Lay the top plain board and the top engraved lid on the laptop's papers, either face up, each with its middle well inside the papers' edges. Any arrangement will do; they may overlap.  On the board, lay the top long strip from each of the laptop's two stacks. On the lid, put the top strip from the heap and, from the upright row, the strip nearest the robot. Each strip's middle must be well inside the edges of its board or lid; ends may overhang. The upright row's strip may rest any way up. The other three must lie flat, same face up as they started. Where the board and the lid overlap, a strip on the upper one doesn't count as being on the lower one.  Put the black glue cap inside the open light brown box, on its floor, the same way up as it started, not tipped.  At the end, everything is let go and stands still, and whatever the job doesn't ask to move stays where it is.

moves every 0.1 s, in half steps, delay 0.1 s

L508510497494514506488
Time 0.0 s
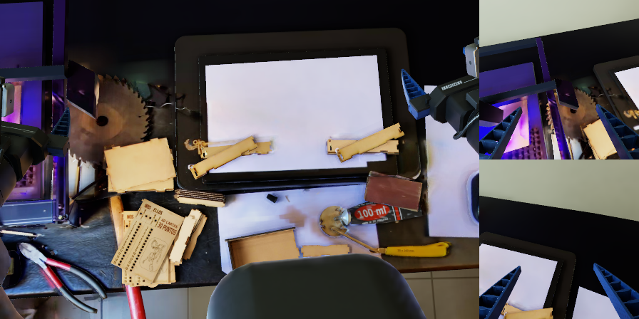C578 R578722335473557578594499534101e597711223 L422727320515560578598500482102e429716214

L517520493489528511488
L525528490487532513494e436468497
L531536486485532513500e432464493
L536552479485532513500
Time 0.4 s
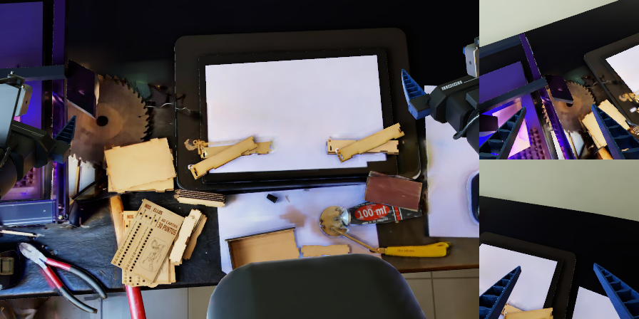C578 R578722335473557578594499534101e597711223 L427732318525569568592505461090e421712215

L542556479485532513500
L527536486491520507500e466476495
L529532488493520508500e458472497
L536550479487526511500
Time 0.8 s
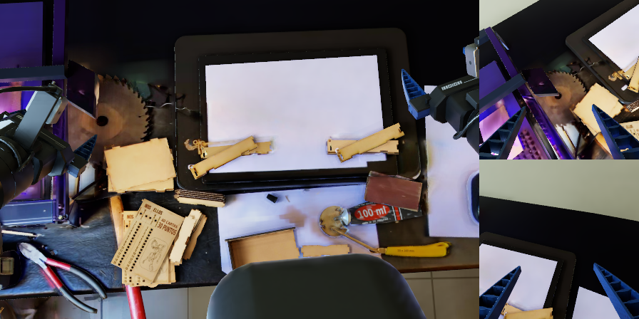C578 R578722335473557578594499534101e597711223 L433741315531575558583509445090e415708215

L531540482489520507500
L531536488491520507500e473476514
L539548483489528511500e466470521
L527536484489520507500
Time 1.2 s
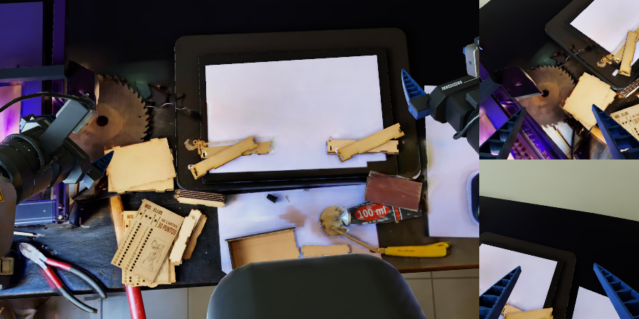C578 R578722335473557578594499534101e597711223 L441750311535582546571509430090e410704217

L527530488491520507500
L531538488489528511500
L525528492491520507500e480474530
L519522493491518507500e475468532
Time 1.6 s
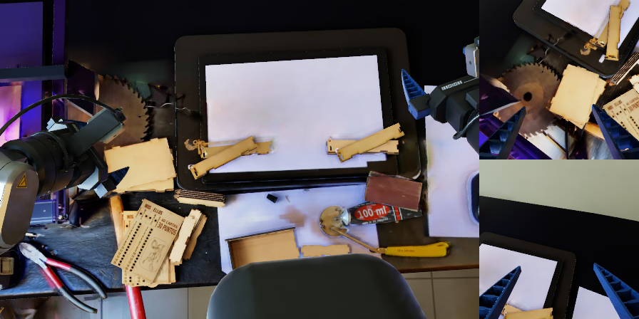C578 R578722335473557578594499534101e597711223 L447757309537586535559507420090e409702223

L515528489491524511500
L519524491491522507500
L514518495492518505500
L512516497493518508500e491474537
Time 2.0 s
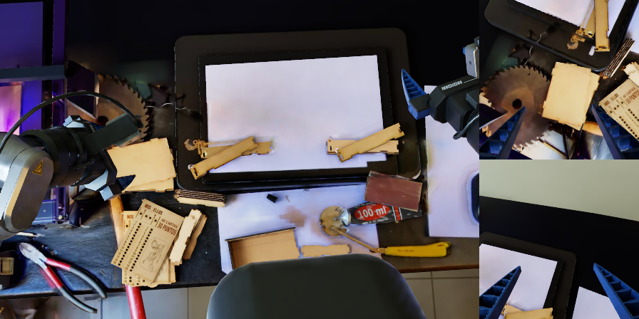C578 R578722335473557578594499534101e597711223 L449761307536590525548505412090e407698229

L512514497493516508500e487470535
L504514496494514506500
L504508498496508502500
L504506498496508504500
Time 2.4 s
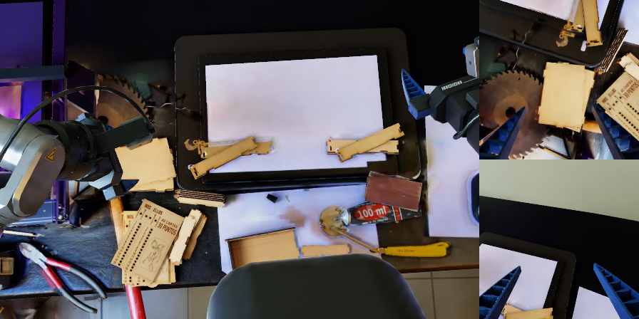C578 R578722335473557578594499534101e597711223 L451764306535592517538503407090e406694235

L506508498496514506500e496476530
L506510498496516506500e495472534
L498510498493516508500
L502506500494512506500
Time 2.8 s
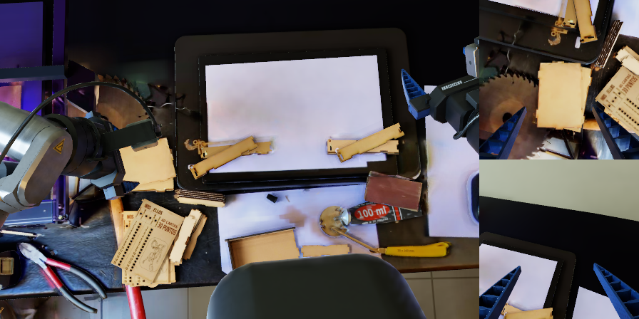C578 R578722335473557578594499534101e597711223 L452766305532594509527500404090e406691240

L504502502
Le496490504
Le494490502
hold
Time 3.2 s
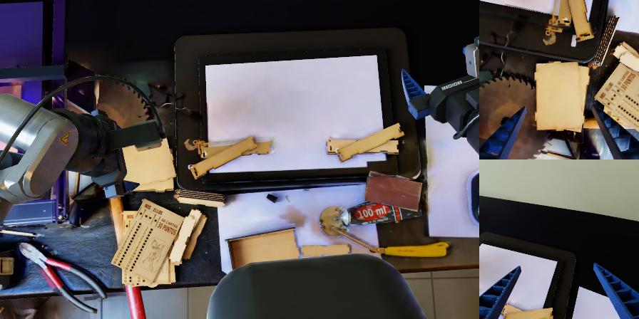C578 R578722335473557578594499534101e597711223 L452767306531595507525499403090e407690242

hold
hold
L506518502
L512532505
L514528501
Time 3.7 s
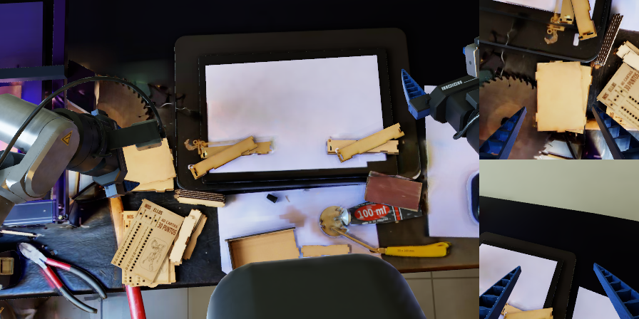C578 R578722335473557578594499534101e597711223 L453770306531595508525499403090e407691243

L510522501502500498500
L508522503e502498504
L504524496e502498506
L500516500
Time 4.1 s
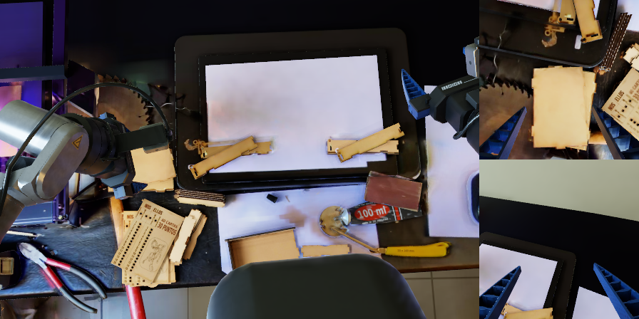C578 R578722335473557578594499534101e597711223 L455774306532594508526500403090e409692243

L502512500
L504512500
L502512500
L500512500
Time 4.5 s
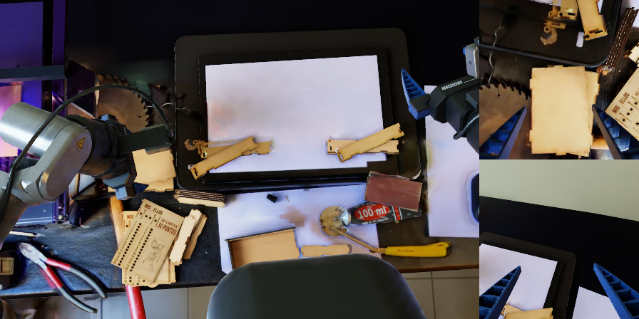C578 R578722335473557578594499534101e597711223 L455776307532594509526500403090e410693244

L500512498
L502508498
L502504498
hold
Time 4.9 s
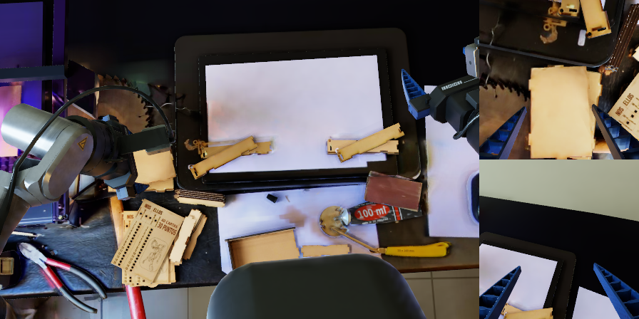C578 R578722335473557578594499534101e597711223 L455778307532594509526500403090e410693244

hold
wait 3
L500502498500500500480
L500502498500500500480
L500500500500500500489
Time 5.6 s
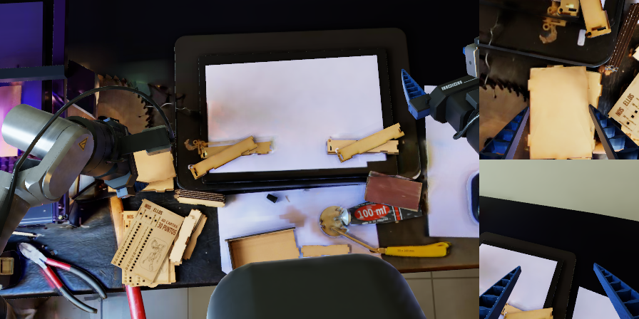C578 R578722335473557578594499534101e597711223 L455778307532594509526500403081e410693244

L500500500500500500490
L500500500500500500491
L500500500500500500491
L500498500
L500494500
L500490500
L500486500
L500470502
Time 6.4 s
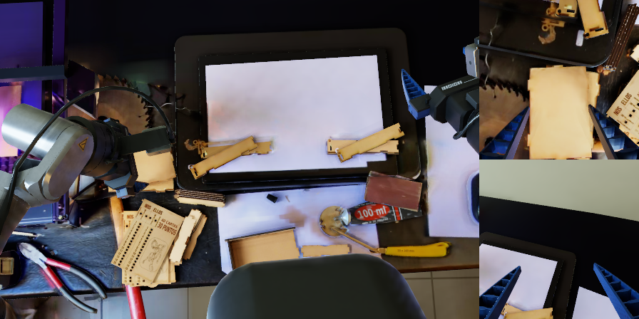C578 R578722335473557578594499534101e597711223 L455777306532594508525500403081e409692244

L500456502
L509452507
L517456507
L513472507
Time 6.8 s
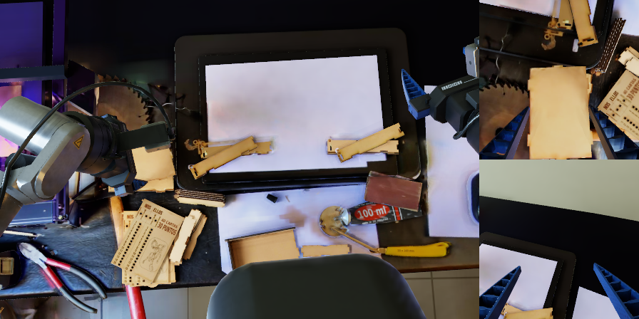C578 R578722335473557578594499534101e597711223 L457769306532594508525500403081e408690244

L504488506e495486508
L498496502e496488506
hold
hold
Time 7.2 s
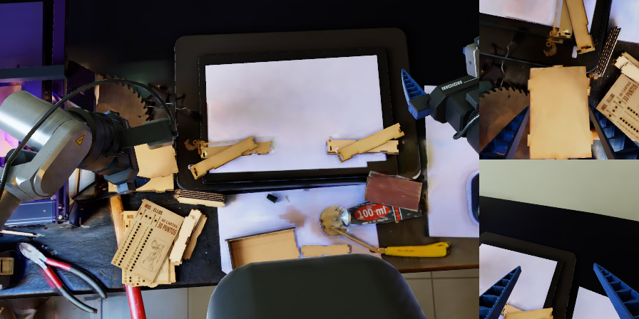C578 R578722335473557578594499534101e597711223 L457768307532594508525500403081e407689245

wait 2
L518490505500494498490
L535484511502488496490
L557486515502488496490
L567490517502490496490
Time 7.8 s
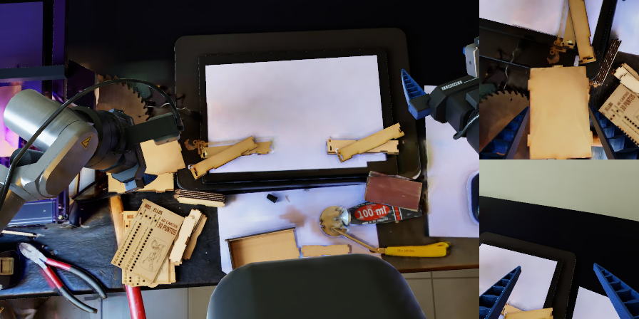C578 R578722335473557578594499534101e597711223 L463765309533594512533500406080e409689247

L559494513502494498490
L557496513502494498490
L565498515502492498490e530504526
L573498516502492496490e536506531
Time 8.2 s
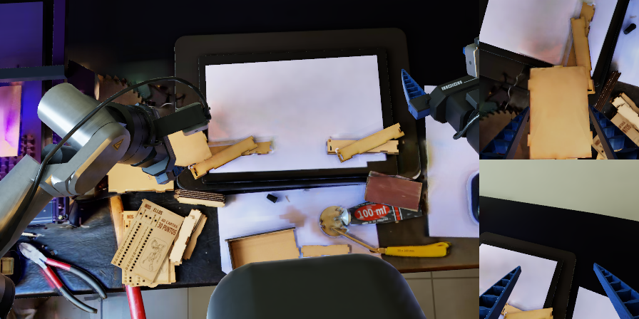C578 R578722335473557578594499534101e597711223 L476765312534593515539501408080e415692251

L571500518502494496490
L571500518500492496490
L571500518502492498490
L571500516502492498490
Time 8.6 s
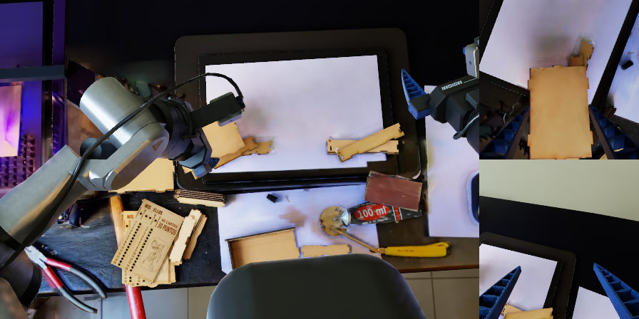C578 R578722335473557578594499534101e597711223 L491765315535592518545501411080e424694256

L573500516500492498490
L571498518502492496490
L571498518502492496490
L569500516500492498490
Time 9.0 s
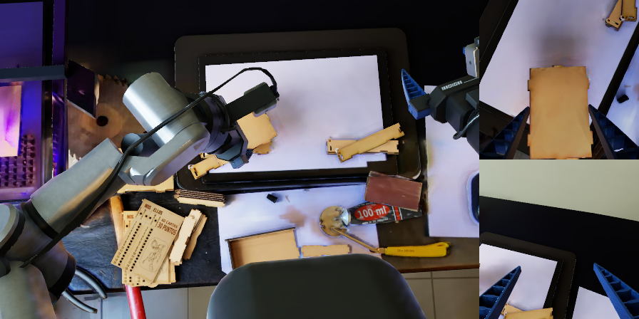C578 R578722335473557578594499534101e597711223 L505765319535591522551501414080e435696260

L571500516502492498490
L571502518502490496490
L571506516502490496490
L555504512502492498490
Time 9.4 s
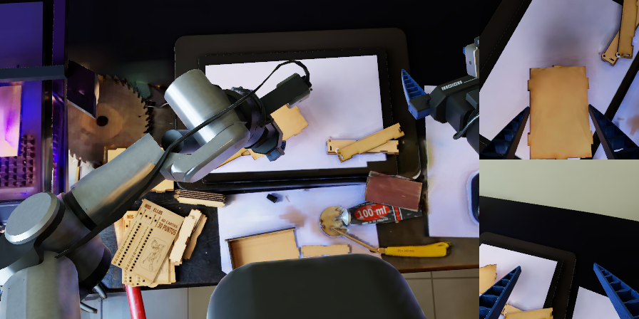C578 R578722335473557578594499534101e597711223 L519765323536590526557501418080e446696263

L545508510502494498490
L539514511502492498490e533490511
L538514507500492498490e529488510
L520508506
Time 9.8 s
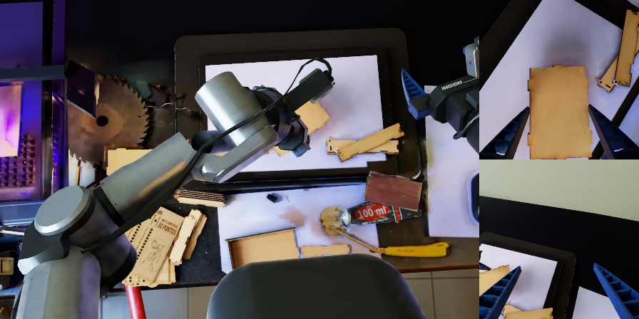C578 R578722335473557578594499534101e597711223 L528767324536589528562500421080e453696265

L512512503500496498490
L510518503502494498490
L510518499500494498490
L508516499500494500490e506492506
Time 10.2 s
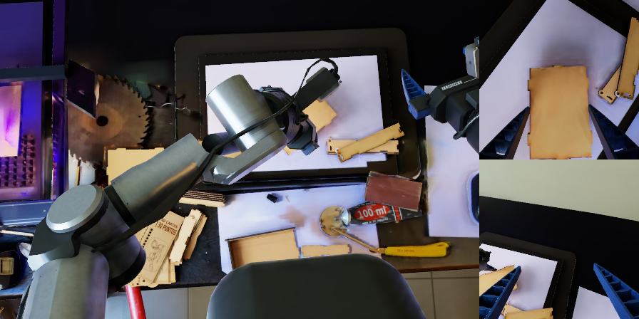C578 R578722335473557578594499534101e597711223 L531770325536588530564500423080e456696265

L506514500e503488510
L502510502
L500510502
L502510498500500498490
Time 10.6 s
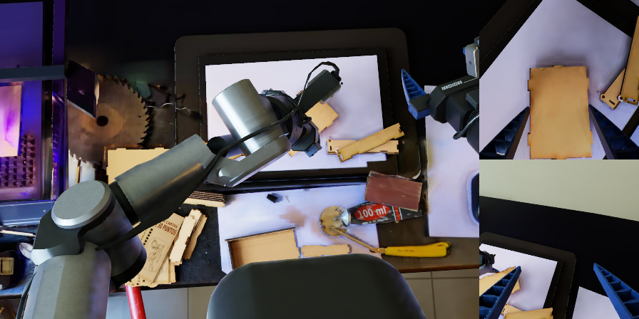C578 R578722335473557578594499534101e597711223 L531772325535588531566501425080e457695266

L500510498
L498510498e498494506
L498506500e499492508
hold
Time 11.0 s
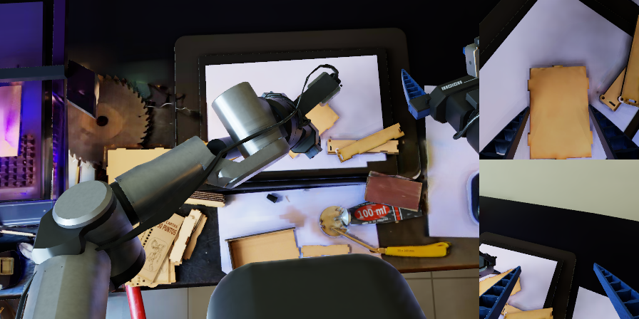C578 R578722335473557578594499534101e597711223 L532774325536588531566500425080e457695266

hold
hold
hold
L500498500500498500514
L500498500500500500510
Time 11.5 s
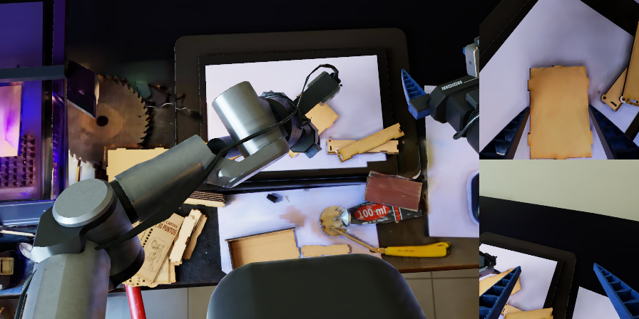C578 R578722335473557578594499534101e597711223 L531774325536588532566500425083e457694266

L498482498500502500506
L496466500
L477456490500504500500
L454454478500510500500e429478510
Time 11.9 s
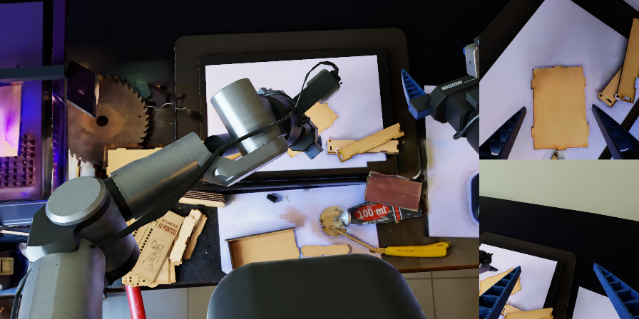C578 R578722335473557578594499534101e597711223 L530769325536588531565500424090e453693267

L438470473500510502500e420484500
L434486471500508502500
L440492469498508500500
L436496471498508502500
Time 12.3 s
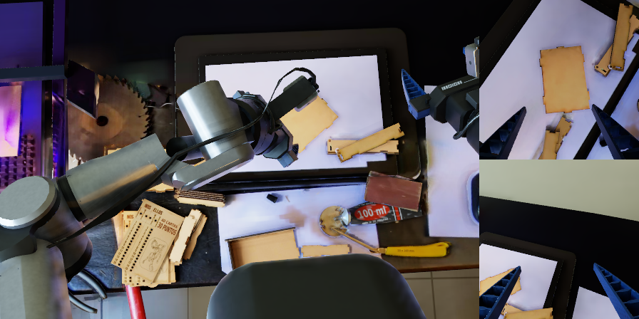C578 R578722335473557578594499534101e597711223 L517763319538588528559500419090e437690266

L436498469500508500500
L442502471500506500500
L444502471498508500500
L450498474500510500500
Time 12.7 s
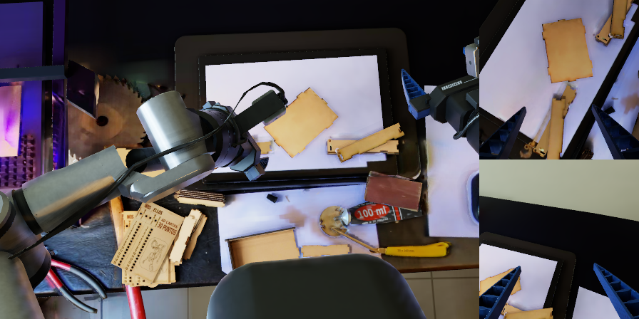C578 R578722335473557578594499534101e597711223 L505762313539588525554500416090e425689262

L455500480
L467500481498506500500e474502478
L471500484498506500500
L475500488500504500500
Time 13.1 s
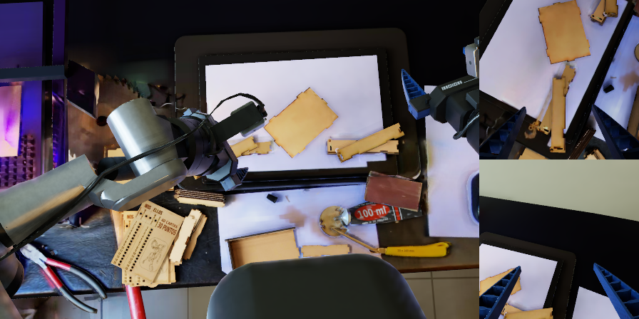C578 R578722335473557578594499534101e597711223 L497762309540589523550500414090e418687258

L481500488500504502500
L489500493
L491502493500504500500
L489502493
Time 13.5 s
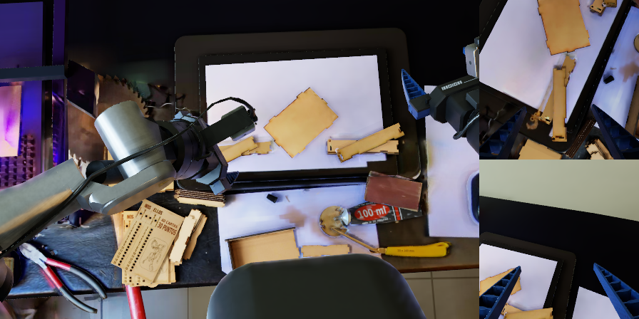C578 R578722335473557578594499534101e597711223 L494762308540589522548501412090e415687256

L489500493498504500500
L491500493
L488500497500504500500
L490500495
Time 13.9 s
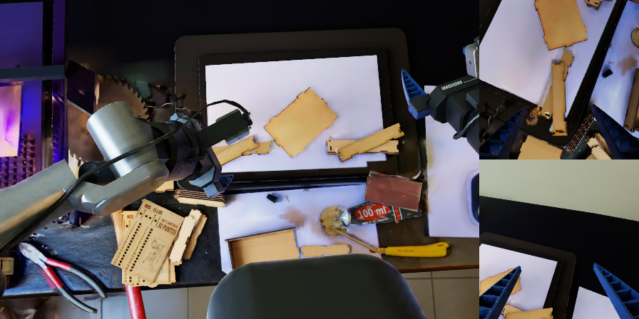C578 R578722335473557578594499534101e597711223 L492762307541589521545500411090e414686255

L494500496
hold
hold
hold
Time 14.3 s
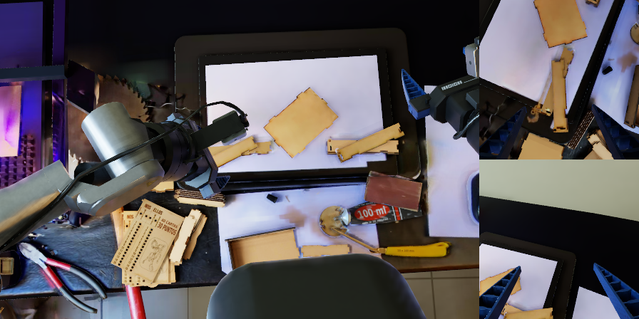C578 R578722335473557578594499534101e597711223 L491762307541589521545500411090e413686255

L508512503500502500460
L514524505500500500460
L516530505500500500460
L514530503500500500478
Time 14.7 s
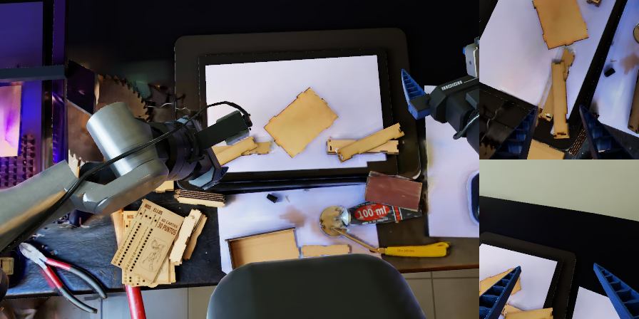C578 R578722335473557578594499534101e597711223 L493766308541589521545500411044e415687255

L508520503500500500490
L506518500
L504518500
L504518498
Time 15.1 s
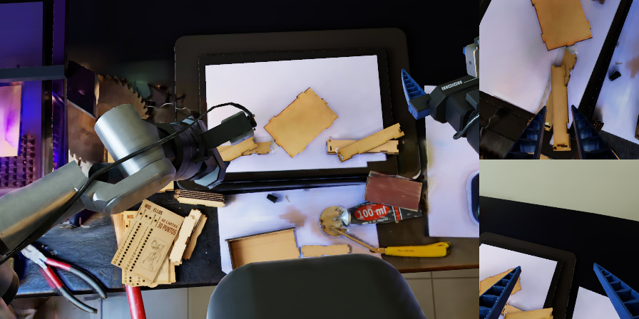C578 R578722335473557578594499534101e597711223 L495769308541589521545500411034e418689256

L504516500498498502500
L502510500
L500510498
L500510500
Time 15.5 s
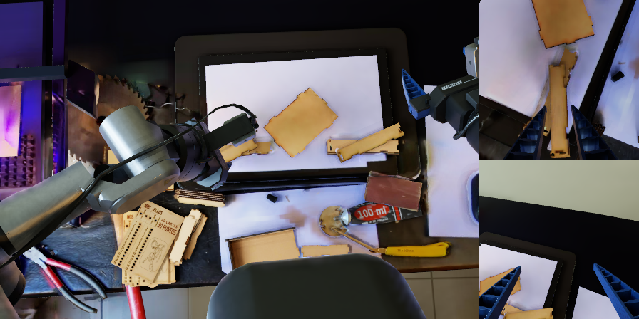C578 R578722335473557578594499534101e597711223 L495772309540589521546500411034e419691256

L502512500
L500512498
L500508498
L500504498
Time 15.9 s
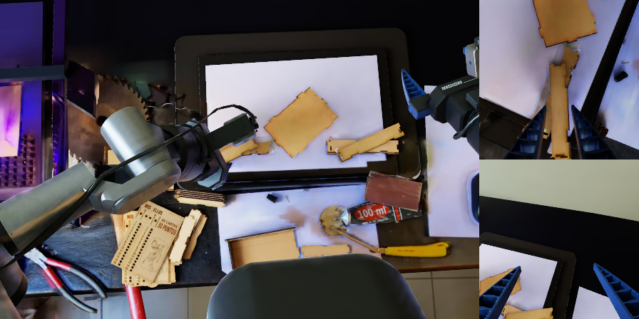C578 R578722335473557578594499534101e597711223 L495773309540589521546500411034e419691256

hold
hold
L500502498500500500482
L500502498500500500482
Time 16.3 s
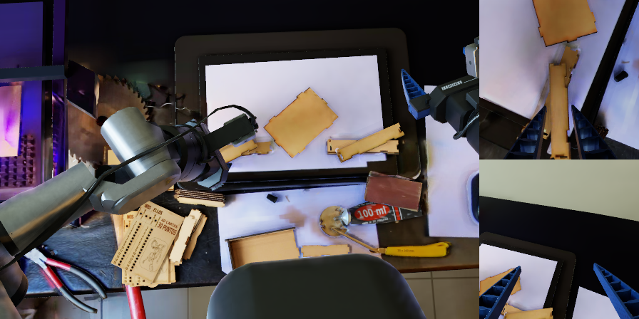C578 R578722335473557578594499534101e597711223 L495773309540589521546500411026e419691256

L500502498500500500491
L500502498500500500492
L500502498500500500492
L500502498500500500492
L500498498
L500496498
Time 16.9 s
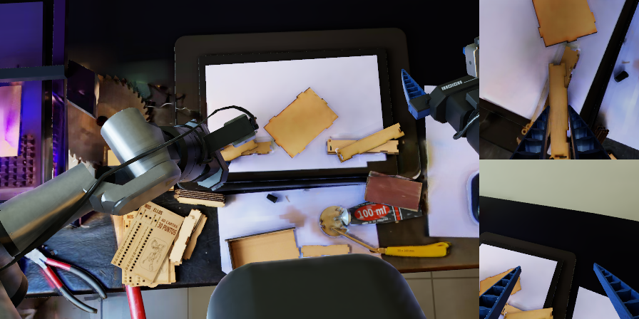C578 R578722335473557578594499534101e597711223 L495773309540589521546500411025e419691255

L500490500
L500484500
L508472507
L515464509
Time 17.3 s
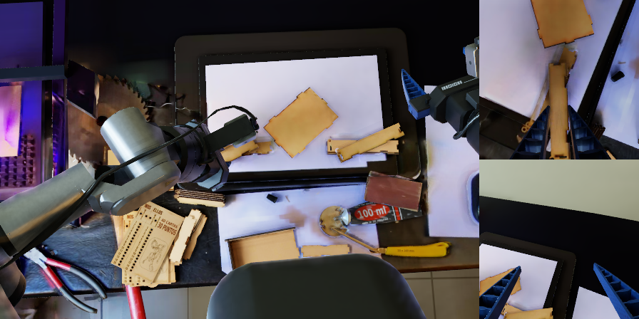C578 R578722335473557578594499534101e597711223 L495771308540589520546500411025e419690256

L513474509
L508490505
hold
hold
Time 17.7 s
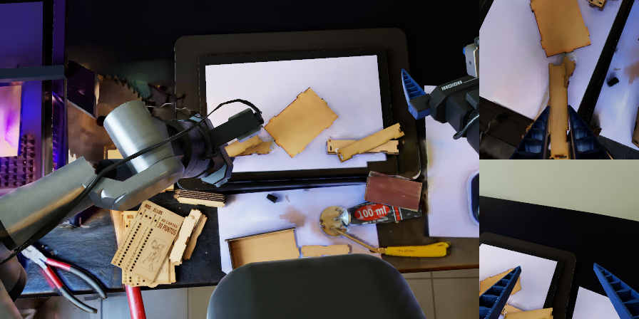C578 R578722335473557578594499534101e597711223 L497768309540589521546500411025e421689258

hold
L515490511500494500490
L532482521500490500490
L552482532500490500490
L559490537500490500490
L557492535502492500490
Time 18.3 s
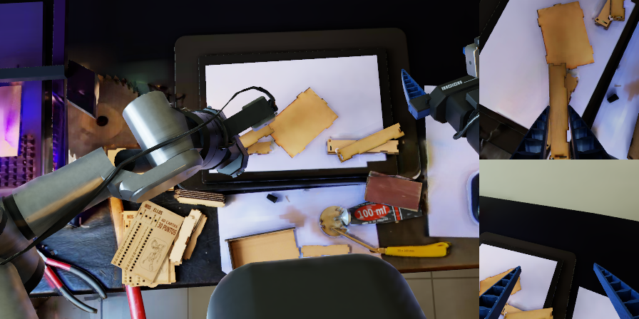C578 R578722335473557578594499534101e597711223 L506765315538589523553500415025e428690262

L557496535502492500490
L559500537500492500490
L557502535500492500490
L552506532500490500490
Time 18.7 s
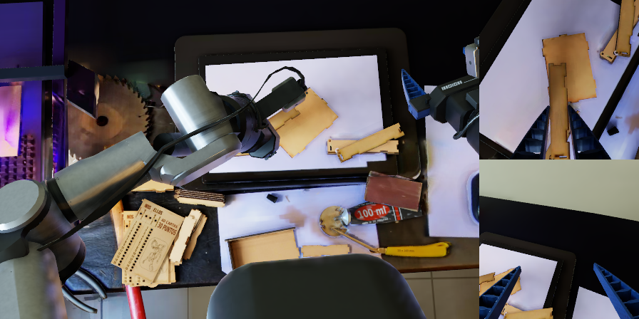C578 R578722335473557578594499534101e597711223 L518765322537589526558500418025e441691267

L548508528500492500490
L538508523500494500490
L523504516
L515510511502494500490
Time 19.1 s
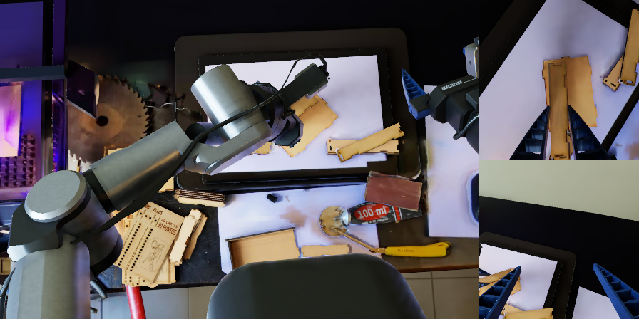C578 R578722335473557578594499534101e597711223 L525767326536589527562500421025e451691269

L513514511502492500490
L514516505
L509514507500496500490
L509510507
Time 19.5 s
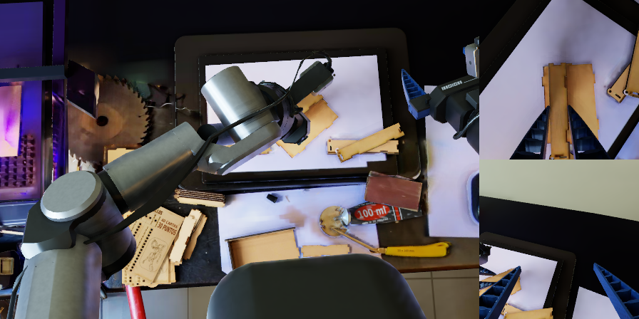C578 R578722335473557578594499534101e597711223 L528770328534589529565500424025e455691269

L506508502
L502510500500498500490
L500512500
L500514500e504490506
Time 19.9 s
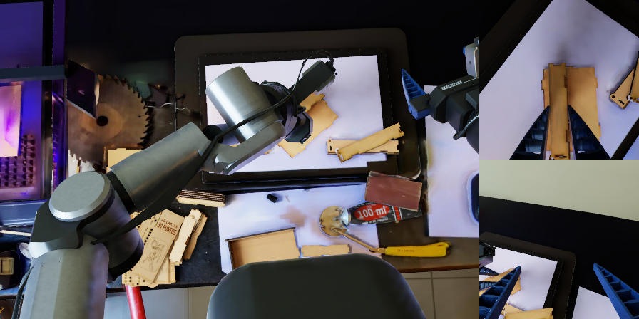C578 R578722335473557578594499534101e597711223 L529771329534589530566500425025e457691269

L500510500e501488508
L496502504
hold
hold
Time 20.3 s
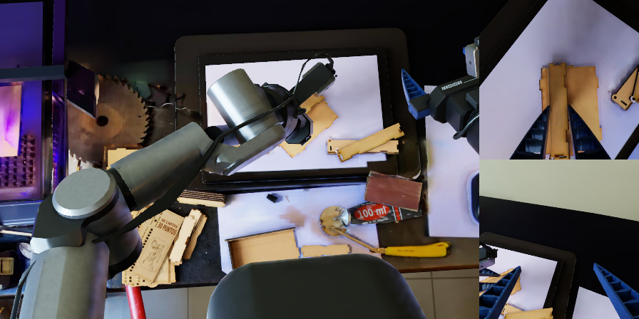C578 R578722335473557578594499534101e597711223 L529773328534589530566500425025e457690269

hold
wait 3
R487510489494494496460 L500500500500500500540
R474520478491488493460 L500500500500500500540
R460526469491486493460 L498484498500498500540
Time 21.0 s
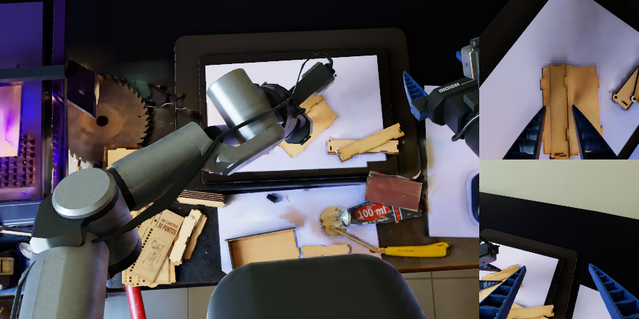C578 R576723333471560575593498537068e598711223 L529773328534589530566500425056e457690269

R453534462489488493460e522488482 L496468498500498500538
R459530467491492493466e525486484 L498470500502500502525
R461530465492490493482 L483476487500498502510
R453534462492490495495 L466476469498496502500
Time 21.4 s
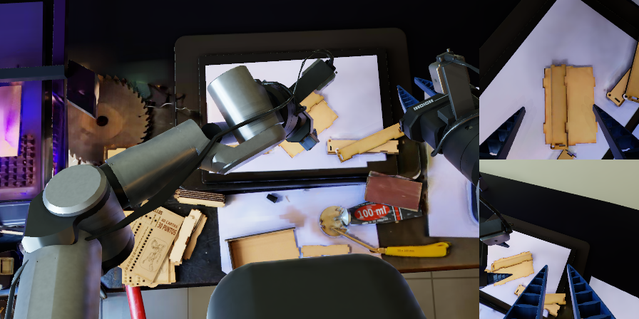C578 R567729326469566569590497544022e600709220 L528767327533589530567500426093e453688270

R449538458492490495500 L457480464498494504500e442490501
R466524473494494498500e513492487 L476490478e468490501
R468524473494494498500e519488491 L470496474500500504500
R461530465494490494500 L455496458498496504500
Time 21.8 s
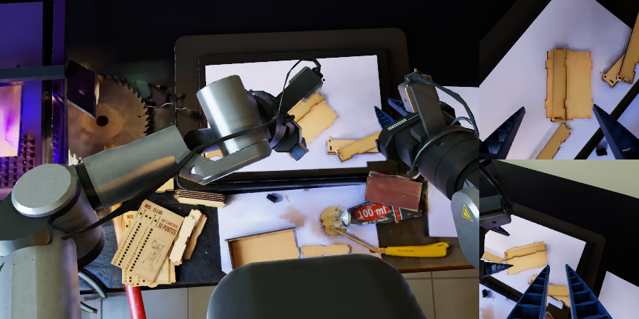C578 R559735320467569564587496549022e600710218 L521763321530590530570501428093e444687270

R449538458492490495500 L442500449498494504500
R468524473494494498500 L466502469
R466522473494494498500e508496501 L466504469498498502500
R459530465492492495500e508496503 L453502458498496504500
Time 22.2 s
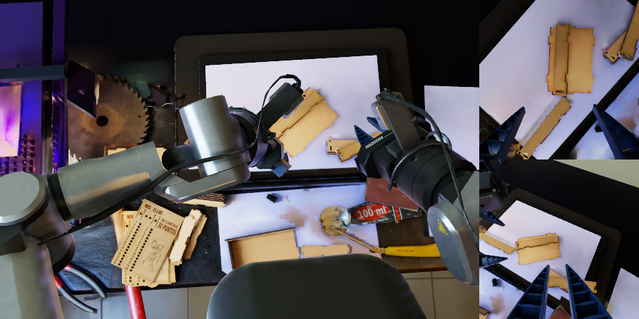C578 R552741314466573559585496553022e600710216 L512763314528591530572501430093e434687267

R447536456491488493500 L440504449498494504500
R468522473494494496500 L466504467
R464520475496494498500 L464504467498498502500
R457530466494492496500e500500506 L455502458498496504500
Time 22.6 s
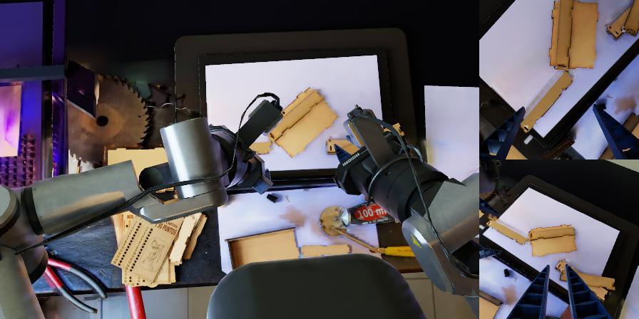C578 R544746307466577554581495558022e599710216 L504763306526592530574501433093e426687263

R445536458490490497500e499502508 L442504451498494506500
R468520475494492498500 L466502469
R470520476494494498500 L466504469498496502500
R460530469494492496500 L455502458498494502500
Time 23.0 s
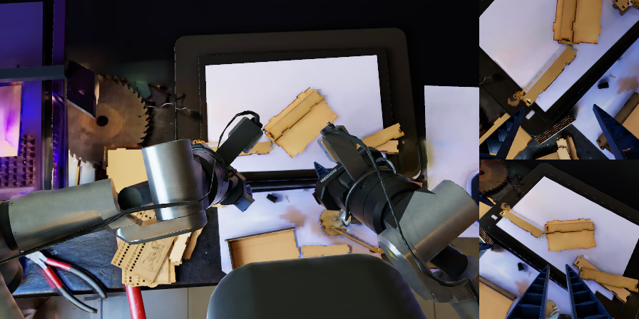C578 R537752301465580549578496562022e598711217 L495763299523593530576503435093e418687258

R449536460492490495500e489506511 L442504449498494504500
R468522473494494498500e503500516 L464502467
R476520480494492496500 L464504467498496504500
R472528478494492494500 L455502458498496504500
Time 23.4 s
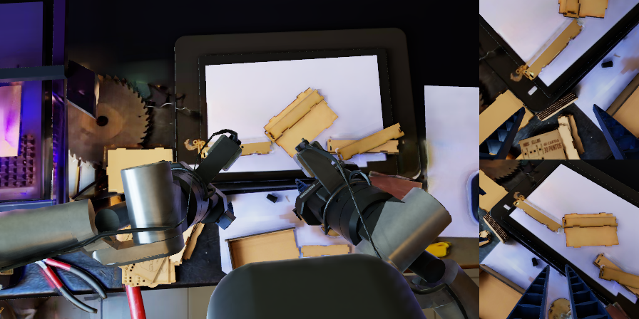C578 R530757295465583543575497566022e596712219 L487763292520593530578503437093e412685254

R462532471492490495500 L444504449496496504500
R476520480494494498500e502500520 L464502467
R485518489494494496500e508496529 L464502467498496502500
R483524489494490494500 L455502458498494502500
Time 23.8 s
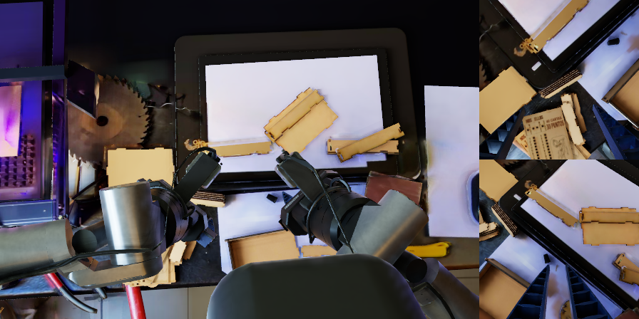C578 R524763291466586537571498570022e594713222 L478763284517594529580504440093e404682247

R479528482492490495500 L446504450498494504500
R483530487490488495500 L448502450498494504500
R491528491491488493500e505492543 L452504452496492504500
R494520498494492494500e510488545 L459504463498494504500e477494456
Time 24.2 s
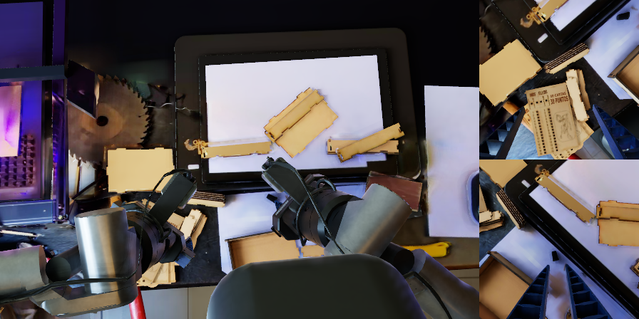C578 R521768288467589530566500575022e593713226 L468763275514595529582505443093e399679240

R498510502498494496500 L468504469498496504500e483500461
L472504474498494504500
L477502480
Re513490515 L481502482498496502500
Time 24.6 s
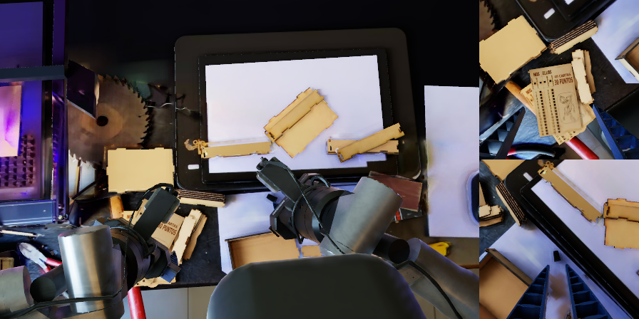C578 R520770288468591527564500577022e595711232 L461764269511595528584506446093e395678233

Re517488519 L487502487
L489504491
L491504491500498502500e497510482
L491506489498496502500e499514482
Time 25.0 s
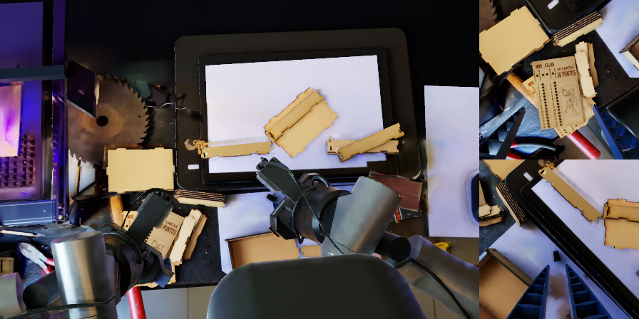C578 R520770288468591527564500577022e597710234 L458764267509596527585507448093e394677231

Re511490515 L495504490
Re515488519 L493504491498498502500
L491504493500498504500
L494504496
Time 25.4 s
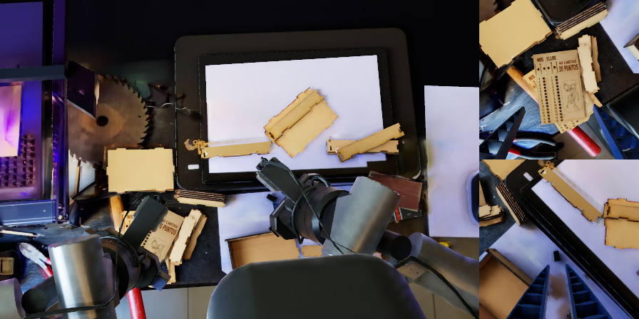C578 R520770288468591527564500577022e598709236 L457765266508596527586507449093e393678229

L498502496
hold
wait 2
R492516505500490500500 L504520504500496500500
R487530509500480500500 L505536508502492500500
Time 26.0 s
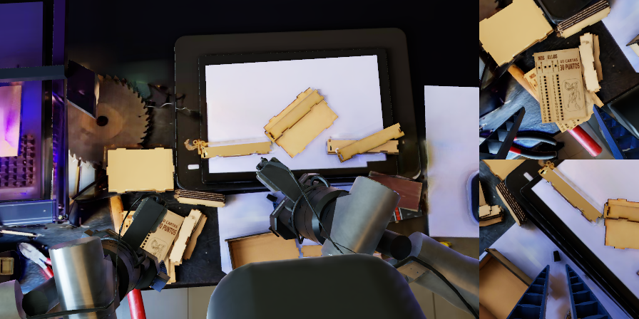C578 R519771288466591526561500579022e598708237 L457766266507596527587508451093e394679228

R491526509500484500500 L504534504502492500500
R496522506500486500500 L502528500
R496520504500486500500 L502524502500496500500
R498520504500488498500 L500522502e512530477
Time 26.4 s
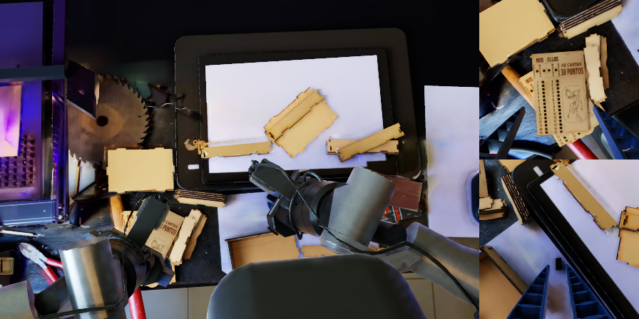C578 R518776289463590522552500586022e598708240 L458773267505596529589509454093e396684227

R498516504500490498500 L500518500500496500500e510530473
R496512502500492500500 L500516500500494500500
R498510502 L500514500
R500510500 L498512500
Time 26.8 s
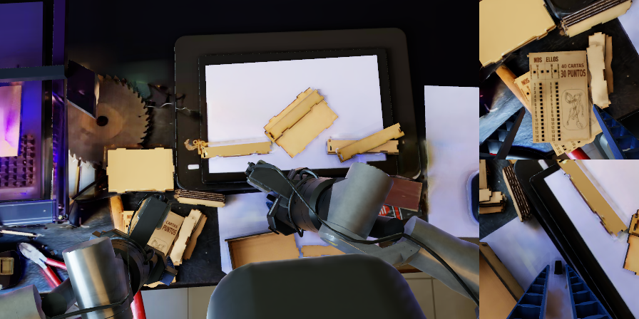C578 R517779290463591520547500588022e597707241 L458776267505596529590509456093e398688224

R500510500 L500512500
R498510500 L500512500
R498508500 L500508498e505512484
L500504498e505512484
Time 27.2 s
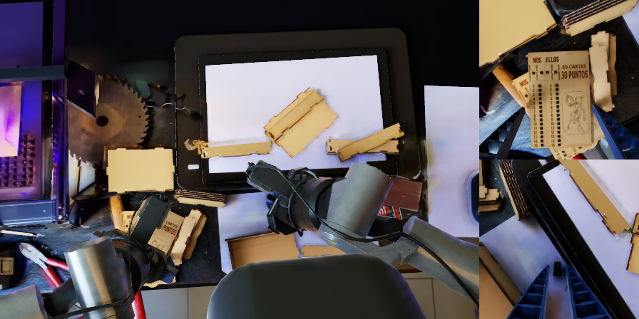C578 R517781290463591520547500588022e597708241 L458778267505596529589509456093e398689224

hold
hold
hold
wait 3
R500500500500498500485 L498502500500500500481
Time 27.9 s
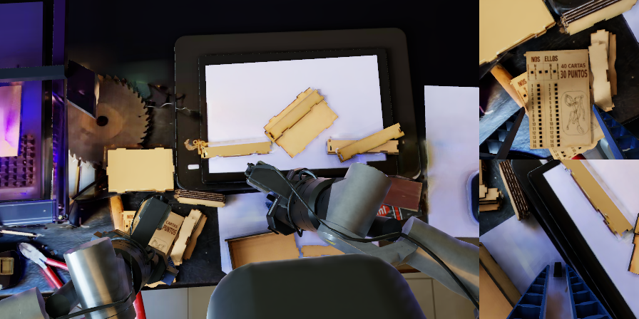C578 R517781290463591520547500588022e597708241 L458778267505596529590509457093e399690222

R500500500500498500485 L498502500500500500481
R500498500500500500493 L500500500502500500490
L500500500500500500492
L500500498500500500492
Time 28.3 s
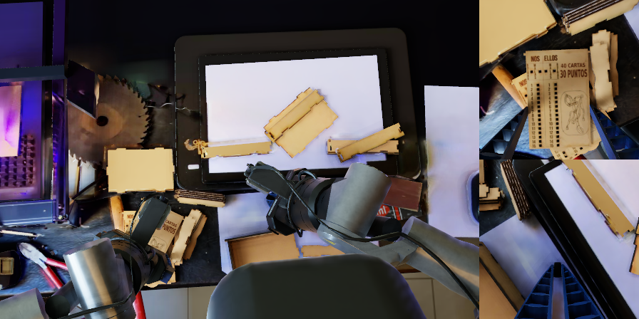C578 R517781290462591520546500589010e597708241 L458778267505596529590509457083e399691222

L500500500500500500492
R502498500500500500505 L500498500
R502494500 L500494498
R500490500 L500490500
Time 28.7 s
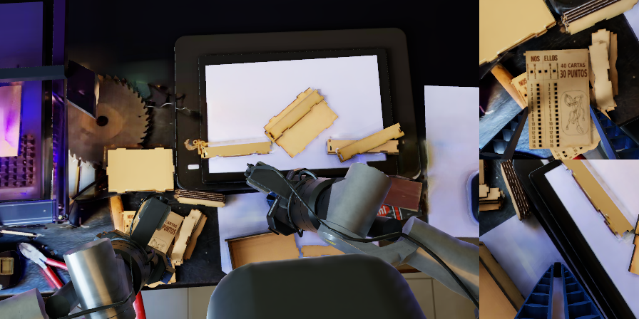C578 R517781289462591520546500589010e597707241 L458778267505596529590509456083e399690222

R500488502 L502486502
R500476502 L502472504
R500464502 L502460504
R498458500 L505458512
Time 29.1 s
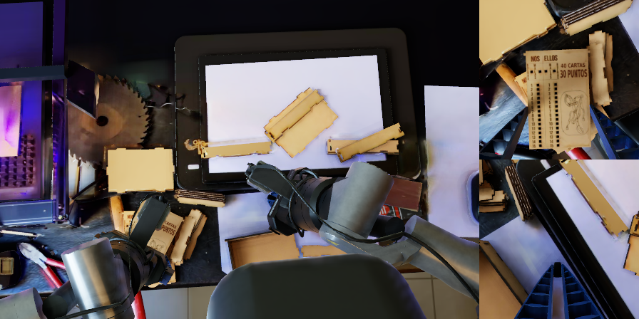C578 R517776289463591519546500589010e598707242 L458773267504596529590509456083e398689223

R498456498 L511460519
R498474498 L509476515
R498490502 L506490506
hold
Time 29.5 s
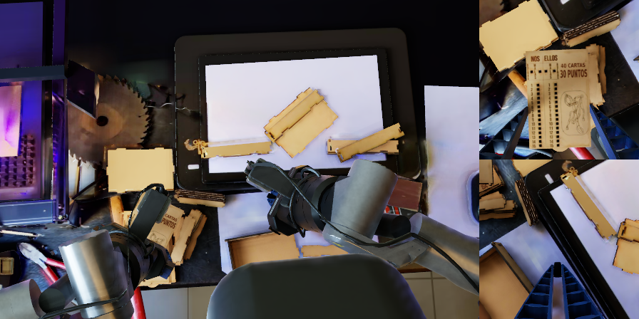C578 R517771289462591519546500589010e599706243 L459768269504596529590509456083e398687226

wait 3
R497496484 L509490517500502498490
R495494465 L518482531500504496490
R492498443 L528484552504504496490
R489500433 L535490561
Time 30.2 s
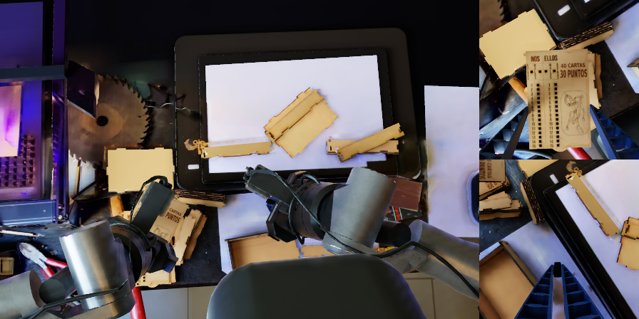C578 R516770283463590520546499589010e599706240 L462766274507595529589507455083e399688230

R489502441 L532494553502502498490
R488502445e505502484 L532496555502504496490
R490504445e505500484 L533498559e526496556
R491506441 L539496565502504498490e531492565
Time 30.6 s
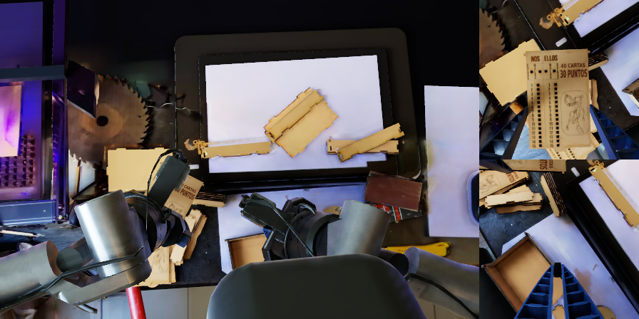C578 R514770272462590520546499589010e600708235 L469765285509595530588506454083e405690239

R492512449 L539496567
R492520455 L539498565502504496490
R493522461 L539498563
R496526476e500500494 L539498563502502498490e536490551
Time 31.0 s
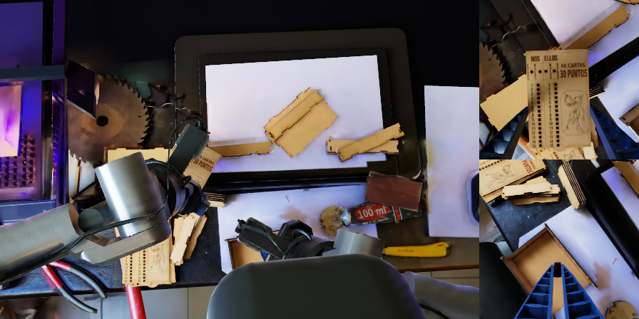C578 R513773264462590520546499589010e600709231 L477765298511595530587505452083e412690249

R499528490e500498504 L541498565502504496490e538484551
R502530500 L537498565
R500524498 L537498563500502498490
R500518498 L541498563500504496490
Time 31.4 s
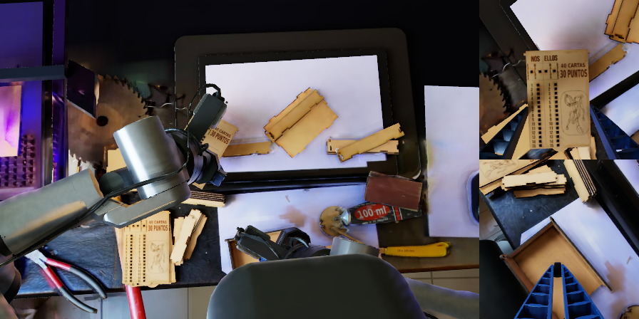C578 R513778263462591520546500589010e600709230 L485765311514594530586503450083e420689258

R500514498 L539498563
R500510498 L537500563502502498490
R498504498 L539502563502504496490
L530502551
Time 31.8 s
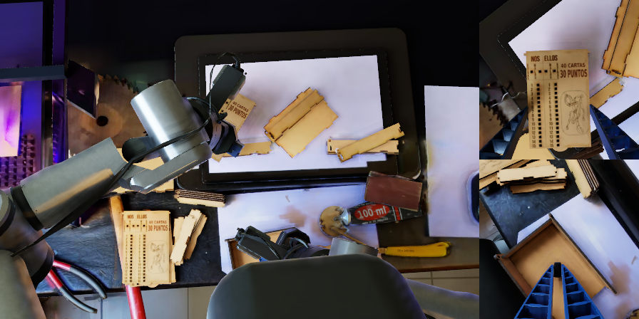C578 R513780263462591520546500589010e600709229 L492765324517594531585502447083e430689264

L525508540502502498490
L523512536502504496490
L520514532
L512508521
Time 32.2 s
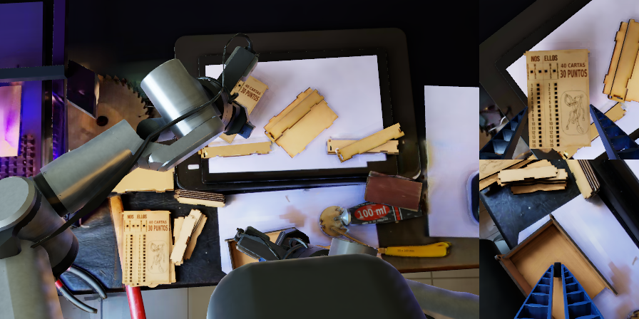C578 R513780263462591520546500589010e600709229 L497768331519593531584501446083e437688267

L511510513
L507514511500502498490
L505514508
L503512508502502498490
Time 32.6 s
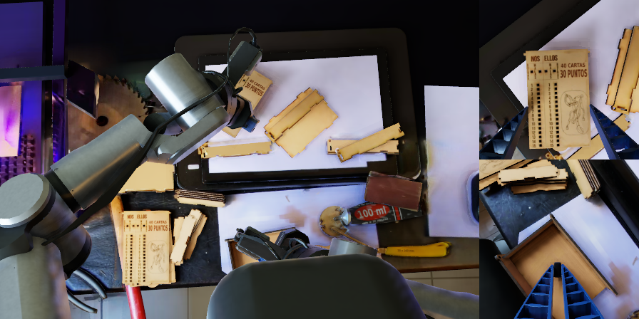C578 R513780263462591520546500589010e600709230 L498770333520593531584500446083e440689268

L506510506
Re503496510 L502512502
Re503496512 L500514500
L500514500
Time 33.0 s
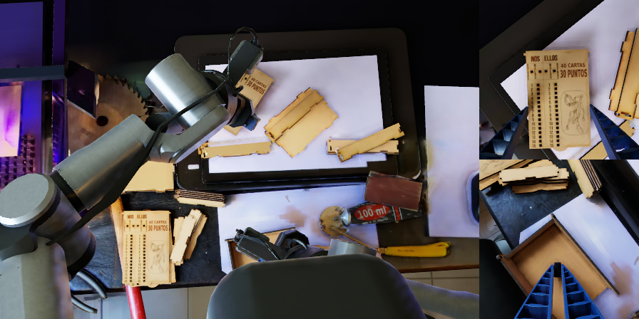C578 R512780262462591519546500589010e600709230 L499772334521593532583500445083e441690268

L500514498
L500508498
L500504498
hold
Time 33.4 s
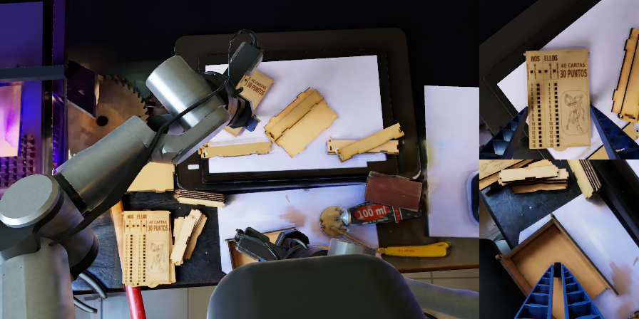C578 R513780263462591520546500589010e600709231 L499773334521593532583500445083e442690268

hold
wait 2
R500500500500500500522 L500500500500502500514
R500498500500500500522 L500500500500502500511
R500480500500500500514 L498480498498498500507
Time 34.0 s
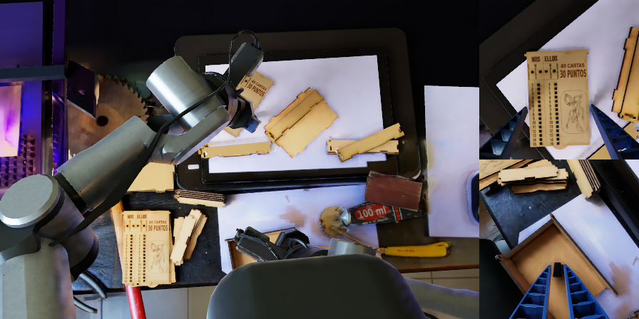C578 R513780263462591520546500589030e600708231 L499774334521593532583500444094e441690268

R500462500 L498462496
R503444508 L490454477500496498500
R511436513500496500500 L482458454500494498500
R509448515 L479474456
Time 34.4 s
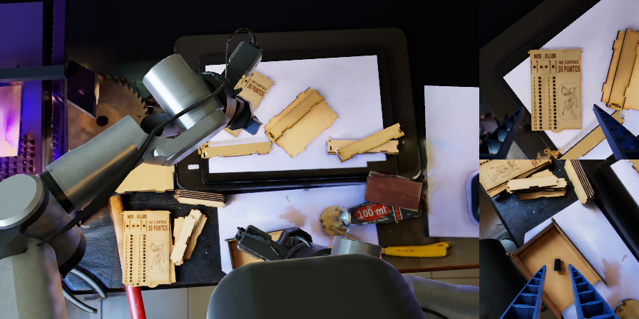C578 R514770263462591518545501589031e602706234 L497766329520593531585499447094e436689266

R522466532504490498500 L482486452500498498500
R539474543502482496500e538450557 L477492440500494498500
R548472556502480494500e543436566 L471496432498494498500
R531480541504488496500 L483498459
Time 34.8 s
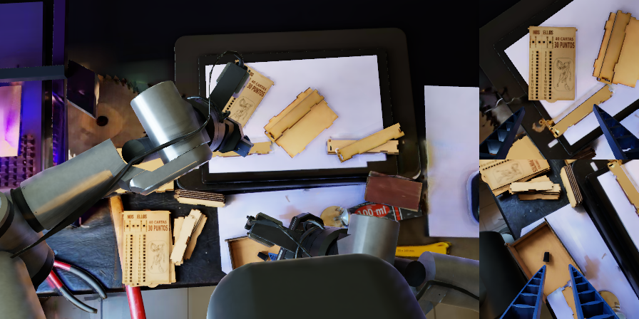C578 R520764269462592513535500594031e608699242 L493763317521592532586498449094e426689261

R531490541504490496500 L481502458
R541496543500484496500 L478500444500496500500
R551494560502482494500 L471502430498494500500
R533496539502490496500 L483500457
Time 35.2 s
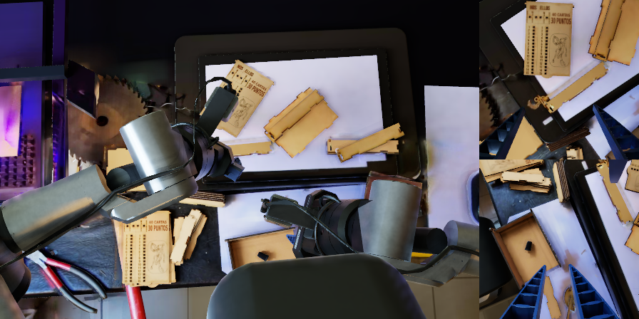C578 R528763277463592510524499597031e613690248 L489763307521592532587497452094e419690256

R533496539502490496500 L481502456498498500500
R541496543500482496500 L478500444498496498500
R553496560502482496500 L471502430498494498500
R531496539502492498500 L481502456
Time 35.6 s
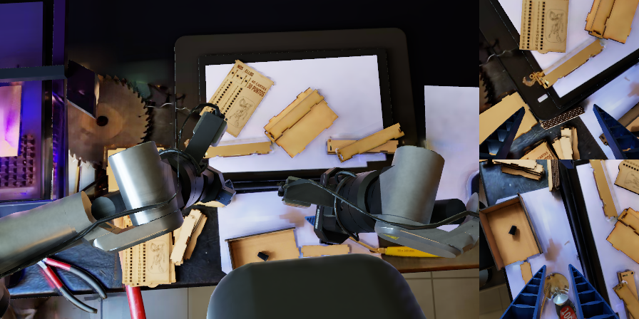C578 R535762285464593506512498599031e616683252 L485763297521592532589496454094e412691249

R533496539500492496500 L483502457498496500500
R541496543500482496500 L478500444
R553496560502482494500 L473502432498496500500
R552496556500482494500 L475504436498494498500
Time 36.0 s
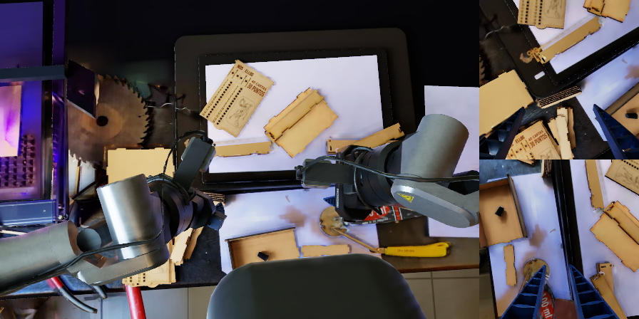C578 R543762293466594502502498600031e617678255 L481763286520592532590495456094e407691241

R552496558500482494500 L477504440498494498500e477512440
R548496554502484496500 L478504444496494500500e483516438
R546494552502480496500 L480508448496492498500
R545496546500480494500 L483510457498494498500
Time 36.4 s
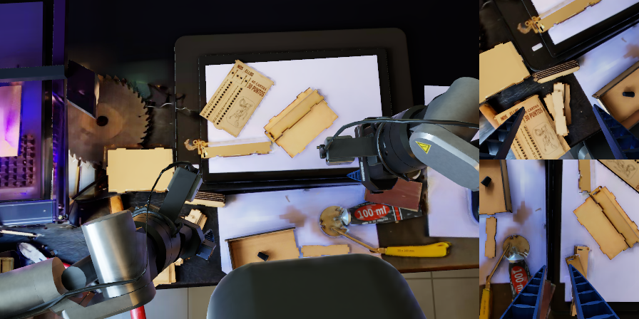C578 R554762303470595498486498599031e616675258 L477764275520593532592494460094e403693231

R533496541500484496500 L485510463
R524496532500484496500 L492510475498496498500e499514456
R520498526500484496500 L493512483498494498500e505520456
R516498521500486498500 L495512488498494498500
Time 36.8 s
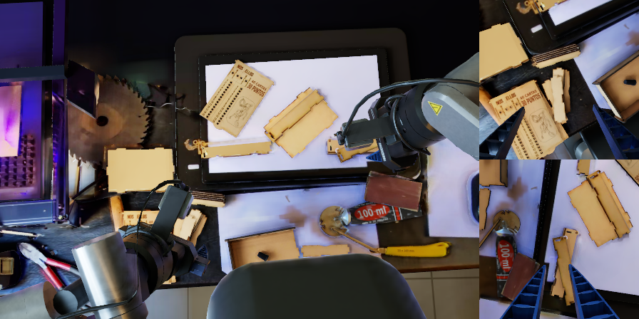C578 R560761311473596495474498596031e614675262 L475767270520593532593492463094e401693224

R515498515498490498500 L495510492
R509498511498494498500 L496506496500498500500
R505500508500492498500 L496504498e508514481
R506500506500490498500 Le510514479
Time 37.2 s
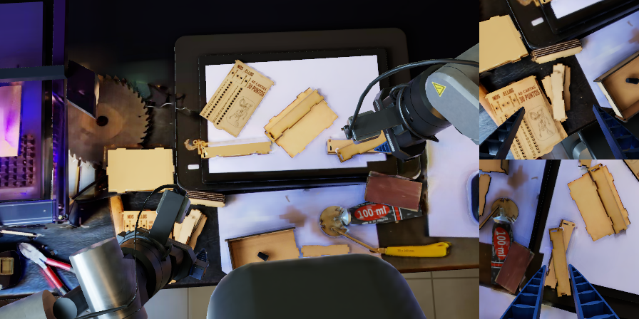C578 R562761313475597493469499595031e612674264 L474768268520593532593492464094e402695220

R506500506500490498500
R506500506500490498500e493484513
R506500506500490498500e493482515
R511498511500490498500
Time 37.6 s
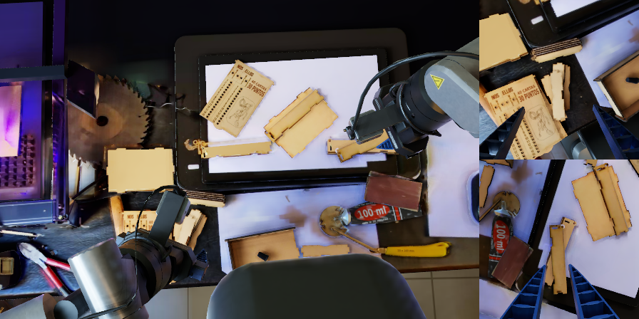C578 R564761314477597491461499592031e611673266 L474768268520593532593492464094e403696218

R506498506500494500500
Le505508492
Le505508492
hold
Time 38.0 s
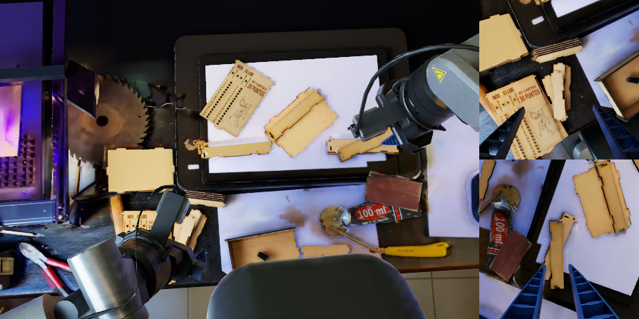C578 R565760316478597491459499591031e610672267 L474768268520593532593492464094e403697217

hold
hold
hold
R494522496 L504512502500498500460
R490542495 L508524507500498502460
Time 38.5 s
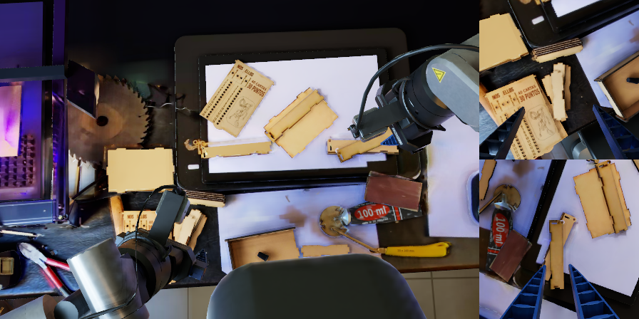C578 R564761315477597491459499591031e610672267 L474769269520593532593492465087e403697217

R494532494 L506518502500498502460
R498528496498502498500 L506516502500500500469
R500530500 L506520502500500500482
R498530498500504500500 L504520502500500500494
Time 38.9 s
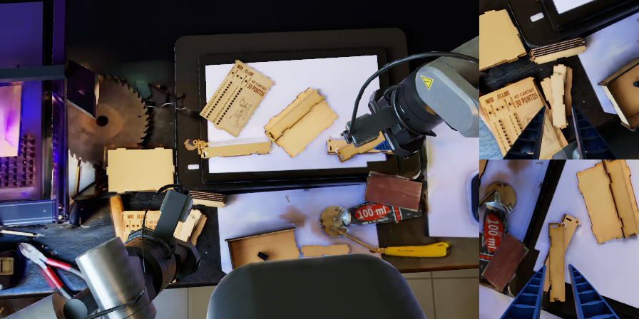C578 R563768315478597490459500591031e608676267 L475773270518593532594493466030e406700217

R500522500 L504518502
R502516500 L504518500
R502512500 L504516498500498502500e513514491
R502510500 L502512498e513512491
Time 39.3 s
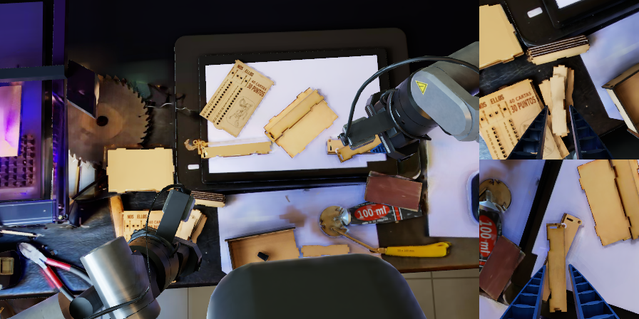C578 R563772315477597490460500592031e606678267 L475777270518593533594494466030e407701216

R502508500 L502508500
R502504500 L500508502
L502508500
L502510498
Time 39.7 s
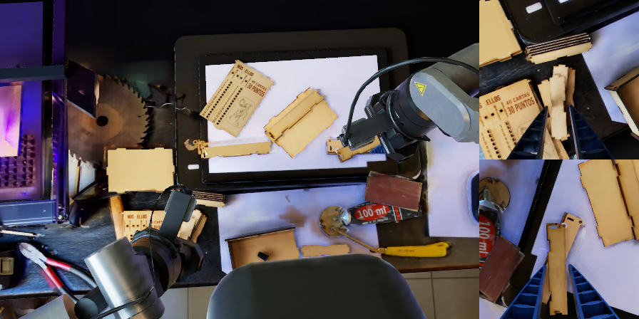C578 R563773314477597490460500592031e606678267 L475779270517593533594494467030e408703215

L502510498
L502504498
L502500498
L502500498
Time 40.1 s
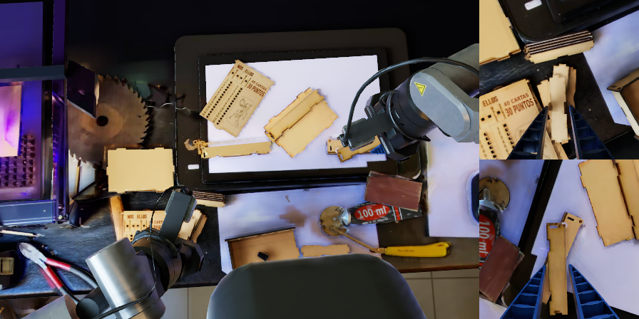C578 R563773314478597490460500592031e606678267 L475780270517593533594494467030e409703215

hold
R500500500500500500483 L502500498500502500482
R500500500500500500483 L502500500500502500482
R500500500500500500490 L502500500500500498490
R500500500500500500491 L502500500500500498491
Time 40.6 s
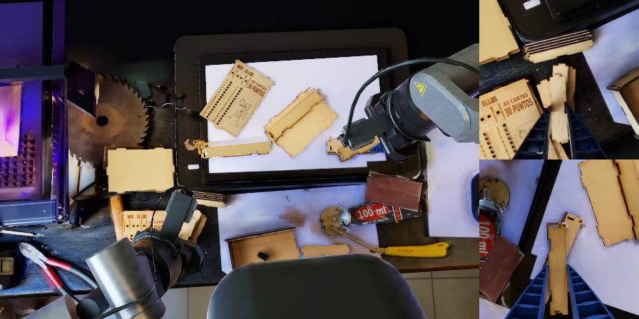C578 R563773314478597490460500592025e606678267 L476780270518593533594494466021e409703215

R500500500500500500491 L498500500498500500491
hold
R500498500 L498498500
R500494500 L498494500
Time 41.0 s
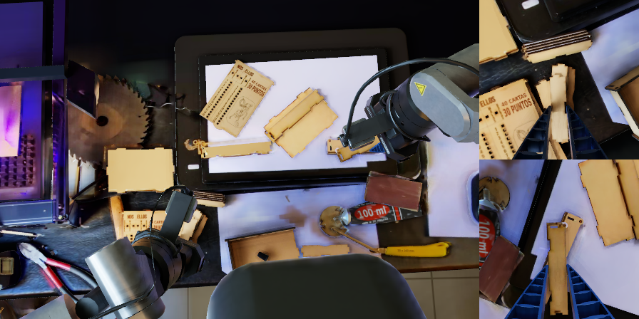C578 R563773314478597491460500592025e606678267 L476780270518593532594493467021e409703215

R500488500 L500488500
R500484502 L502484502
R490472505 L502466504
R481462509 L500452504
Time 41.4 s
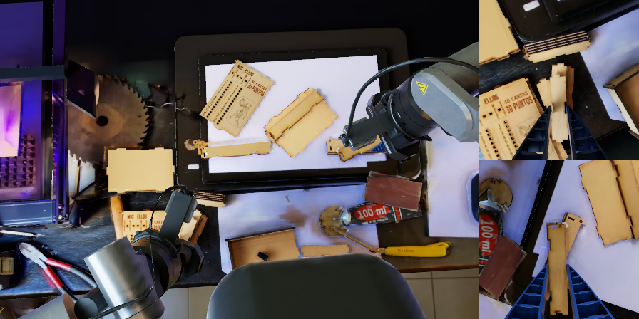C578 R563770314478597490460500592025e607677267 L476776269518593531594493467021e408702216

R485474509 L503460508
R496490506 L503476510
L503484508
L503486508
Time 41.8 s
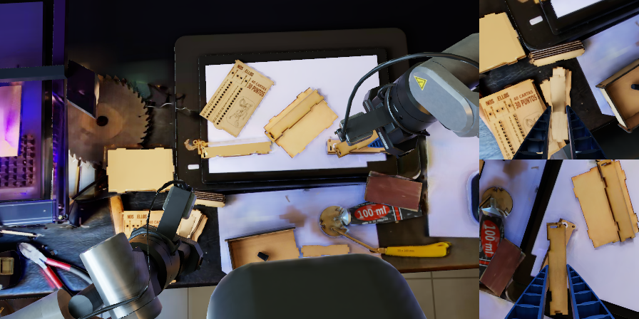C578 R561767315478597491460500592025e607676268 L476770271518593531594493466021e407701218

L503488508
Re500488506 L503488508
Re500488506 L504486506
L504490504
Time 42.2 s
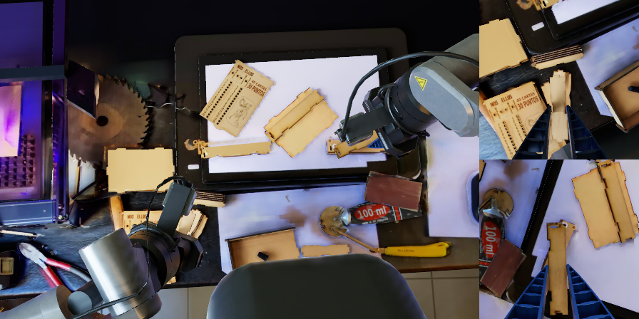C578 R561767315478597490460500592025e607675268 L476768272518593531594494466021e407701219

L504494504
L502496502
L502498502
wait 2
L509490517502502500490
L513480533504506500490
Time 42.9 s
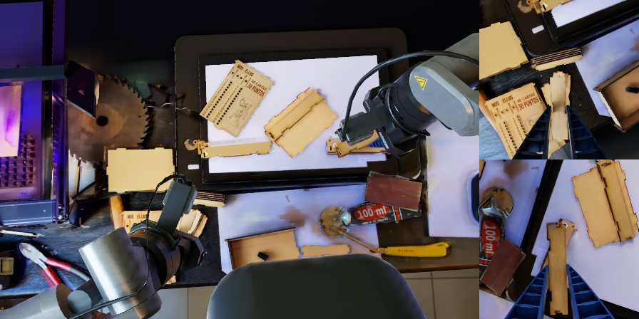C578 R561767315478597490460500592025e607674269 L477767273518593532594494466021e408701222

L522482554504508500490
L525490566504506500490
L521492558504504500490
L521494558504504500490e513486561
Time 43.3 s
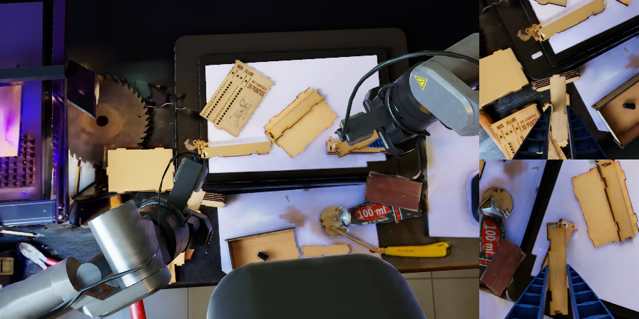C578 R561767315478597490460500592025e607674269 L481765284519592533592495462021e412702231

L525496564502506500490e517482570
L525496570504506502490
L529496570504506500490
L529498568502506500490
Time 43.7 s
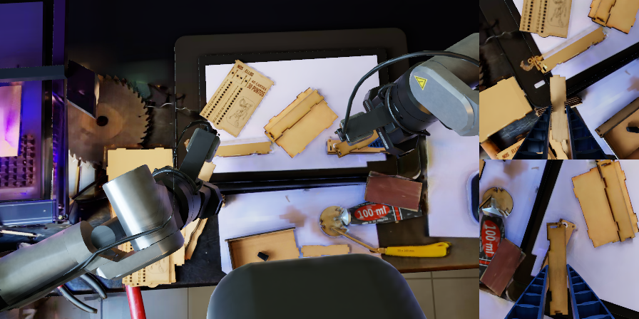C578 R561767315478597490460500592025e607674269 L486765297520592533591496458021e416700242

L527496570504504500490e527478558
L529496570504504500490e527474558
L527498570502506502490
L527496568502506500490
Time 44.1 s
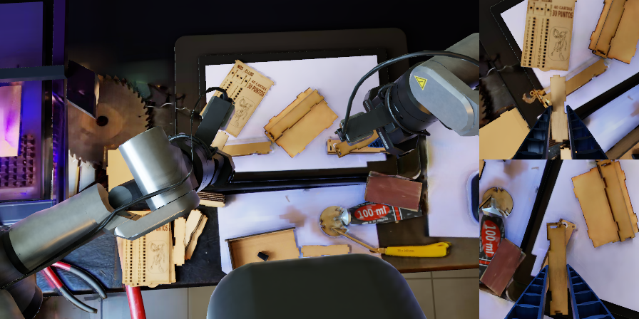C578 R561767315478597490460500592025e607674269 L491765311520592534589497455021e423697253

L527496568504506500490
L527496568504504500490
L529496566502504500490
L527498568502506500490
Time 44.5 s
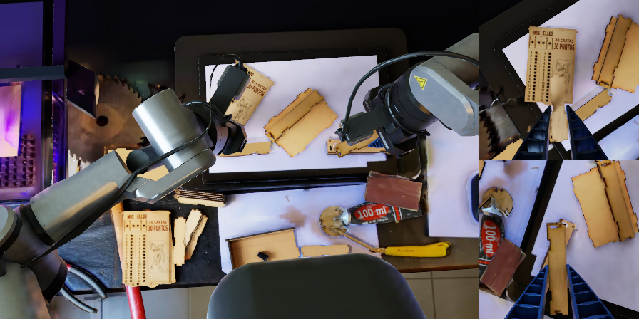C578 R561767315478597490460500592025e607674269 L497765324521591535588498452021e432695260

L527500570504506500490
L522500554
L519506544502504500490
L517510541502506500490
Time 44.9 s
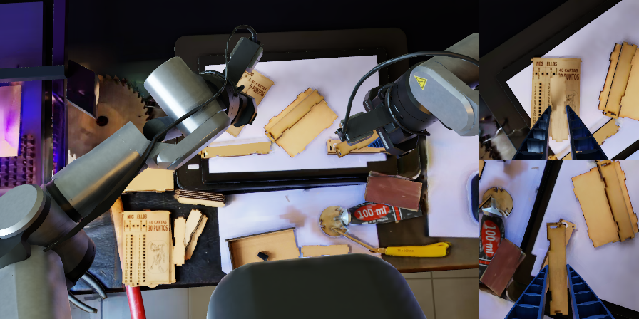C578 R561767315478597490460500592025e607674269 L501766336522591535585499448021e441692266

L513508537504504500490
L510502523
L507508513
L507514513500504500490
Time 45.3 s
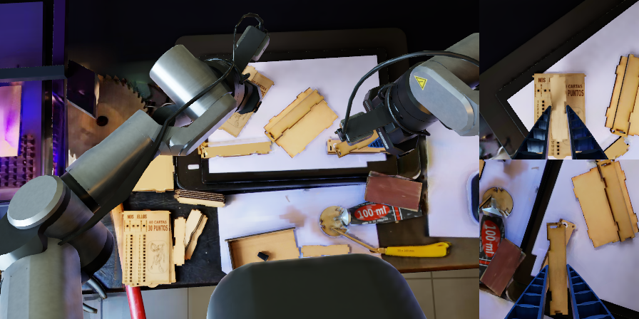C578 R561767315478597490460500592025e607674269 L503768341523590536585500447021e447691268

L505514512
L503510510502502502490
L505506508
L504508504
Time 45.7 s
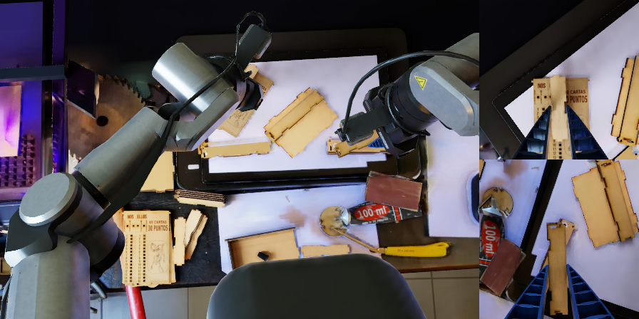C578 R561767315478597490460500592025e607674269 L504771343523590536584501445021e450691268

L502508502
L502510500
L502510500e500492504
L500506500e496492506
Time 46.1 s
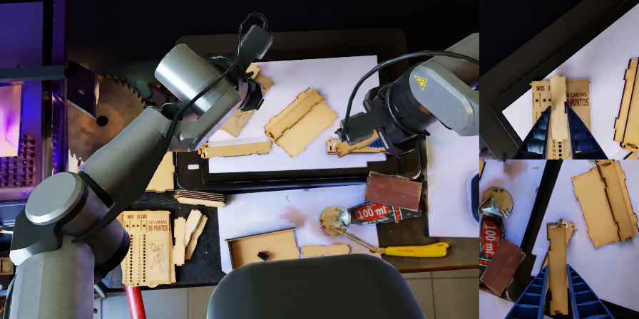C578 R561767315478597490460500592025e607674269 L504773343523590536583501445021e451691269

L496498504
hold
hold
hold
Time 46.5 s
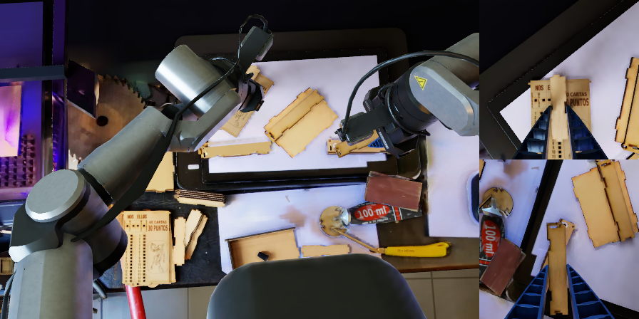C578 R561767315478597490460500592025e607674269 L504773343523590536583501445021e451690269

L500498502500502498540
L500498500500502498540
R484494503500492500490 L498480498500498500540
R467488505500486500490 L498462494500496500540
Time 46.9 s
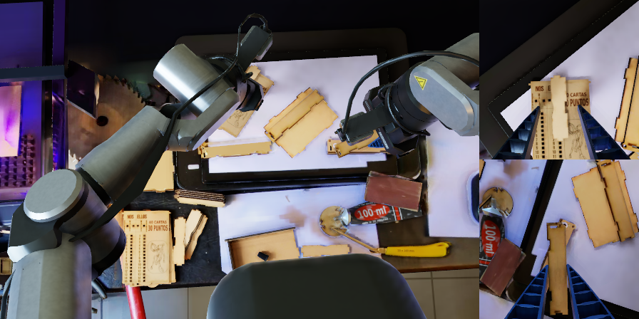C578 R560766315478597490459500591025e605675270 L504772342523590536583500445065e448690269

R449490512500484500490 L490460473500492500530
R443494516500484500490 L480466452498488500514
R449496512500488500490 L482480448498492502500
R455500510502490500490 L480492446498494502500
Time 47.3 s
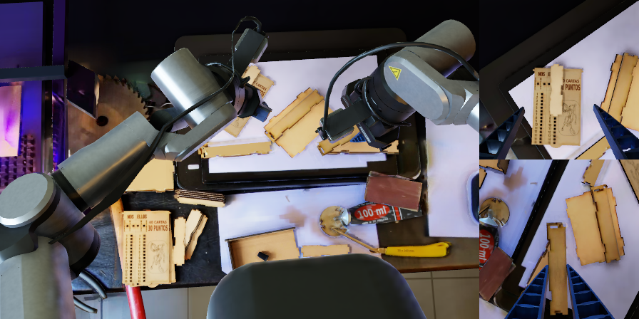C578 R550764318479597488450500586025e599675274 L501764335520591537587500451094e440690267

R455504510502490500490 L479496436498492500500
R449504510500488500490e456496527 L471500430498490500500
R467502507500492498490e468490520 L484502455498494500500
R477506508500492498490 L484504455498494500500
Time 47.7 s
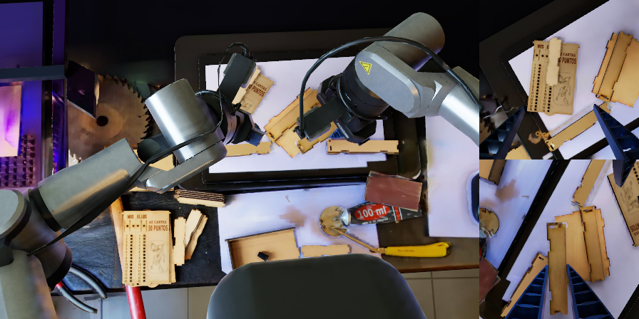C578 R541765319480597487444500583025e592676278 L497763324518591537590500456094e431692262

R473512508500490500490 L479502442498490500500
R463514505500488500490 L474504428496490502500
R478510502500494500490 L484504455498494502500
R488514501500494500490 L484504455498494500500
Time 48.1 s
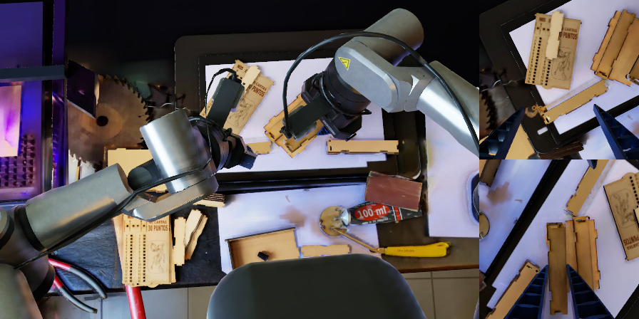C578 R536767321481597486439500579025e586677280 L493763313516592537593500462094e425694257

R492520503500490500490 L477502442498490500500
R488524501500488500490 L474504428496490500500
R492520501500494500490 L476504428496490500500
R498516500e486498505 L475506434496488500500
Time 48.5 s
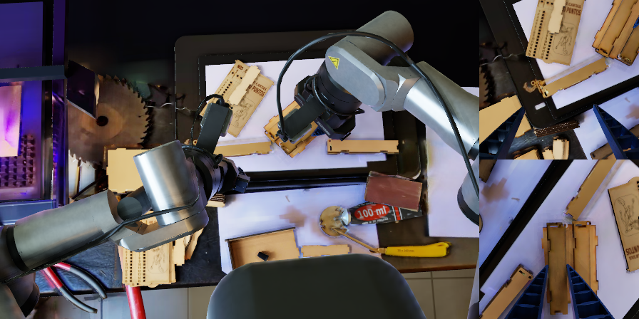C578 R534771321481597485435499576025e582678281 L488763300513592537595499470094e420697251

R500514500e492496505 L482506446496490500500
R502506502 L485508457498490500500e497530456
R500502500 L487508465498490500500e504536452
L491508467496492500500
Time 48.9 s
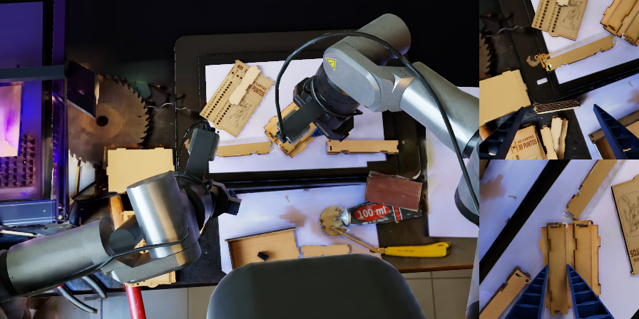C578 R534773321481597485435500576025e581678281 L485765291510593536597498477094e418700244

L494506475498494500500
L495504484
L495508486498496500500e506518476
L495510490498494500500e508516481
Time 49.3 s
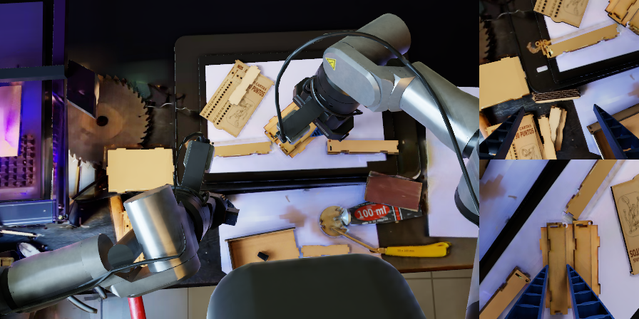C578 R534773321481597485435500576025e580678281 L483765288509593536598498480094e418703240

L499510488498494500500
L497508492498494500500
L499510490498494500500
L497510490498494500500
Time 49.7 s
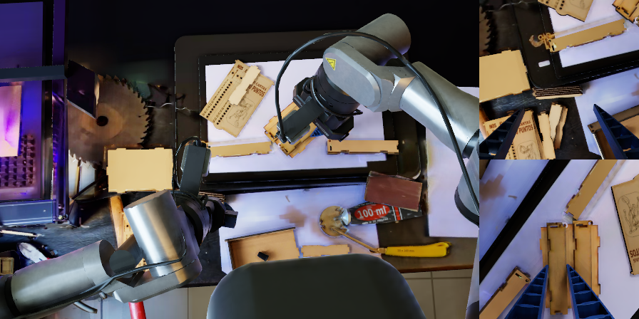C578 R534773321481597485434500576025e581678281 L483767286508593535599498484094e418704237

L499506492
L498504496
Re498492504
Re498492504
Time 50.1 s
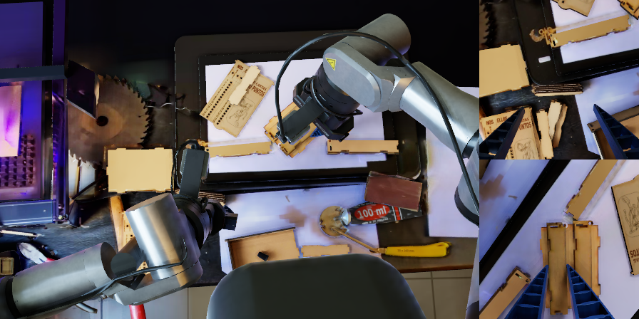C578 R534773321481597484435500576025e580678281 L483768285507594534599498486094e418705237

R504498504
hold
hold
R500498502500500500514 L503518510
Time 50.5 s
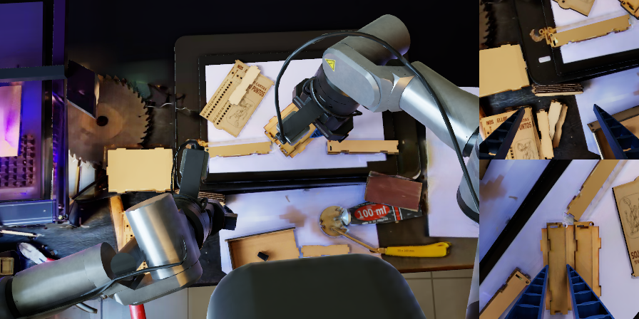C578 R534773321481597484434500575025e581677282 L483768285507594534599498486094e419705237

R500496502500500500508 L506538521
R500480500 L505544516e528528478
R502464500 L503544508500500502500e531532468
R520450504500508500500 L502536498
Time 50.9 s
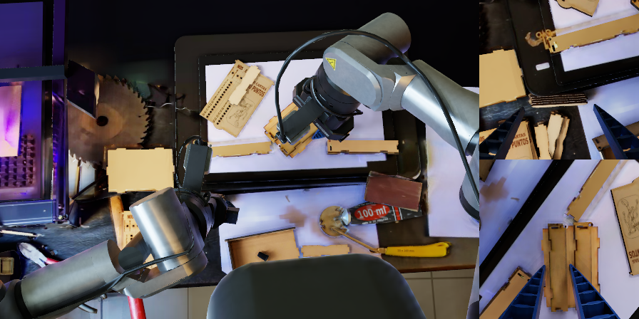C578 R534770321482597484434500575032e583675282 L484776289506593535599498486094e422708235

R538442505500516500500 L502524498
R532458505502512500500 L500514500
R540470503502512500500 L500508498e511512483
R556472500500516500500 L500502498e514514481
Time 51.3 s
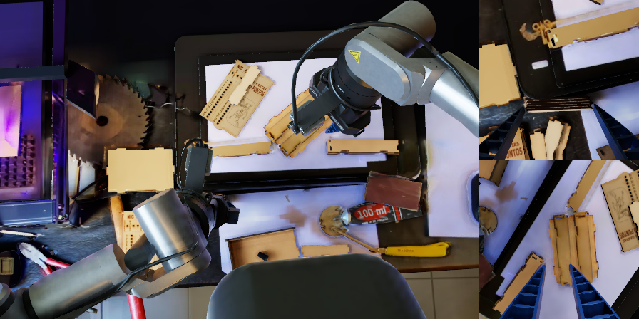C578 R541761321480597486441499581032e592670280 L484779289506594535599499486094e424710232

R566474503500518498500 L502502496
R566478501500518500500
R564482499500518500500
R556488500500516500500
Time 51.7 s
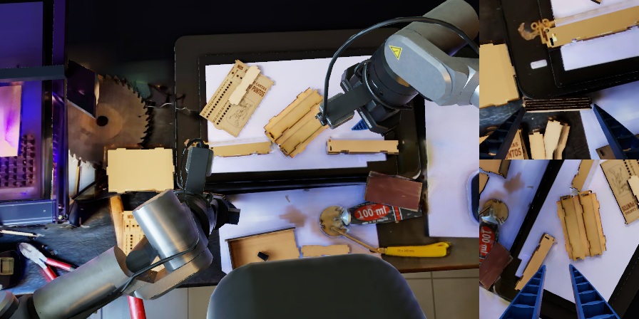C578 R555757321479597489453500588032e601666276 L484779289506594535599498486094e425711231

R544490501500514500500
R540494501500514500500
R534494501500514500500
R526496500500512500500 Le507506491
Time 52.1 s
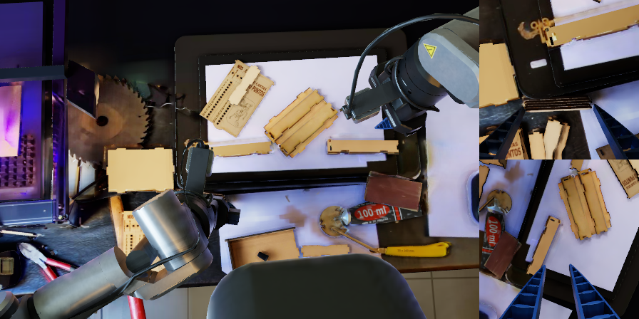C578 R563755321478597491461500592032e606664273 L484780288506594534599498486095e425711230

R514496501 Le507506491
R512498501500506500500
R512498501500508500500
R514498499500508500500
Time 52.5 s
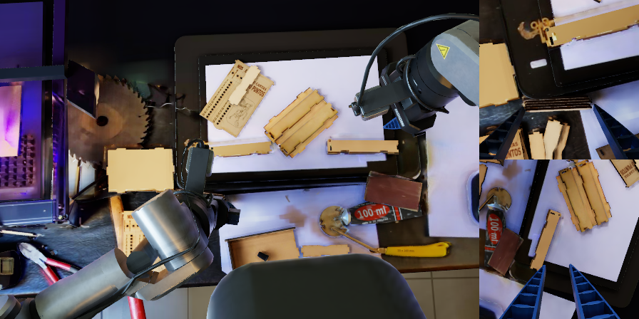C578 R566755322478597492466500594032e608663272 L484780288506594534599498486095e426712229

R512498499500506500500
R512498501500506500500
R510498501500508500500
R512498501500508500500
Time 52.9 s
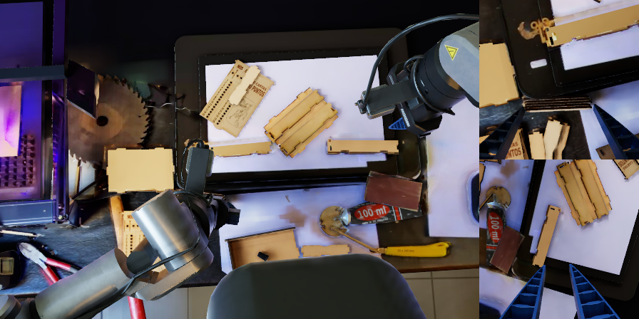C578 R568754322477597493470500596032e610663271 L484780288506594534599498486095e426712229

R508498501
hold
hold
hold
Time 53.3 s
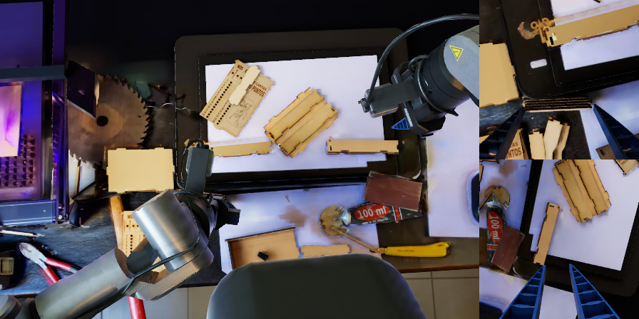C578 R569754322477597493472500596032e610662270 L484780288506594534599498486095e426712229

hold
L500500500500500500480
L500500500500500500480
L500500500500500500490
L500500500500500500493
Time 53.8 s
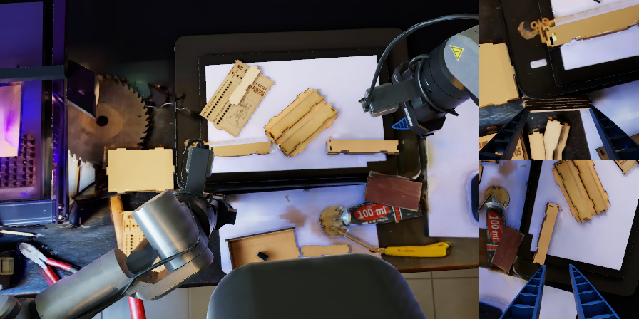C578 R569754322477597494472500596032e610662270 L484780288506594534599498486083e426712229

L500500500500500500493
L500500500500500500493
L500496500
L500494500
L500488500
L500484500
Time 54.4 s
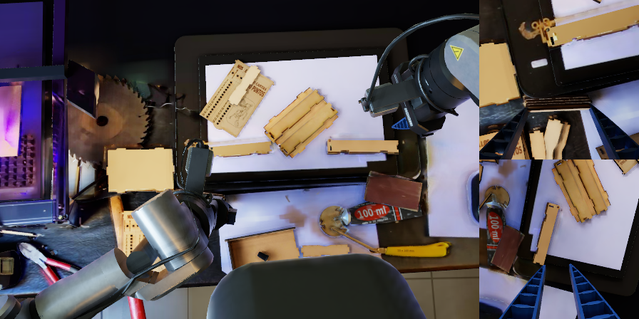C578 R569754322477597494472500596032e610662270 L484779288506594534599498487083e426712230

L500468502
L502452504
L505450514
L506454523
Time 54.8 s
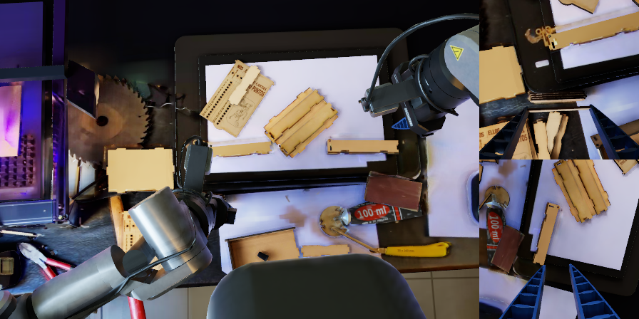C578 R569754322477597494472500596032e610662270 L484771288507594533599498488083e424710233

L503472518
L501488510
hold
hold
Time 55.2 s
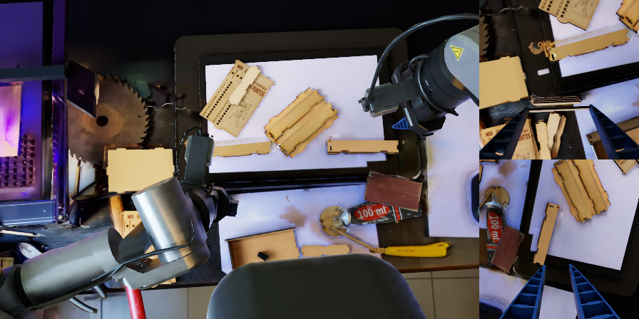C578 R569754322477597494472500596032e610662270 L484768291506594534599498486083e422704243

hold
L505490514496508502490
L510484529490516503490
L514482557492518505490
L518486572494518504490
L516490555496512502490
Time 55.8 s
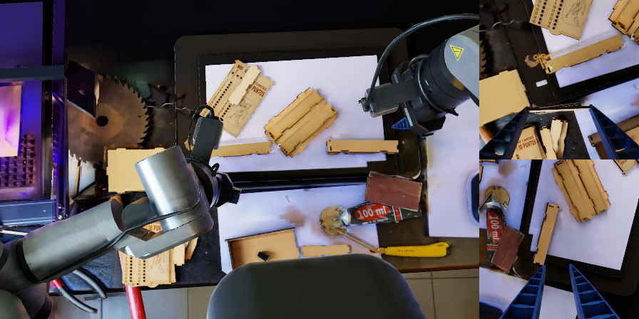C578 R569754322477597494472500596032e610662270 L486766297507596527597500475083e424700250

L514494553496510502490
L519498562494514504490e529456561
L521496570496512502490e531446565
L517496570496516504490
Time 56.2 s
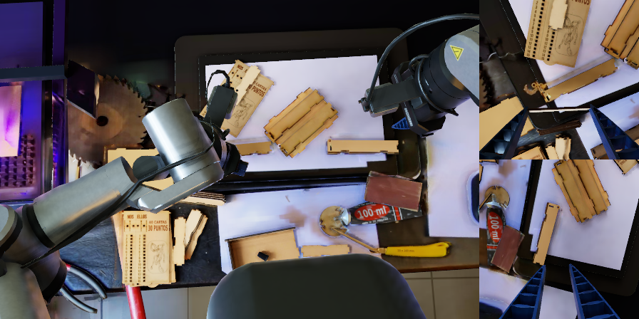C578 R569754322477597494472500596032e610662270 L490765311508597522594500465083e432694261

L517500568494516506490
L516500551496510504490
L515502543496512502490e541464533
L513506539494514502490e546462532
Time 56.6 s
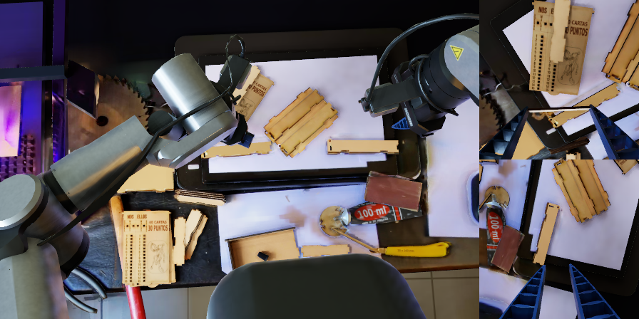C578 R569754322477597494472500596032e610662270 L494766321508598516589500455083e441687269

L507504541496512504490
L506502523498506502490
L507506515496506502490
L507510515496510504490
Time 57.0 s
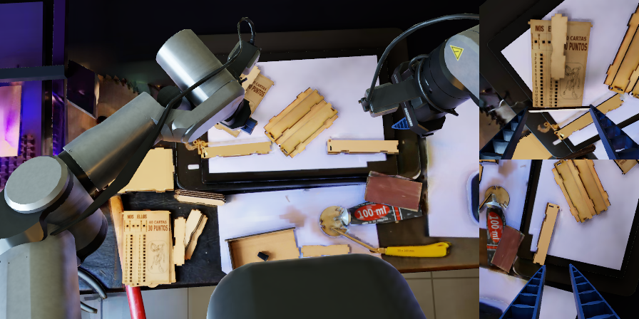C578 R569754322477597494472500596032e610662270 L494767327507599512586500449083e448683273

L507510515496508502490
L505508512496508502490e531482511
L503506510e525482510
L501504510
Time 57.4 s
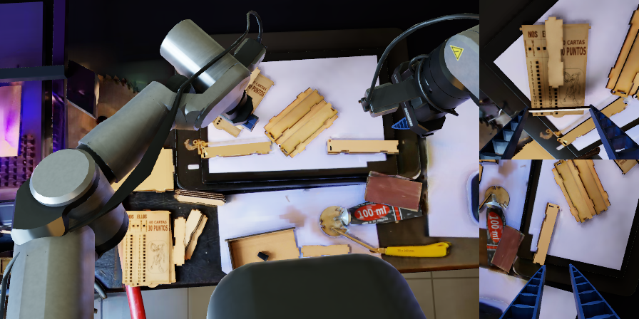C578 R569754322477597494472500596032e610662270 L495769329506599509583500445083e455681274

L500510504500502500490
L502512500
L502510500
L502506498
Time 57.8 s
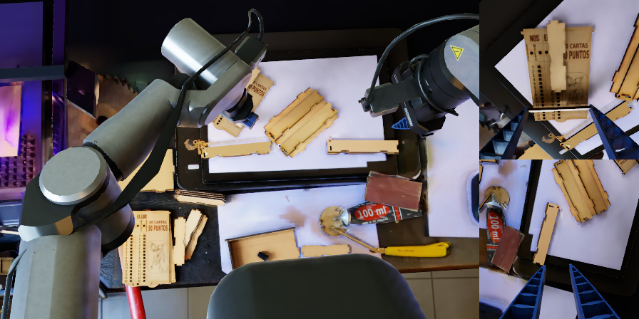C578 R569754322477597494472500596032e610662270 L495771330506599509583500444083e457680274

hold
hold
hold
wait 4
L500500500500502500515
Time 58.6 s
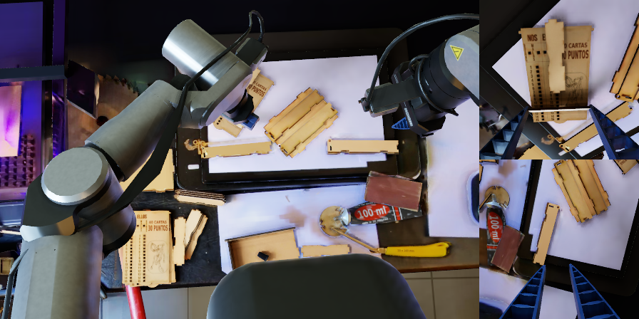C578 R569754322477597494472500596032e610662270 L496771330506599509583500444083e457681274

L500500500500502500515
L500482500500500500510
L498464500
L486440497
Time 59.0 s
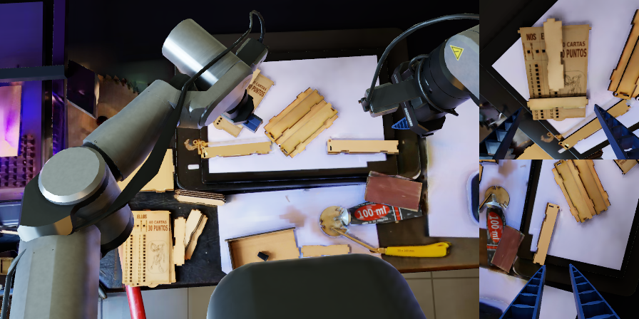C578 R569754322477597494472500596032e610662270 L495768329506599508583500444097e453679275

L477426490
L459426481
L448434474e414450499
L450456476e428452498
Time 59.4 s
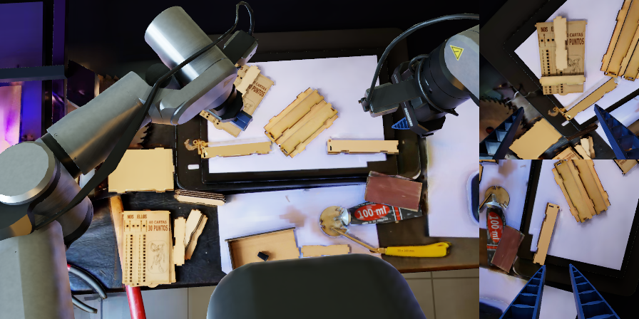C578 R569754322477597494472500596032e610662270 L488754324507599508583499444097e441674275

L459472487
L473480488
L479484488
L489492493e488474501
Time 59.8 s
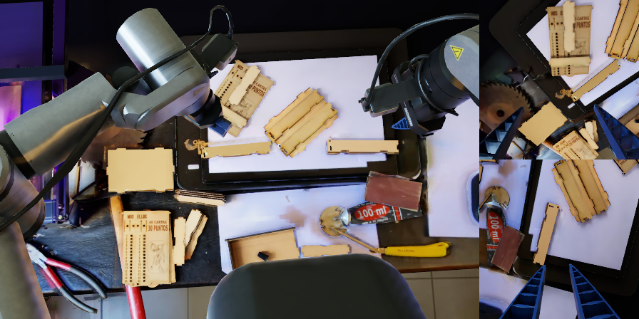C578 R569754322477597494472500596032e610662270 L482750322506599509583500444097e432668274

L490494495e490470503
L486490499
L488492497
L490494495
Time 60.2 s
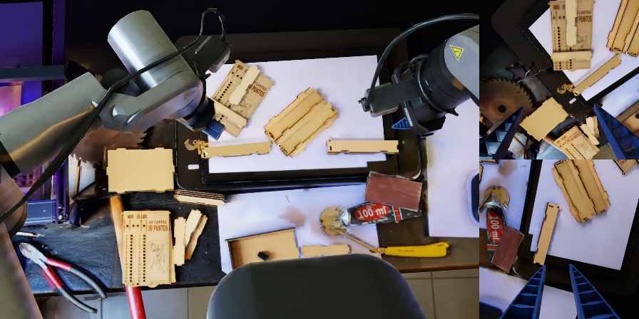C578 R569754322477597494472500596032e610662270 L480749320506599509583500444097e429664274

L490494495
L490494495e492476501
L490494495e494472502
L490494501
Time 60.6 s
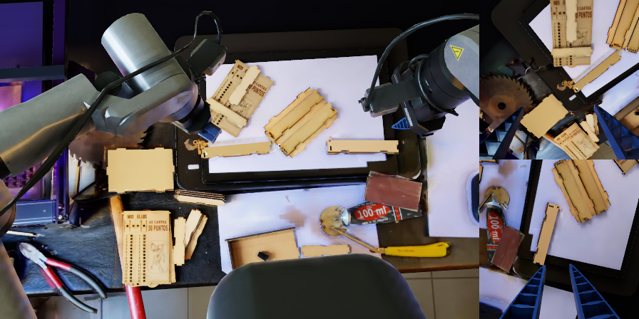C578 R569754322477597494472500596032e610662270 L478748319507599508583499444097e427662274

L498496502
hold
hold
hold
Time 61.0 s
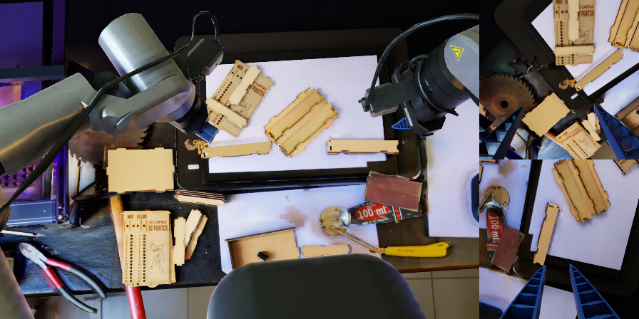C578 R569754322477597494472500596032e610662270 L477748319506599509583500444097e427661274

hold
hold
hold
hold
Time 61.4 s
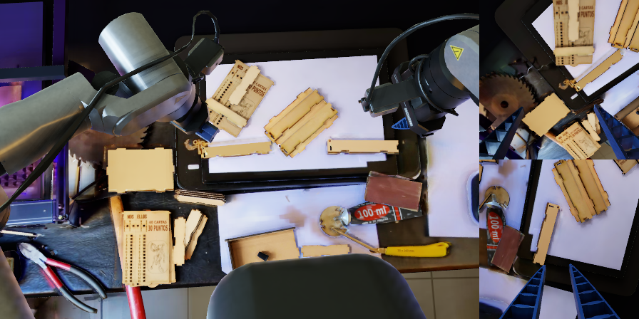C578 R569754322477597494472500596032e610662270 L478747319506599509583500444097e427660274

hold
hold
hold
hold
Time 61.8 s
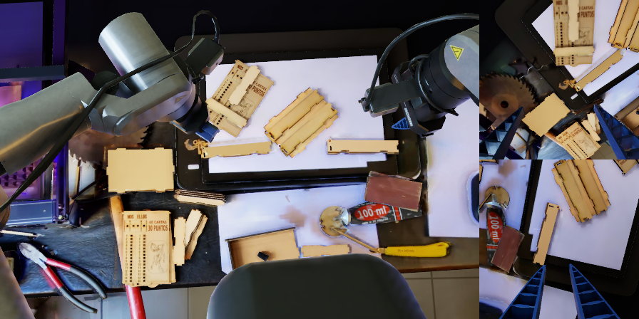C578 R569754322477597494472500596032e610662270 L478747319506599509583500444097e427660274

hold
hold
hold
hold
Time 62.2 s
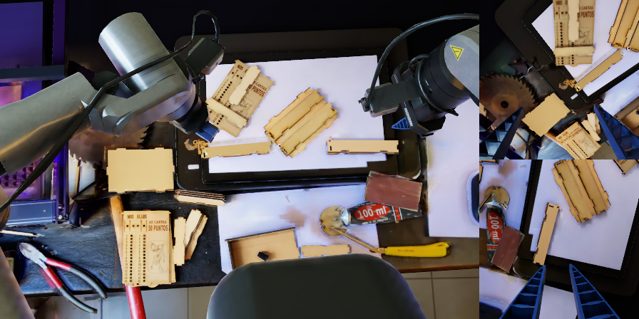C578 R569754322477597494472500596032e610662270 L478747319506599509583500444097e427660274

done
